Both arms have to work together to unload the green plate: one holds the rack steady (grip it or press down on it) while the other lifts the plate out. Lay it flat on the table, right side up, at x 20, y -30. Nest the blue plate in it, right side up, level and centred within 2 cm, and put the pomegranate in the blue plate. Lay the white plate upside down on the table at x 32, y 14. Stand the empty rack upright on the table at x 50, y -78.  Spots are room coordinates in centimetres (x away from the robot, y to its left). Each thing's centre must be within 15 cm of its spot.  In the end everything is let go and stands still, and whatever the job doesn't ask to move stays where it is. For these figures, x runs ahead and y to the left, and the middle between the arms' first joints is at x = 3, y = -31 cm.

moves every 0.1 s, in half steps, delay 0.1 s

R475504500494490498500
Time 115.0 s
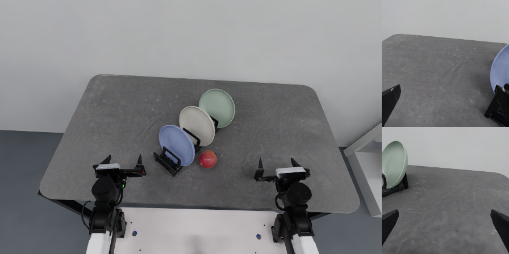C556 R588689338502520598600494500118 L438689341505522597600492497118

R449508500487480496500
R432510501483472494500
R430510501481470494500
R426508501481468494500
R424504501483468494500
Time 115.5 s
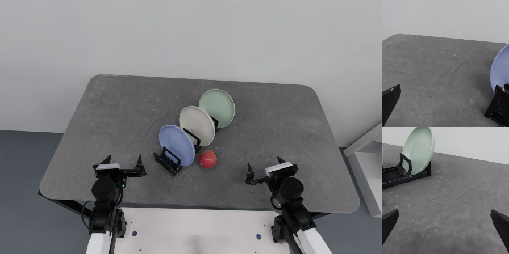C556 R574693338483534593598492521118 L438689341505522597600492497118

R423504502485470495495
R423504502485470495495
R423504502483470494495
R422504502483468494500
R419506503482466496500
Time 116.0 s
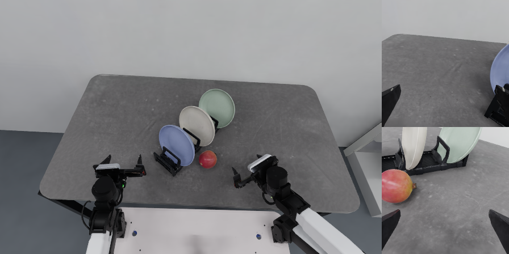C556 R557696338464550579589492545113 L438689341505522597600492497118

R419506503482466496500
R447500502490478499500
R453502502492482499500
R455506502492482499500
R451506503492480499500
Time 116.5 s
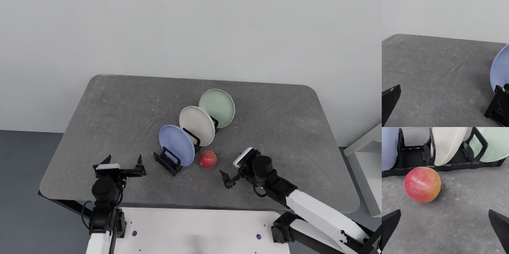C556 R543699338452561563578496563112 L438689341505522597600492497118

R463502503494486500500
R469502505496490501500
R475504505498492499500
R475504505498492499500
R479500506499494502500
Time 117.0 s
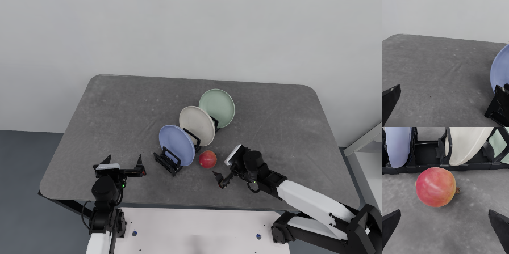C556 R536701339448565555572498569112 L438689341505522597600492497118

R479500506499494502500
R480502504499494502500
R480502504499494502500
R484500503
R489496503
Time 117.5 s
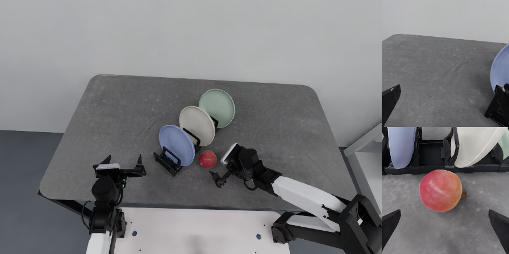C556 R533703340446566552570499572112 L438689341505522597600492497118

R493496502
R494496500
R494496500
R496496501
R496496501
hold
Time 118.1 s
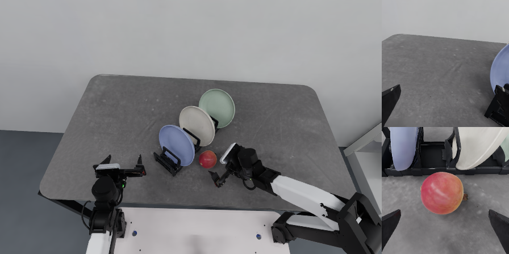C556 R532702340446566552569500572112 L438689341505522597600492497118

hold
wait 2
R487510508
R475522519
R469526524
R470522526
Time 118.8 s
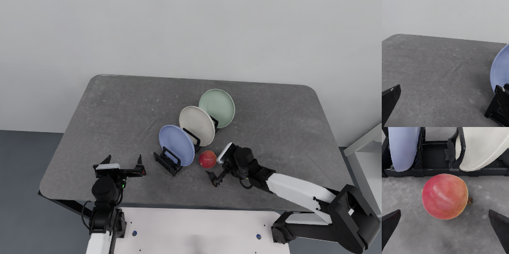C556 R529705341445566551568500574112 L438689341505522597600492497118

R475520525502502501493
R480520523500502500493
R483520520500502500493
R486518517
R489516515
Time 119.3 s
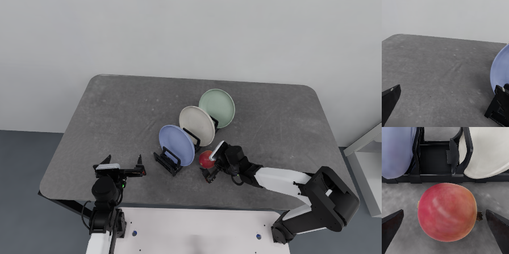C556 R523710346444566550568501574104 L438689341505522597600492497118

R489514513
R493508508500502500461
R499504504500502500461
R499502497499500502475
R499502497500500500478
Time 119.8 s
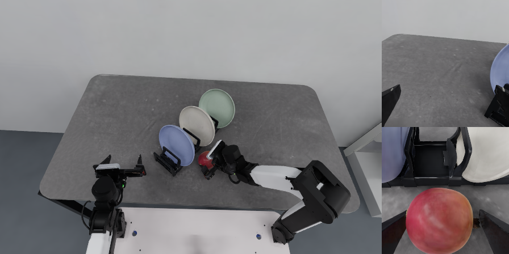C556 R521712349446566552569499573088 L438689341505522597600492497118

R499502497500500500478
R499504497498500499478
R499492497
R501480498
R501466498
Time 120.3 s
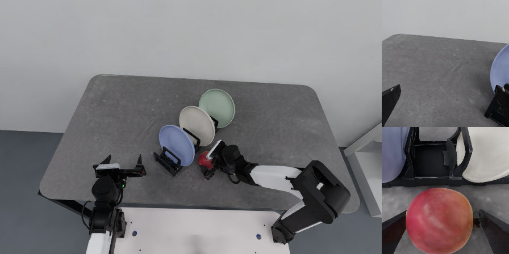C556 R522712348446567552569499573087 L438689341505522597600492497118

R497450503
R495456509505500504490
R495472509505500504490
R498486508
R498484508505500504490
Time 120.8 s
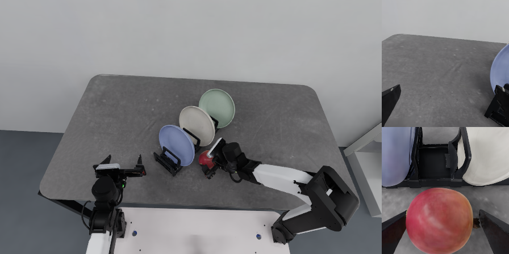C556 R522708347447569550568500573087 L438689341505522597600492497118

R495482509507500504490
R495482509507500504490
R497486510505500504490
R498490508
R499494504
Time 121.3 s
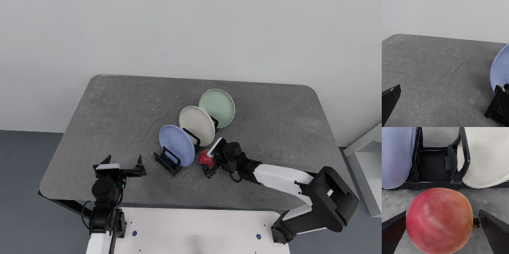C556 R522707348446567551568500573087 L438689341505522597600492497118

R497494503
R499498502
hold
hold
hold
R527500488500494500490 L528502505492498493466
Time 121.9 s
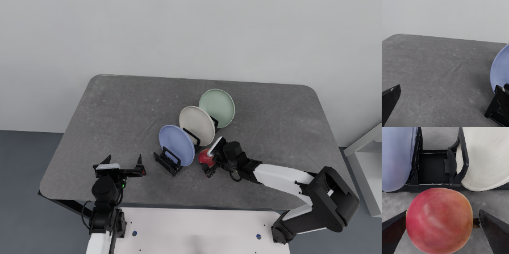C556 R521706348446566551568500573087 L438689341505522597600492497118

R554500476500486500490 L558506510485494487466
R571502468498482499490 L567502515482488484460
R569508462499478497490 L558496517485480481460
R551508466497482497490 L541492516491482482468
R549508465496480499490 L546496515489484482460
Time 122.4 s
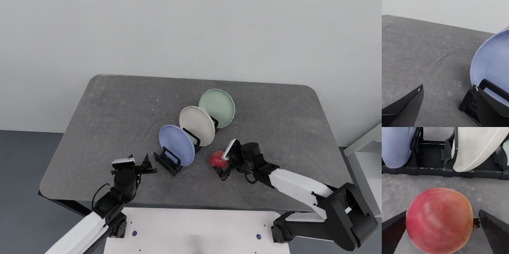C556 R534705344441565547562499579087 L453691343506535593599484500055

R559506462496478501490 L556500514485486482460
R550508464496482499490 L549502512486490485473
R547508460496480499490 L545506510486490485488
R554506457496476501490 L553514511483490486500
R547506460495480503490 L545514510487490489500
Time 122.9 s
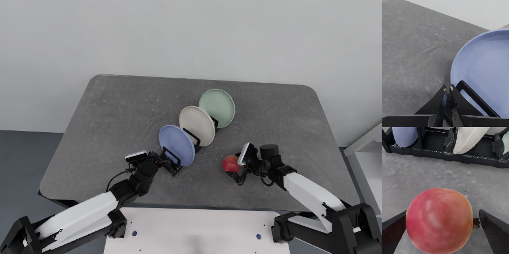C556 R548705339436566541553498585087 L466691346504545589596473509004

R544506455495478503490 L525520506492492493500
R550500455496474505490 L513528504493492496500
R543500459494478504490 L510524503497496497500
R540500454494476506490 L503520503
R545500452493476508490 L499520502
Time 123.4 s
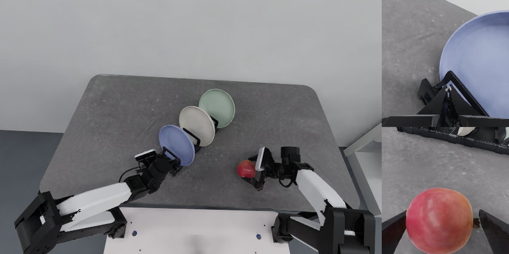C556 R562705334434567533542497591087 L472696347504551586594468514002

R536498455493478508490 L497518501
R533500452494478511490 L499516502
R541498452494478513490 L497518501
R529498457494482513490 L497516501
R516508459494484513490 L497514501
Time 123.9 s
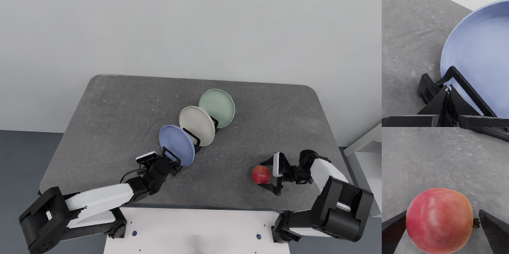C556 R576707328431568524529496596087 L472700347504550586594468514002

R512520462492488512490 L497518501
R504524470490492511490 L496516501
R488518477490496511490 L494516498
R481506481492500512519 L495516496494500504500
R483502480491500510519 L495516496494500504500
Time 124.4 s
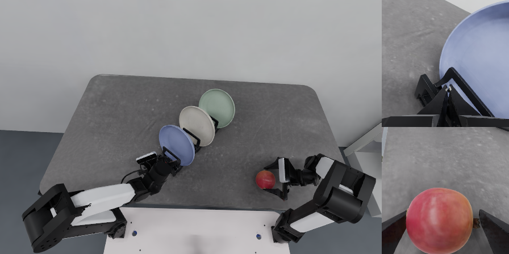C556 R581712325428567520522495597089 L473700348504548588593465514002

R486500479489500509515 L496516494494500504500
R484498478487500508500 L494516494494500506500
R484498478487500508500 L496514494494500504500
R484498478487500508500 L496514494494500504500
R489498482489500507500 L496512494
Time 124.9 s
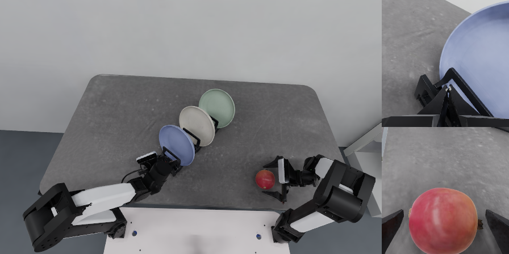C556 R580713325427566519522496597105 L473700348504548588593465515002

R493498489492500506500 L496512494
R494498492495500503500 L496512494
R511488491 L496510494
R526476490 L496510494497502503505
R541462490498500499500 L496512494497502503505
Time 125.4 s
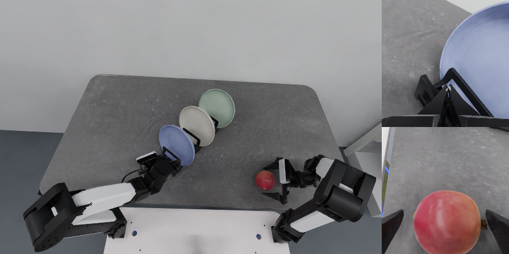C556 R580711323426565517523500597105 L473700348503548588593465515002

R544454489 L497510495
R527444507497510501500 L499508497
R507436525494518504500 L497510497
R499440535492522504500 L497510495496502505500
R486452548492528504500 L497510495496502505500
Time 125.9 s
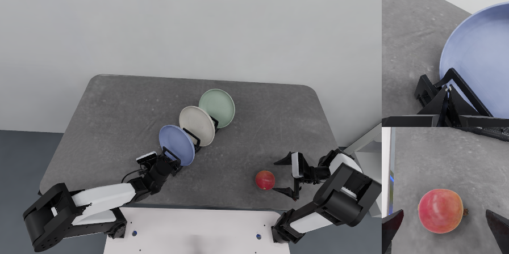C556 R587699325427565521530503595105 L473700348504548588592465515002

R478462560494532504500 L496510494496502505500
R480470561497530503500 L497510495496502505500
R482474568499532502493 L497510495496502505500
R478476573499534502493 L496510494496502505500
R483478566501530503500 L496510494496502505500
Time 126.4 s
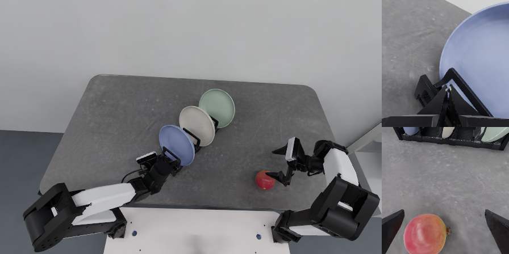C556 R581692337432566532549507587101 L473700348504548588592465515002

R482480568499530502486 L497510495496502505500
R478482575499532502486 L497510495496502505500
R485484567503528499492 L496510494496502505500
R486484569503530499485 L496510494496502505500
R480482575503532499486 L497510495496502505500
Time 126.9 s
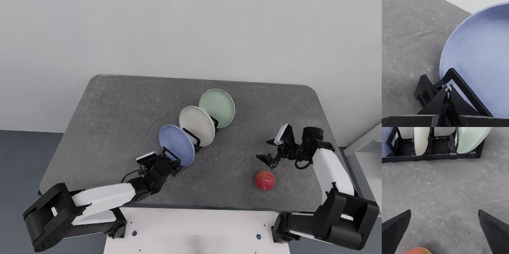C556 R575689350439566544566511575083 L473700348504548588592465515002

R484482568504528499492 L497510495
R485478571504530499486 L496510494496502505500
R481478578504532499487 L496510494496502505500
R483478570504526499492 L497510495496502505500
R485478573506528500495 L497510495496502505500
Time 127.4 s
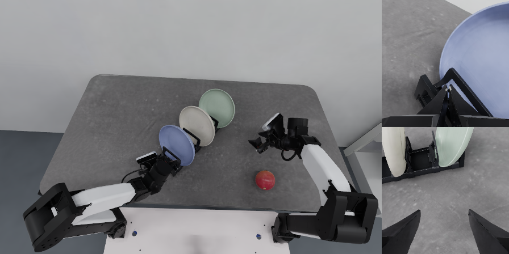C556 R569687363450568553579512560060 L473700348504548588592465515002

R481478578504532499500 L496510494496502505500
R483478570506526500500 L496510494496502505500
R483478572506528500500 L497510495496502505500
R479480577506530500500 L497510495496502505500
R482480570509526499500 L496510494496502505500
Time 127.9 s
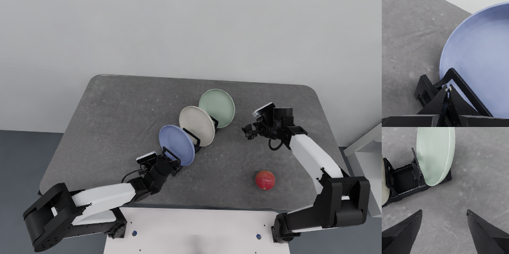C556 R564686376462570560589512543056 L473700348504548588592465515002

R488482563508522501500 L496510494496502505500
R488484561508520501500 L497510495496502505500
R486486556508518501500 L497510495
R488486549508516501500 L496510494496502505500
R494486538508512501500 L496510494496502505500
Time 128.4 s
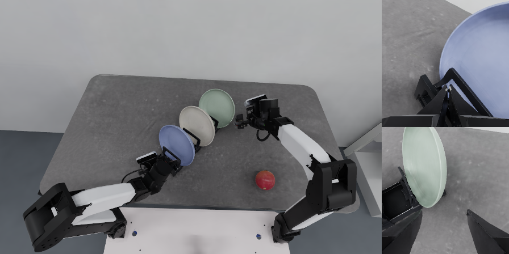C556 R560686386471571564595512530056 L473700348504548588592465515002

R497488535508508501500 L497510495496502505500
R498488533509508499500 L497510495496502505500
R496490532509506499500 L496512494496502505500
R494490532508506501500 L496510494496502505500
R496490532508506501500 L497510495
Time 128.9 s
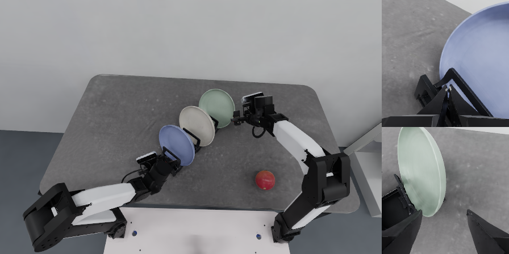C556 R558686391474571565596512526056 L473700348504548588592465515002

R496488532508506501500 L497510495
R497488528508506501500 L497510495
R499488523509504499500 L497510495
R500486519509504499500 L497510495
R501486517508502501500 L497510495
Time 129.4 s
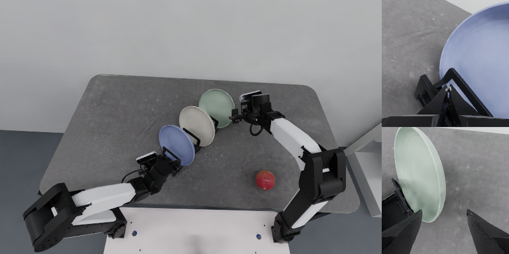C556 R557687393475571566596512523056 L473700348504548588592465515002

R501486517508502501500 L497510495
R501486517508502501500 L497510495
R502488513508502501500 L497510495
R501494509 L497510495
R501498504 L496510494496502505500
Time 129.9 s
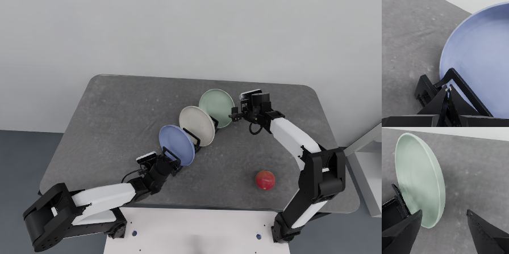C556 R557685395476569568597511523056 L473700348504548588592465515002

L496510494496502505500
L497510495496502505500
L497510495
R494510513 L496518494496502505500
R488516525 L496524494
R484520530501498498490 L497522495
R484516530503498499490 L498522493494504504500
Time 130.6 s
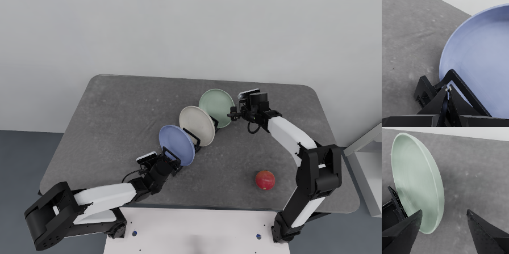C556 R556688398476569568597511523054 L473700349503546589592464516003

R487514527503498499489 L499522491492504506500
R490514524503498499493 L499520491492504506500
R491512520503498499492 L499522489492504506500
R493510516503500499495 L499522489492504506500
R494504511502500501461 L499522489492504506500
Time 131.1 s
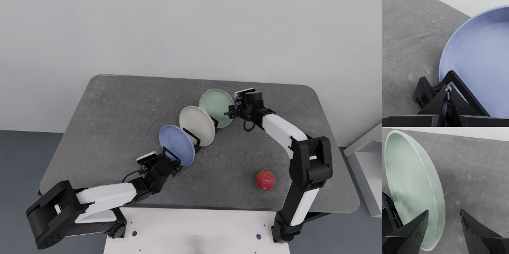C556 R554692403476569569597510523038 L473700349503546589592464516003

R494498504502498501463 L499522489490506505500
R497496503502498501478 L499522489491506503500
R501496503501500498494 L499522489491506503500
R501496503501500498494 L499522489490506505500
R501498503501500498494 L499522489492506506500
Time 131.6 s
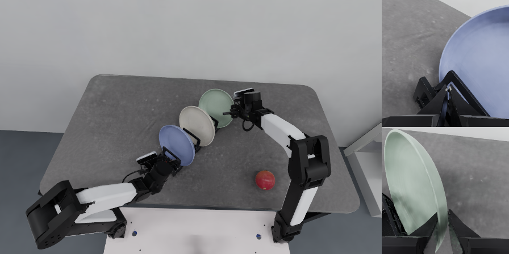C556 R553693404476569569597510524008 L473700349503546589592464516003

L499522489492506506500
L499522489492504506500
L499522489490504505500
L497522489490504505500
R504490506 L497522489490506505500
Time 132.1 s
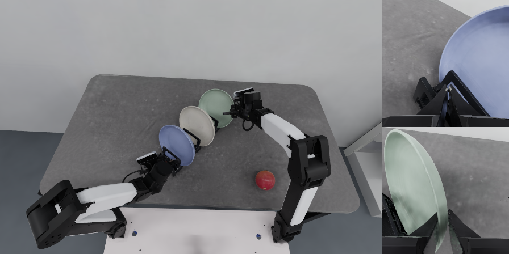C556 R553693404476569569597510524008 L473700349502546589592464516003

R508482509 L499522489491506503500
R513472513 L499522489492506506500
R515470513 L499522489492506506500
R517464518 L499520489492504506500
R520460521 L499520489492504506500
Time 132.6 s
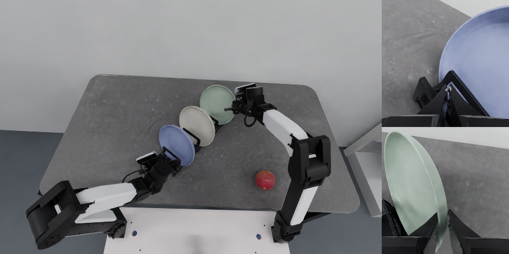C556 R555688407476568569597510524008 L473700349503546589592464516003

R522460522 L497522489492504506500
R523464520 L497522489492506506500
R520472517 L497522489492506506500
R515482511 L497522489492506506500
R514488509 L497522489492504506500
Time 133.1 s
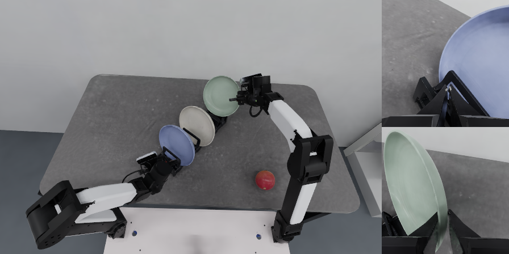C556 R559679412476568569597510524008 L473700349503545589592464516003

R510490508 L497522489490504505500
R510490508 L497522489490504505500
R506490506 L497522489492504506500
R503490505 L497522489492504506500
R503490505 L497520489492504506500
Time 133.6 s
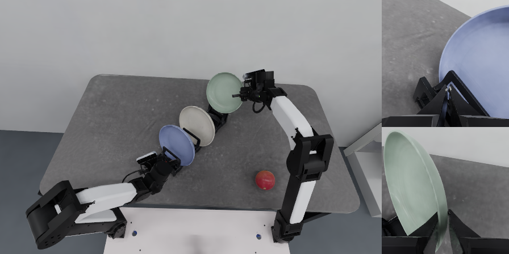C556 R562676415478568570597508522008 L473700349503546589592464516003

R501490504 L497522489492504506500
R497494501 L497522489492504506500
R494498498 L497520489492504506500
R492500498 L497522489492504506500
R492500498 L497522489492504506500
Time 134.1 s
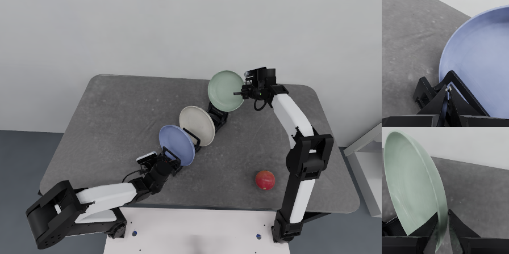C556 R564674416479569569597508522008 L473700349503546589592464516003

R494500498 L497522489492504506500
L497522489492504506500
L497522489492504506500
L497520489492506506500
L497522489492506506500
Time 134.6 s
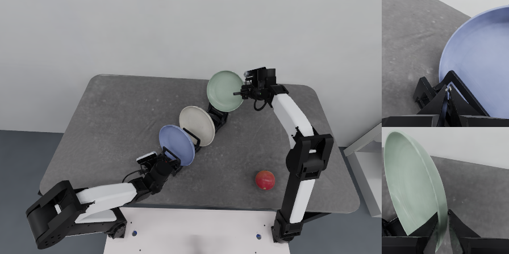C556 R563674415477569569597509523008 L473700349503546589592464516003

R516492488494494504494 L497522489492504506500
R531484476487488506494 L499522489492504506500
R537488457481482506494 L497522489492504506500
R536496447479480506494 L497522489490504505500
R525506437477476507494 L499522489490504505500
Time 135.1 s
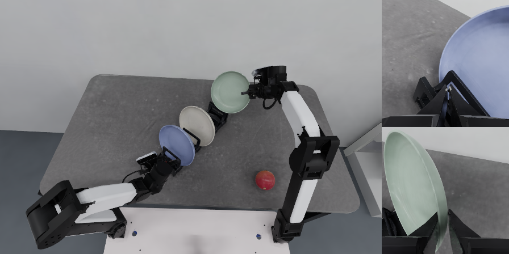C556 R569673411470573562595515528008 L473700349503545589592464516003

R521502435480476508494 L497522489490506505500
R519502435481476506494 L497522489492506506500
R518504432481476506494 L499522489492506506500
R516508432480478508494 L500500494492504506500
R514508431480478508494 L499478497492504506500
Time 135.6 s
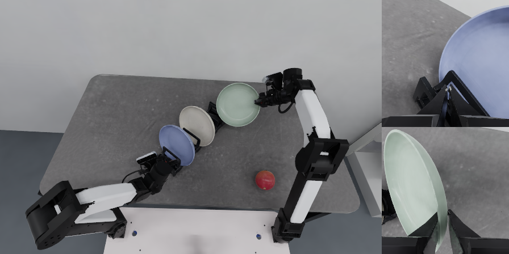C556 R575675397458580543588526539008 L473700349503546589592464516003

R508508429480476508494 L510466495494504504511
R505510426478476510494 L525448495504502501511
R501512427478478510494 L544438493514500496519
R498516428478478510494 L551434491519498494514
R489522429478478510494 L554436488521496492519
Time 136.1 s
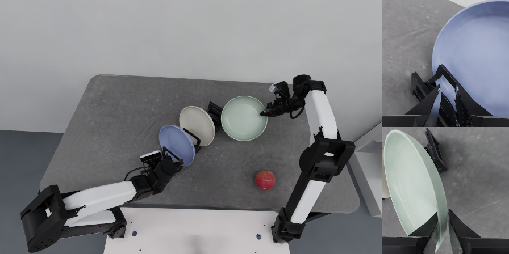C556 R579677383448582524580536547008 L478696345505551586595470512022

R483522429478480510494 L552438488522494490513
R476524431480482510494 L554440488520494490518
R474520433480484508494 L554440488520494490512
R467518434483484507494 L556442489520496490513
R462518437483486507494 L556444491520496490507
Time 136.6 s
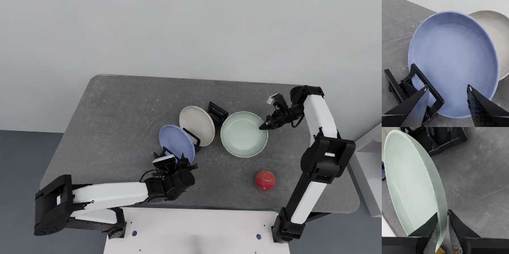C556 R576684369443582505572547551008 L491687341507542590595469507049

R460520441481486506494 L558448498518496489500
R462522443482488505494 L556452501518496489500
R460522443482488505494 L548460509516496488500
R459522445482488505494 L541464516514494490500
R460524447482490503494 L525468512511496491500
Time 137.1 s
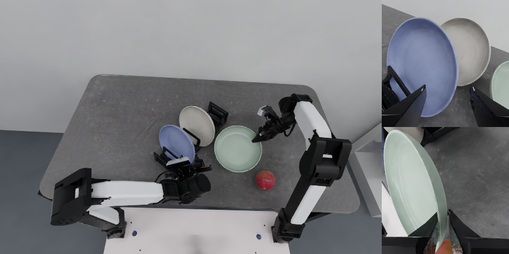C556 R568691357442581489566555551008 L502682340508535593595468504054

R458524447482490503494 L512472508509496490500
R460524449482492503494 L504474506508496490500
R460524449482492503494 L504474506507496492500
R459526451482492503494 L504476506507496492500
R457524450482492503494 L504476506507496492500
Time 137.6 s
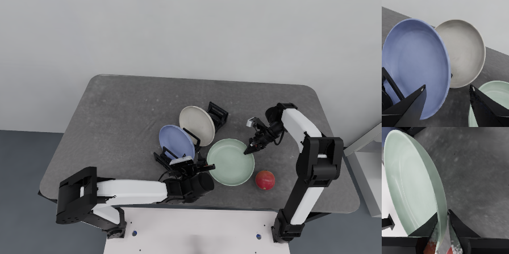C556 R560698347443578475562561549008 L504681340508533594594467504054

R459526453482492503494 L503480503506496494500
R459528453482494503494 L502488501
R459532453482494503494 L502494501
R460532455482494503494
R474518469486498504494
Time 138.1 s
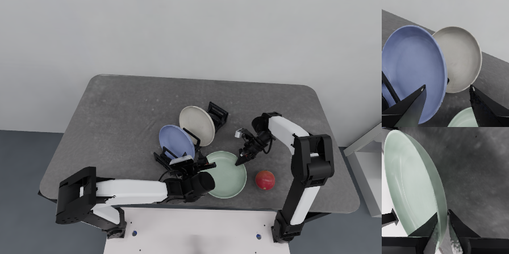C556 R551706337446576463559565547008 L505678341507530595593464505054

R481518475489498503494
R481520475489498503494
R480524472489498503494
R486510479491500503494
R492508487492500504494
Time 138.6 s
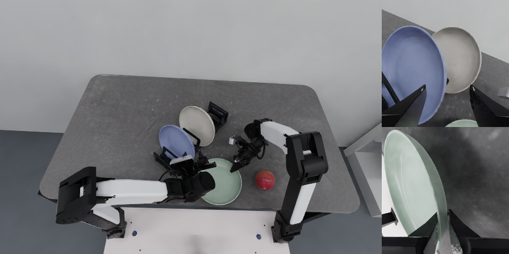C556 R547713333447574459558567546008 L505678341507530595593464505054

R494510487492500504494
R496514486493500502494
R496510486493500502494
R495504488493500502494
R495504488493500502494
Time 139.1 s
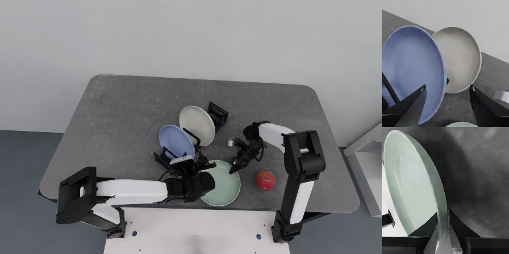C556 R547716333446573458558568545008 L505678341507530595593464505054

R495508488493500502494
R498510487
R499508489
R503504490
R503504490
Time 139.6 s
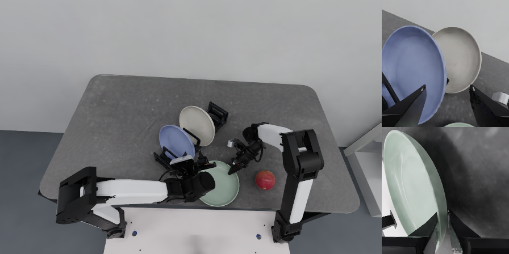C556 R546718333444571457557570543008 L505678341507530595593464505054

R503502490
R505502491
R505502491
R505502491
R503502490
R502500494
R501500496
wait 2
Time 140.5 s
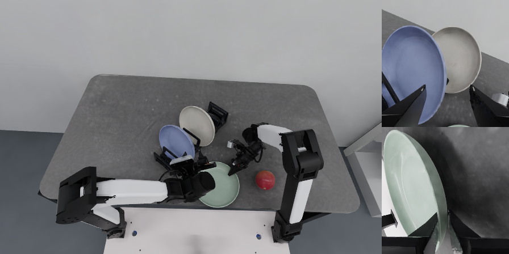C556 R546718332445571456557570542008 L505678341507530595593464505054

hold
R500500500500500500522 L500504513
R500500500500500500522 L501510528498502499500
R498498499499500502516 L502514532498504499487
L507512530497504501487
R508494509 L507510523499504502487
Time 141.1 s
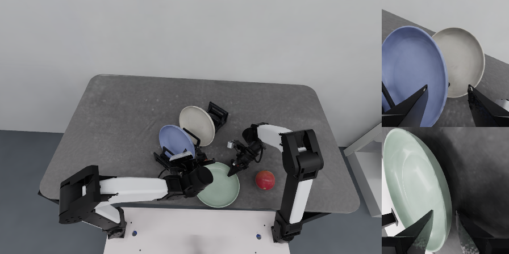C556 R546718331445571455557571542027 L505680345506530595593464505046

R513486513 L506508521499504502493
R518478516 L505504512
R517470512 L503504503
R520466511 L503504499498502499464
R522464511 L503504499498502499464
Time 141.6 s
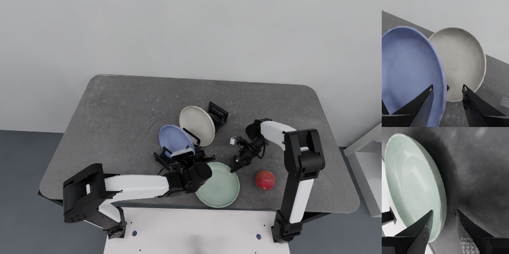C556 R550715335447573457558569544027 L505680349507530595593464504029

R523462514 L502504501498502499478
R523462514
R513474504
R503486497
R497494495 L504494501
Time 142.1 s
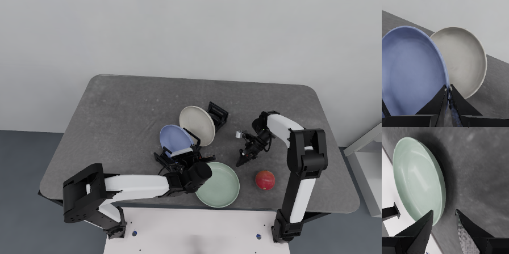C556 R555708338447572456558569544027 L505681349507530595593464504004

R497494497 L505486504
R497494497 L506476506
R496494499 L508466507
R497496501 L510456509
L508454513
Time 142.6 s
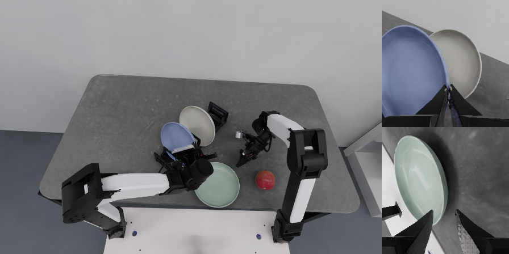C556 R555708338446572455557570543027 L507677350509531595593463503004

L508454515
L508456515
L506462513
L501478509
L499484508
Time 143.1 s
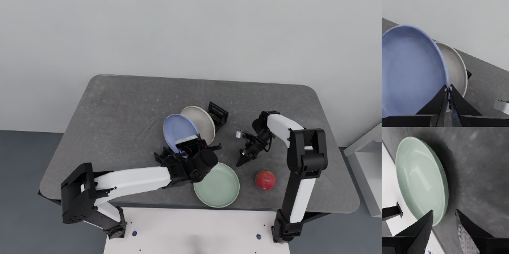C556 R554708338446571455557570543027 L510668353509531595593462503004

L501484509
L501478509
L502482507
L500482506
L500484506
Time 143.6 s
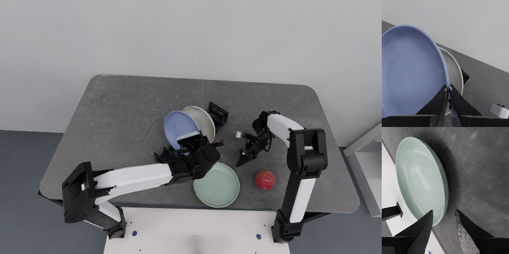C556 R554708338446571455557570543027 L511665354509531594593463503004

L499482508
L498488506
L497494503
L496496501
L496496501
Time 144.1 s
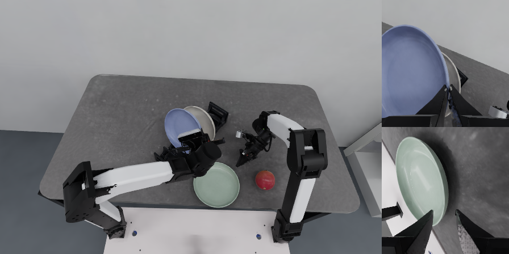C556 R554708338446571456557570543027 L512663355509531594593463503004

L496496501
L497494503
L497494503
L496496501
L496498501
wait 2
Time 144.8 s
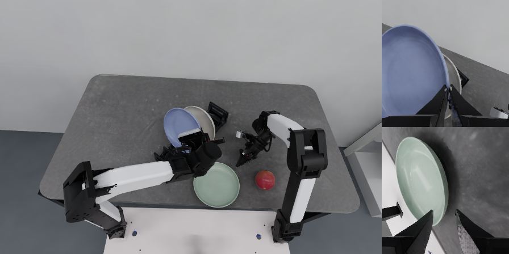C556 R554708338446571456557570543027 L512662355508531595593464504004

hold
R520494498513496506512 L518498489494506511497
R540488498523494512512 L534496480489512522497
R557482500532490517521 L543510464484516529497
R565482502536486518515 L540528454483518534497
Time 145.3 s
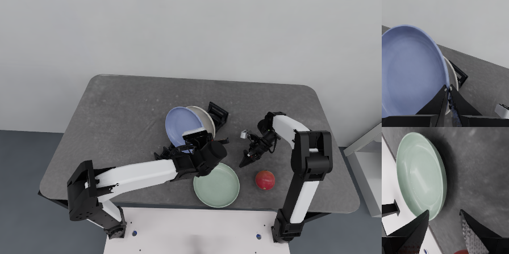C556 R559706338443572460553569549042 L515661354509535593596471502004

R563482500538482519522 L538540449481518534497
R563482495538482519515 L535540450481518532497
R562482491539482517523 L533540450482516530497
R562480491539482517516 L531540451482516530497
R557480485539480515523 L529542450482516528497
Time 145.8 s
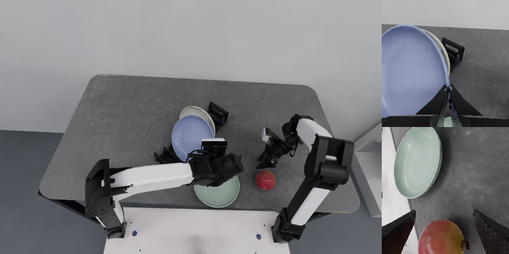C556 R575702338435572475538559572077 L525668343511549587599496490004

R552480481541480511516 L527542450482516528497
R543482472542478507521 L529544450482516528497
R538486466541478503514 L526544452482514528497
R531490457540476498509 L526546454483514526497
R527492454540476494500 L524546453483514526497
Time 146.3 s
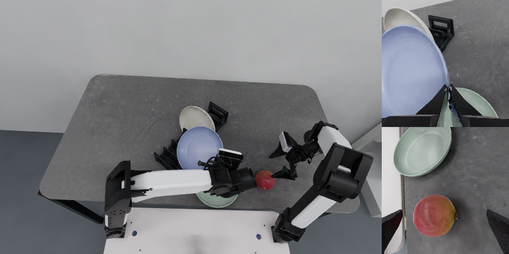C556 R586698332432573489523535591108 L532677332509562578596516476004

R523496455541476490500 L526546454483516526497
R521500456539476490500 L524546453484516529497
R510508461533478490500 L524546453485516527497
R502514467526482490500 L522548452485516527497
R499512483515488492500 L521548454485516527497
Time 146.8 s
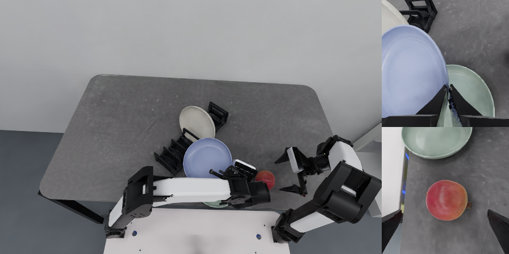C556 R589698322437578501509506599109 L539686322506572570588530462004

R502506494506494496500 L521550456484514529497
R503502499 L521552456485514527497
R501502496 L516550459486514525497
R501502496 L507534471490508518497
R501502496 L505530478491506514497
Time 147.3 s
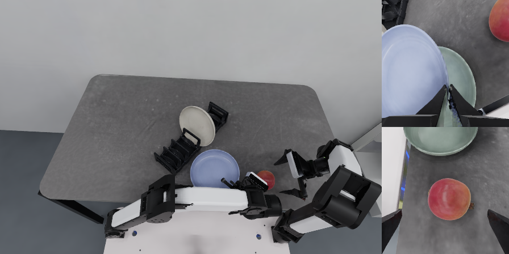C556 R589699321438579502505501600109 L546697312500579561576540449004

L504530480494506513497
L504532482494506513497
L503528484494504513497
L500518487495502509497
L497516491496502507497
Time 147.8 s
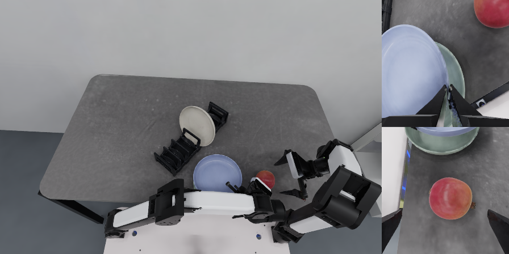C556 R590699321439579502505501600109 L548702309497581558571542444004

L496518492498502506497
L499520491498502506497
L501522490498502506497
L501522490496500507497
L498516493496500505497
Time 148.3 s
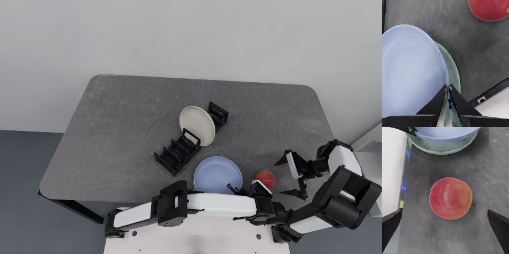C556 R590699321439579502505501600109 L549705308496582557569544442004

L493512496
L493508496
L495504496
L497504497
L497504497
L496504499
L496504499
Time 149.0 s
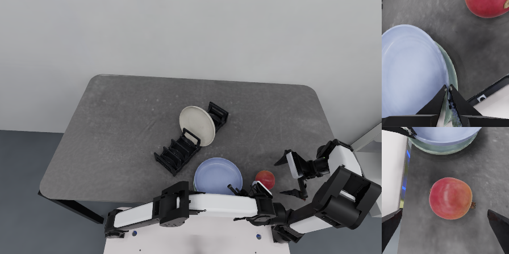C556 R590699321439579502505501600109 L549706307495583556568544441004

L496504499
L498504499
hold
hold
hold
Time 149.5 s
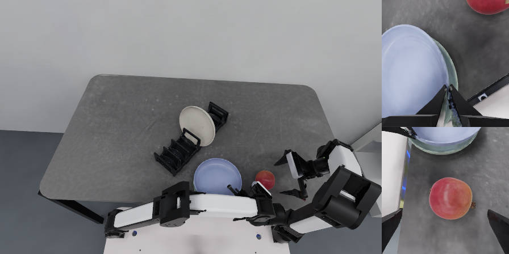C556 R590699321439579502505501600109 L548706307494583556567545441004

hold
R494510506501490496500 L499508497
R486522512502478494500 L497516497
R482534515501472492500 L499520497500498500497
R480538517501470490500 L501516498
R481538513502478492495 L502516501
R481538506501486496495 L502516501
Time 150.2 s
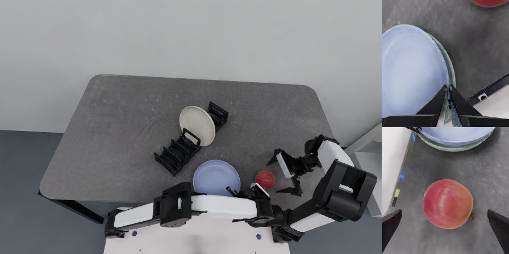C556 R586705323444582492487501599109 L548710307493583556568545442004

R482532503501494498494 L502510501
R483528501 L502506501
R487524500 L502504501499500497521
R487520500 L501504498499500497521
R493512502500502500462 L501502498498500499515
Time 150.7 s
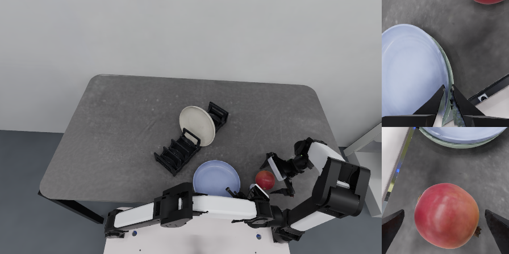C556 R582712323446583489482501598103 L547712307493582556568545442014

R495504503499502502462
R497502503499502502475
R497500501499500502487
R497500501499500502487
R497500501499500502487
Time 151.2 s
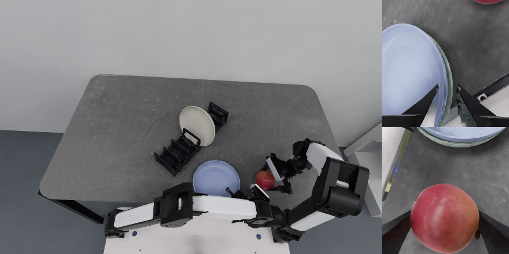C556 R581713323446584489483501598078 L548712306494583556568544442023

L501486492
L501472484
L495454488504496495505
L489444494509492492505
R498488499 L483446526515484486509
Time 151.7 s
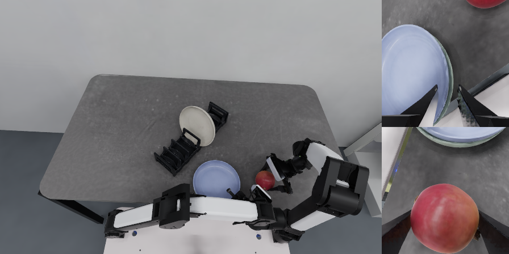C556 R581713323446583489483501598078 L548706304495583556569543442026

R498476499 L478454554520478483507
R499462497 L479466571523474482508
R499452496 L483470572523474480505
R503446484 L486472569523476480507
R508444475 L486472569523476480505
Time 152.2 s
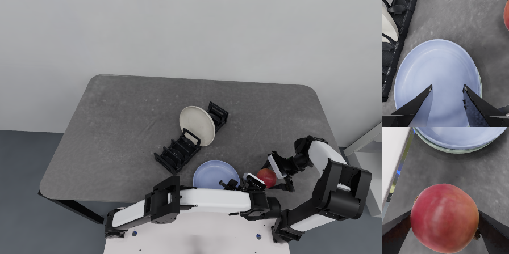C556 R581707324446584490482500598078 L543697315494575566582541461038

R513458466 L485474571523476480507
R514474463 L486474569521476482505
R511488474 L486474569521476482507
R503492484 L484474568523476482505
R500492494 L484474568523476482506
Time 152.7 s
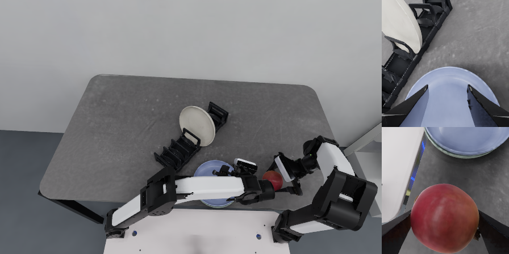C556 R584701319446583490483501598078 L539692331491566575593533483049

R500492494 L484474568523476482500
R500492494 L484476568523478482500
R499492496 L484476568523478482500
R499494496 L486476569520478483500
L485478565519480485500
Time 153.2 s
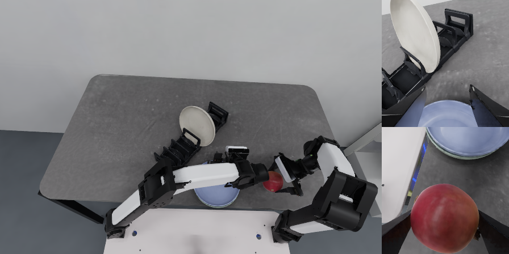C556 R584701318445583489482501598078 L535687346484556582598521504053

L490488545514486490500
L493496535511488493500
L495498534510490495500
L495498534509490497500
L494498532509492497500
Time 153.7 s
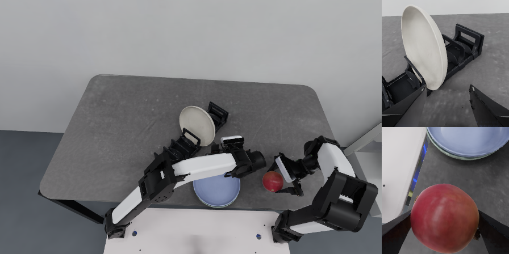C556 R584701318445583489482501598078 L533685356480550584598512516053

L496498520507494498500
L497500516504496499500
L497502516
L496504520504496499500
L496504520506496500500
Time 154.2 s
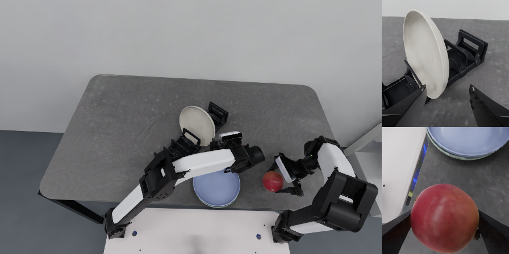C556 R584701318445583489482501598078 L532685360478548585597509521053

L496504520506496502500
L498504514
L499502508
L501500504
hold
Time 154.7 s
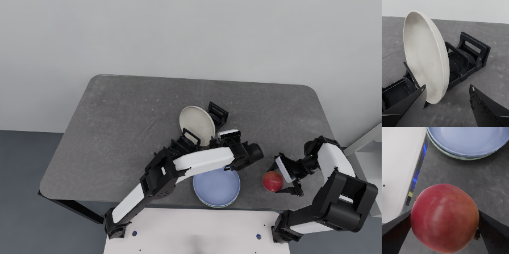C556 R584701318445583489482501598078 L531685362476547585597508523053

hold
hold
hold
hold
hold
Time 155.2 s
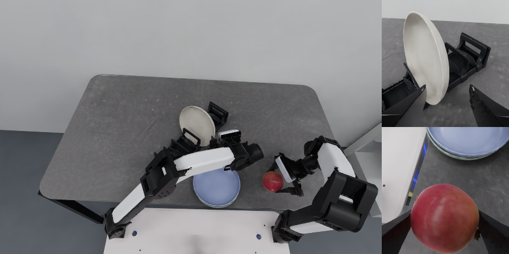C556 R584701318445583489482501598078 L531685362476546585597509523053

hold
L496508518
L493518534
L491522539500500500492
L493520535498502499492
L497518528498502499489
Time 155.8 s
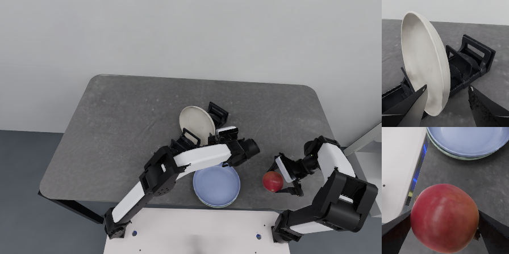C556 R584701318445583489482501598078 L529688368475545586597510524049

L498516525499502497493
L498512520499502497493
L499514516
L501506509497502497461
L504504501497502497463
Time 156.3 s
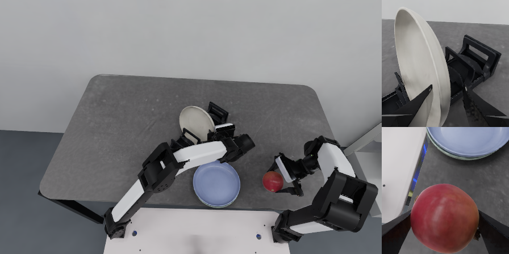C556 R584701318445583489482501598078 L528691374475545586597510523030

L505502497496502499477
L503500497498502499494
L501500498500500500494
L499500497499500502494
L500492500
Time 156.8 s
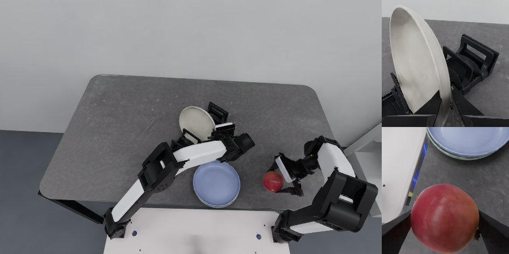C556 R584701318445583489482501598078 L528691374476546585597508523007

L503484503
L504474506
L503464509
L504454514
L506456515506498502494
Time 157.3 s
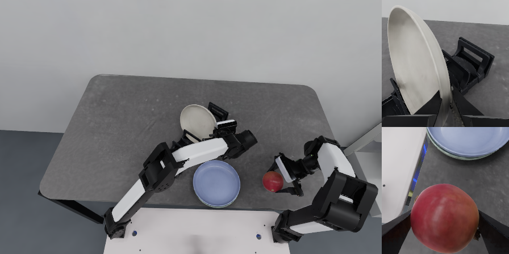C556 R584701318445583489482501598078 L530687375477548585597508522006

L509452518
L512444523506498500494
L513442525506498500494
L512444527506498500494
L505468516
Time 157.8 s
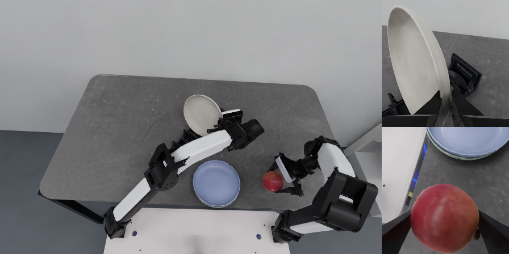C556 R584701318445583489482501598078 L534675379478546586597505522006

L498488508
L497498503
L497496503
L497494503
L499494504
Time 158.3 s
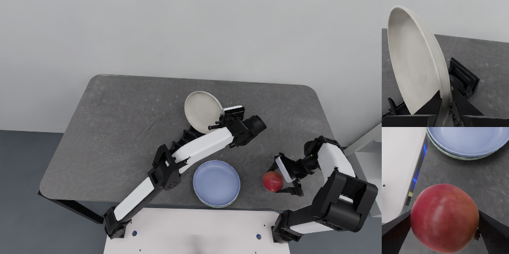C556 R584701318445583489482501598078 L535673380477546586597506522006

L499496504
hold
hold
hold
hold
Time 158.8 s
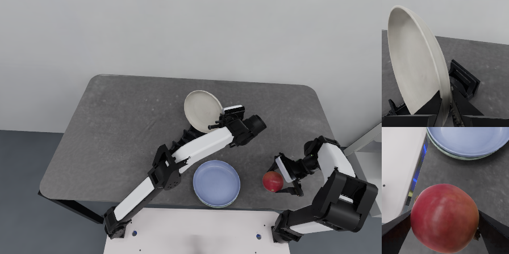C556 R584701318445583489482501598078 L535672381477545586597506523006

hold
R480498502 L480482502501500492494
R459494503 L460462506503500484494
R441492506 L448452506504498474494
R436492509 L444456503505498470494
R433492512 L447478495502502473494
R433492512501506503490 L450486492500504473494
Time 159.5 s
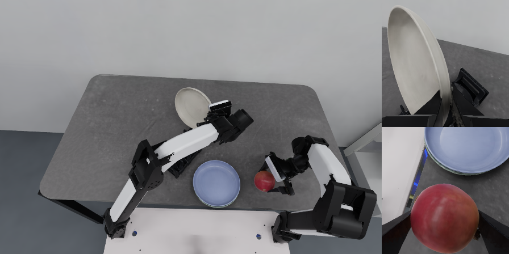C556 R574699318447584488480502598078 L523667381480545587597495525006

R433490512501506503490 L450484492503502472494
R432492514501506503490 L450482492503502472494
R432492514501506504490 L450486492502502473494
R432494516503506505490 L448486492502502473494
R430496515503504505490 L448488492503502472494
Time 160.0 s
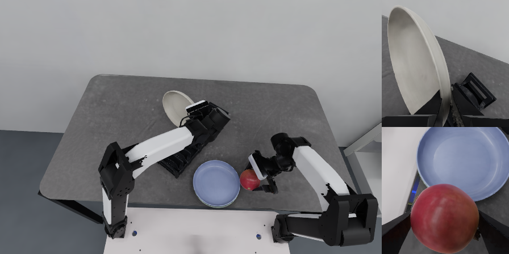C556 R559698319448585487481503598078 L508665379486547587594479526006

R429498517504504506490 L451488490503504472494
R429502517503504505490 L451488490503504472494
R429506519503506505490 L451488490503502472494
R431510519504506506490 L451490490503502472494
R432510522507504504490 L451490488503504472494
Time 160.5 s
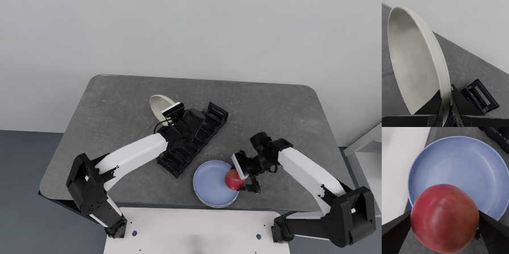C556 R545699319448584486481504598078 L493664377493547588589463527006

R432516520505504504490 L451490488503504472494
R434520521505504504490 L453488489505504470494
R451526522507504504490 L454490487505504470494
R467532519507502504490 L454490487504504470494
R481530515507502504490 L454490487504504470494
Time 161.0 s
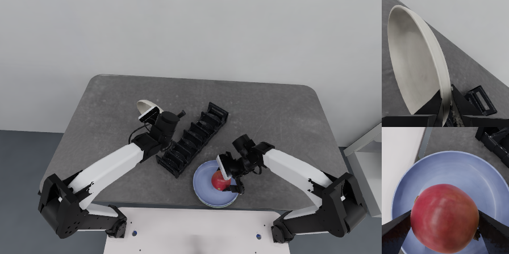C556 R533705320449585487482505598078 L478665374500546589581448527006

R485522514506502506490 L454490485504504470494
R486510517508502507528 L456490486505506470494
R488502517506500506528 L456490486505506470494
R491502514505500504521 L456490486505506472494
R494502511 L456488486505506472494
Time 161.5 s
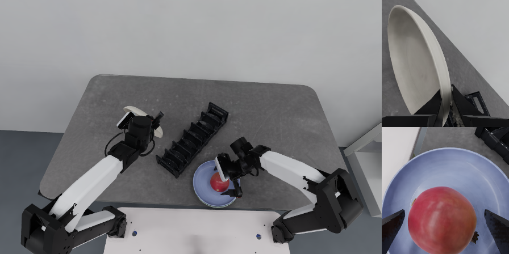C556 R532708321447584488483504598103 L463666370506545589569434529006

R505484512506500502500 L456488486505506470494
R517468514506500502500 L459488484505506470494
R527450515504502501500 L461488485507508471494
R532442512501504503500 L459488484507508471494
R515438526500514506500 L463488486507508473494
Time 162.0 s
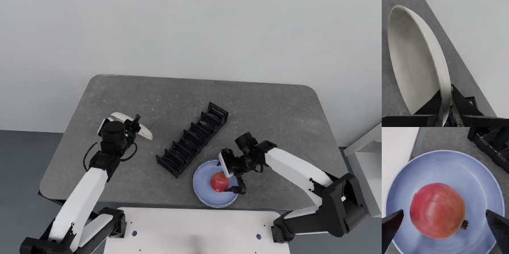C556 R535701323446584490484502599105 L448667367512543590555422530006

R498440539499526510500 L467486485508508475494
R490458537499524508500 L482484490508510482494
R481472544499528508500 L478484489509510480494
R474480555501534511500 L468484488509508478494
R465488569504538514483 L459486484510508476494
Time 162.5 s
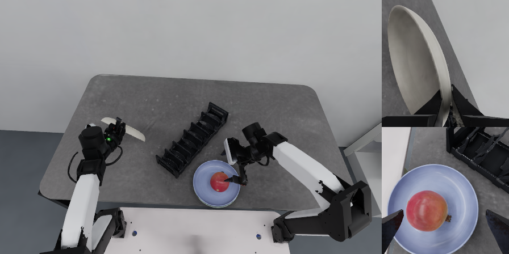C556 R535691330440580498501503600105 L436669364517540590542414530006

R464496570506538513483 L461486483510510476494
R464504572507538511474 L463488484511510474494
R466508573507538511482 L463490484510510476494
R466510573509538511475 L461492483510510476494
R466510573511538510483 L461494483509510478494
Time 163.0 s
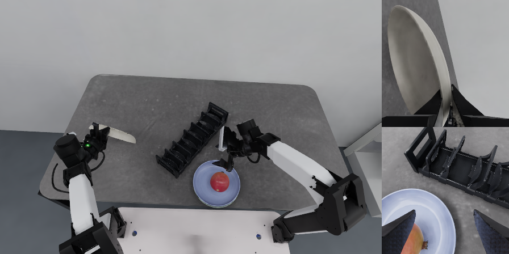C556 R527691344436575517528503596070 L422671361522535591524408530006

R466512573511538510485 L465498484511510478494
R466512573511538510493 L467502485511510480494
R466512573511536512500 L471508486512510483494
R467510569511534512500 L478514489511510487495
R480504550508524507500 L494502494511512493494
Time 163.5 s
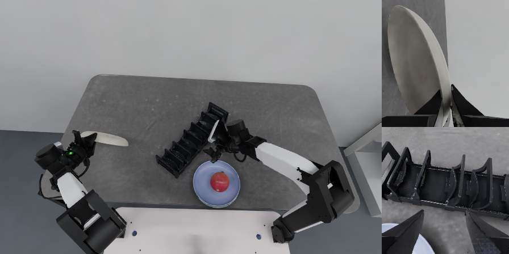C556 R519696357438569536551501586052 L410677357525530592507405529006

R482502543508520507500 L507498498511512499494
R482502543508518507500 L513496498510512501495
R481504540509518505500 L513498498510510501495
R484500537509516505500 L513500498508508501495
R489496528509512505500 L513500498506508500494
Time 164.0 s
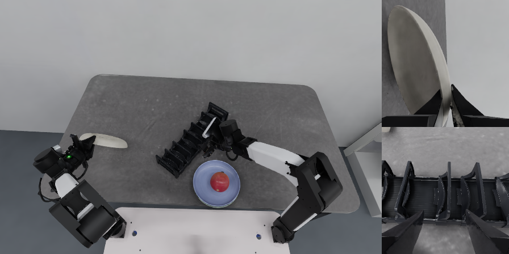C556 R516699364441567545562502579052 L408680357528527592506404526006

R492498525508510502500 L511500497503506499495
R491500522508508502500 L511502497
R490504524506508502500 L511506497
R490502524508508502500 L511508497
R490502524508508502500 L509510497
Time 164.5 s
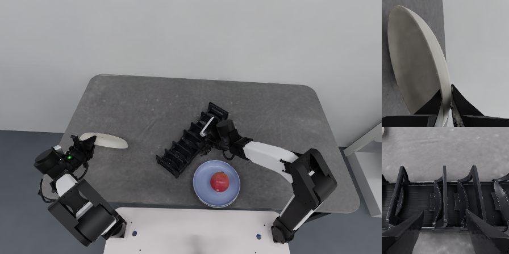C556 R514700367442566548565501576052 L408681357529525592508403524006

R491498520508508502500 L509510497
R494494517506506502500 L508508496
R498492514506504502500 L508508496
R498494512506504502500 L508508496
R499498510506504502500 L508508496
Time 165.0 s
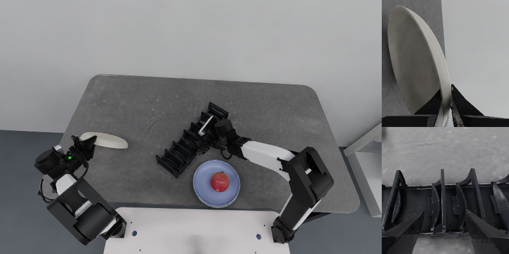C556 R513700368442565550566501575052 L408681357530524592508403523006

R499498510506504502500 L508508496
R499498508 L508506496
R500498506 L507506498
L505506497
L503504497
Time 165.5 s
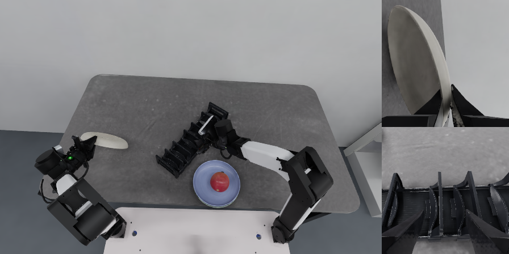C556 R513700369443563552567500574052 L409681357530524592509403522006

L503504497
L504504499
L503504499
R494514506500496500500 L498510487492500498514
R487526513500490500500 L495516477487500500514
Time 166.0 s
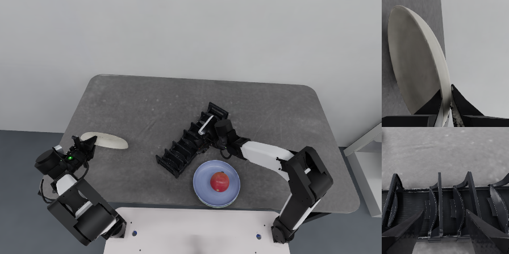C556 R512700370443563552567500574052 L409682357530525592508403524007

R485528514500488500493 L493518470488502505523
R482520515502490501493 L485498476498506518515
R483514513502494501493 L484500478498506520524
R486514512 L484506478496506520518
R486510510 L483514480493506521526
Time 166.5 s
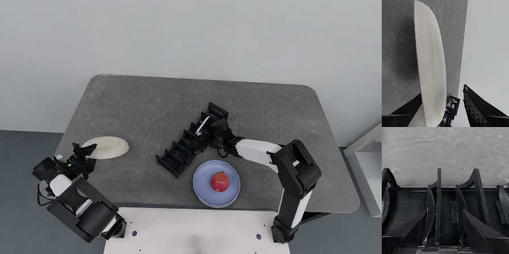C556 R510707373441564549564500577044 L408691349530540586504409541042

R487510508 L482518484493508521518
R491504503501498503460 L484522491493506521526
R496500501500498500460 L482524496493506521518
R496496499500498500472 L482522503496506520518
R501498503500500500493 L483522507498506518510
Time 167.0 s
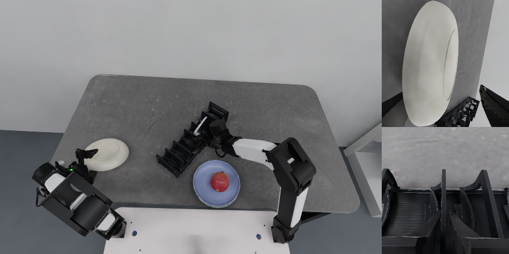C556 R507709373439564548562501578006 L407701343529556578510417555081

L482516509501504517506
R501498503 L480514510503504518500
R501486503 L479510512505504516500
R501476503 L481508515507504517500
R501462503 L479502512508504515500
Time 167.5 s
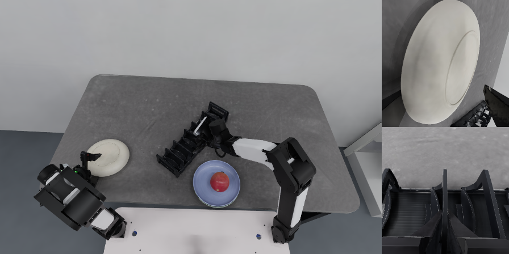C556 R507708373440564547562501578005 L407710341528564571513424563089

R499448504 L477496512510504516500
R496430507507500504497 L474490502510504514500
R491412510508498507497 L471488493510502514500
R488428511510498508497 L470490484508502513500
R489454509510498508497 L472490482508502513500
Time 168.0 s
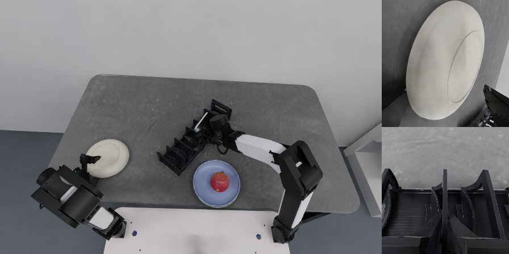C556 R509701373443567546564501577004 L406711338528564572514423563089

R490474505506498506497 L472490482508502513500
R489474507506498506497 L472490482508504513500
R489472507508498507497 L472486482506504513500
R487470508510498508497 L472482482506504513500
R489472509508498507497 L472468482508502513500
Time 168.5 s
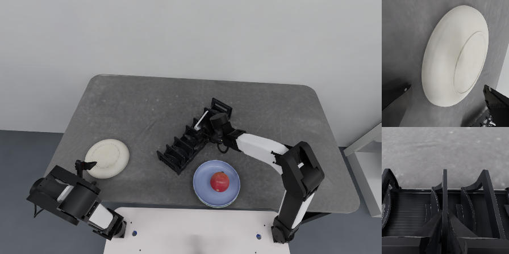C556 R509700373442567547564501577004 L403711332528565571514424563089

R492478506506498506497 L473456487510502514500
R495488503 L475456494510504514500
R497496501 L479460500511504512500
L480464504511502512500
L479466506511502512500
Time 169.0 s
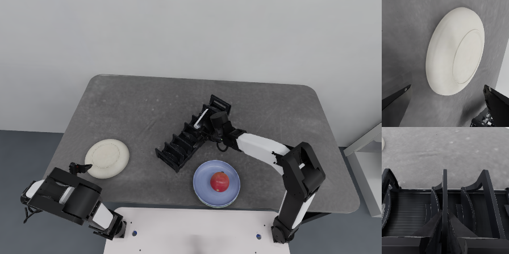C556 R508697374440564548563500578004 L402706327528565571515424564089

L479468508510502514500
L479468508510502514500
L478470510510500514500
L479470508511500512500
L478474510511500512500
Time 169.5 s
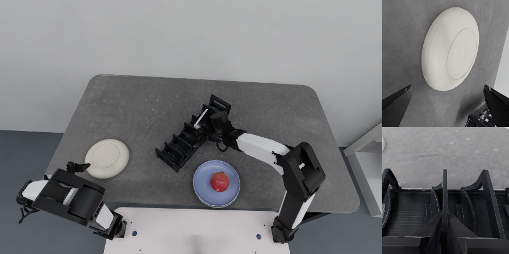C556 R508696374440564548563500578004 L402702326528565571515424564089

L478478510511502512500
L477482512510502514500
L477484512510500514500
L479486512510500514500
L479486512510500514500
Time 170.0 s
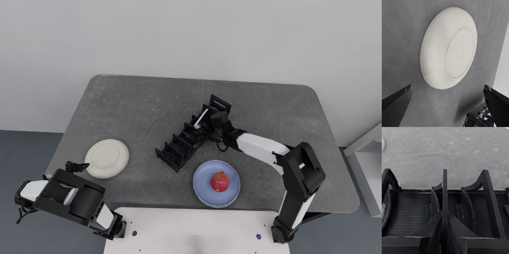C556 R508696374440564548563500578004 L402701326528565571515424564089

L484488512510500509500
L489490507506500506500
L494494504
L497498501
hold
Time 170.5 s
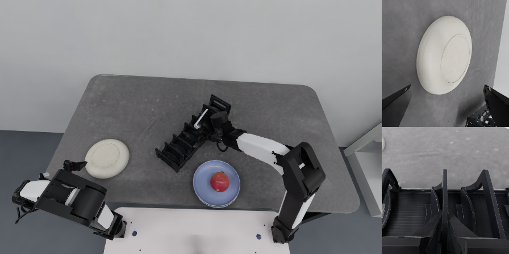C556 R508696374440564548563500578004 L399699327525564573519423561089

hold
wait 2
R527494507498502499497
R556488516496504501497
R562486516
R567486515497504501497
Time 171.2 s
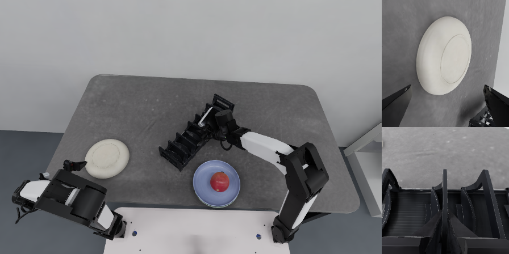C556 R514695376440564549564502577004 L399699327525563573519423560089

R566488511496500501497
R570488510493500502497
R546492507
R545492504
R551490504
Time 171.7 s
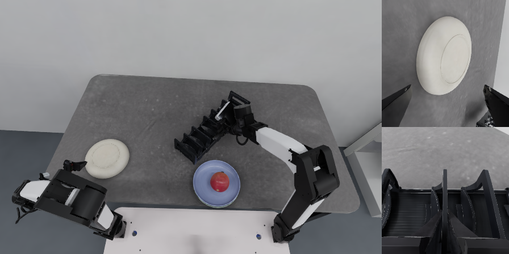C556 R529693380442565549567504574004 L399699327525563573519423560089

R571490508497500501497
R549494505
R546496500
R551496498497494501497
R570494504
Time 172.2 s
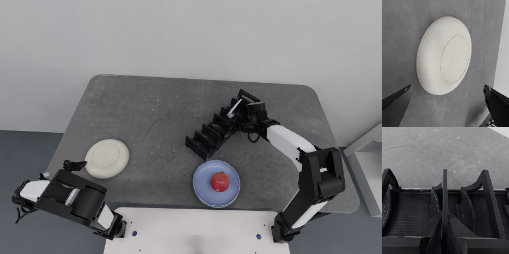C556 R542692383442565549567504574004 L399699327525563573519423560089

R547496503
R540494498
R546496494498492506497
R568498497499494504497
R547502496
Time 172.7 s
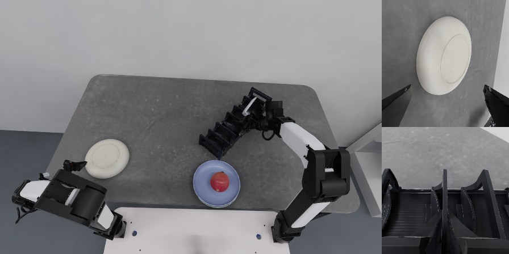C556 R557691385442564551568503573004 L399699327525563573519423560089

R540502492497494503497
R544502489496490505497
R564502491496492505497
R545504491495496503497
R537504489496492505497
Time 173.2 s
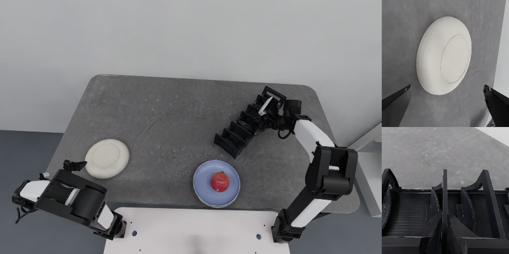C556 R573691386444565552568501573004 L399699327525563573519423560089

R542502486496490507497
R561504488496492507497
R540504488496494505497
R534502486496492507497
R538500485496490511497
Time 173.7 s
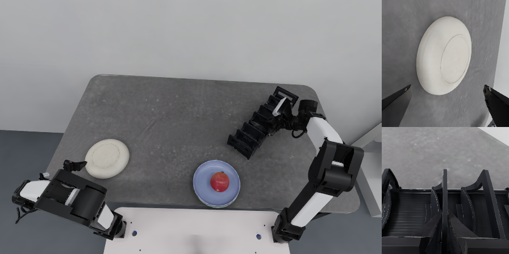C556 R587692386445566551567499574004 L399699327525563573519423560089

R559502486496492511497
R537504485495494509497
R530502485494492511497
R534500486496490513497
R556504484498492514497
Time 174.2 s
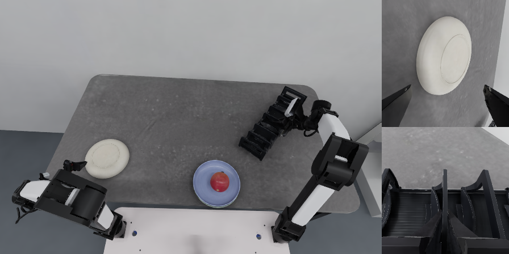C556 R600693386443566550565498576004 L399699327525563573519423560089

R535504482496494511497
R526504483496492513497
R530504486497490516497
R551508485497492516497
R531504483495496515497
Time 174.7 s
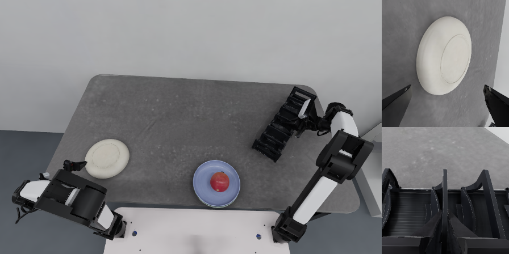C556 R616696386442566548562497578004 L399699327525563573519423560089

R520512483497496516497
R521520488496494518497
R519520487496496518497
R507522485494498517497
R489522488496498518497
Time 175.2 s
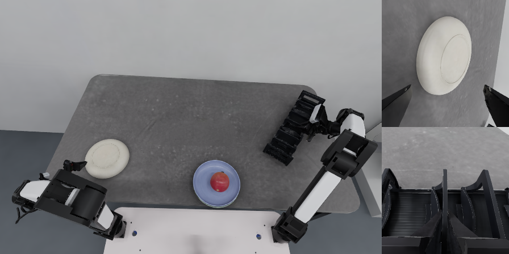C556 R628702385442566548561496579004 L399699327525563573519423560089

R480528491496498518497
R478526491496500518497
R478518491496500518497
R480514491497500516497
R480510491497500516529
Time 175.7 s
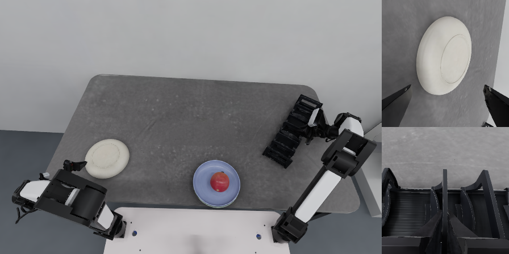C556 R628708384441565547561497580004 L399699327525563573519423560089

R482504492496500513529
R480500489493500515521
R483508482487500513500
R481510481487500513500
R482510479487500513500
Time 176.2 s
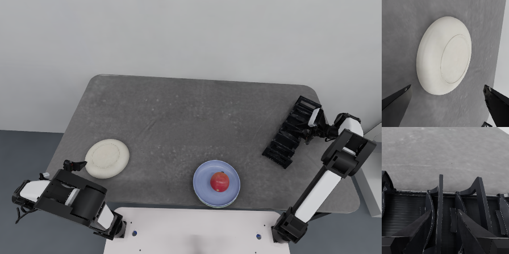C556 R628707386440563550560494580032 L399699327525563573519423560089

R485510482488500511500
R490486491492500506500
R496460494
R498436499
R497426497
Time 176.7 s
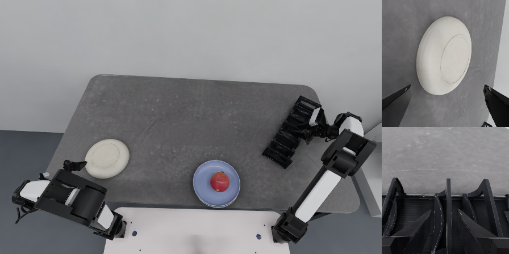C556 R626704384437562547560501580032 L399699327525563573519423560089

R497452495
R497480495
R497498495
R499498497
hold
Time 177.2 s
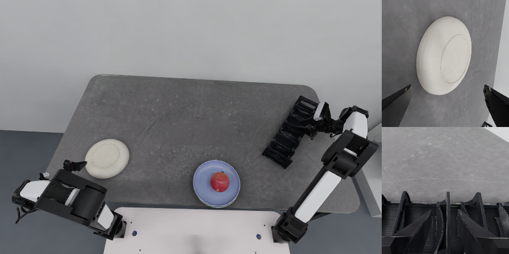C556 R626696384437562547560501580032 L399699327525563573519423560089

hold
hold
hold
hold
hold
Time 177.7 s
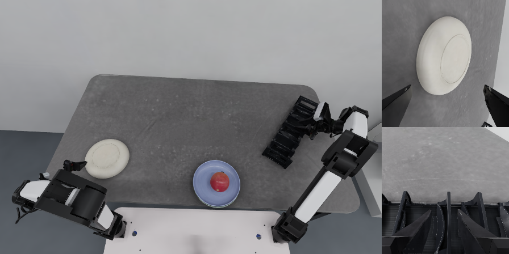C556 R626696384437562546560502580032 L399699327525563573519423560089

hold
hold
hold
hold
hold
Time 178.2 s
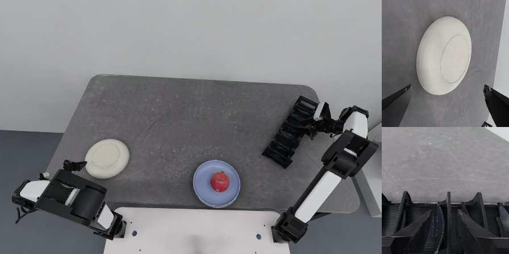C556 R626696384437562546560502580032 L399699327525563573519423560089

done
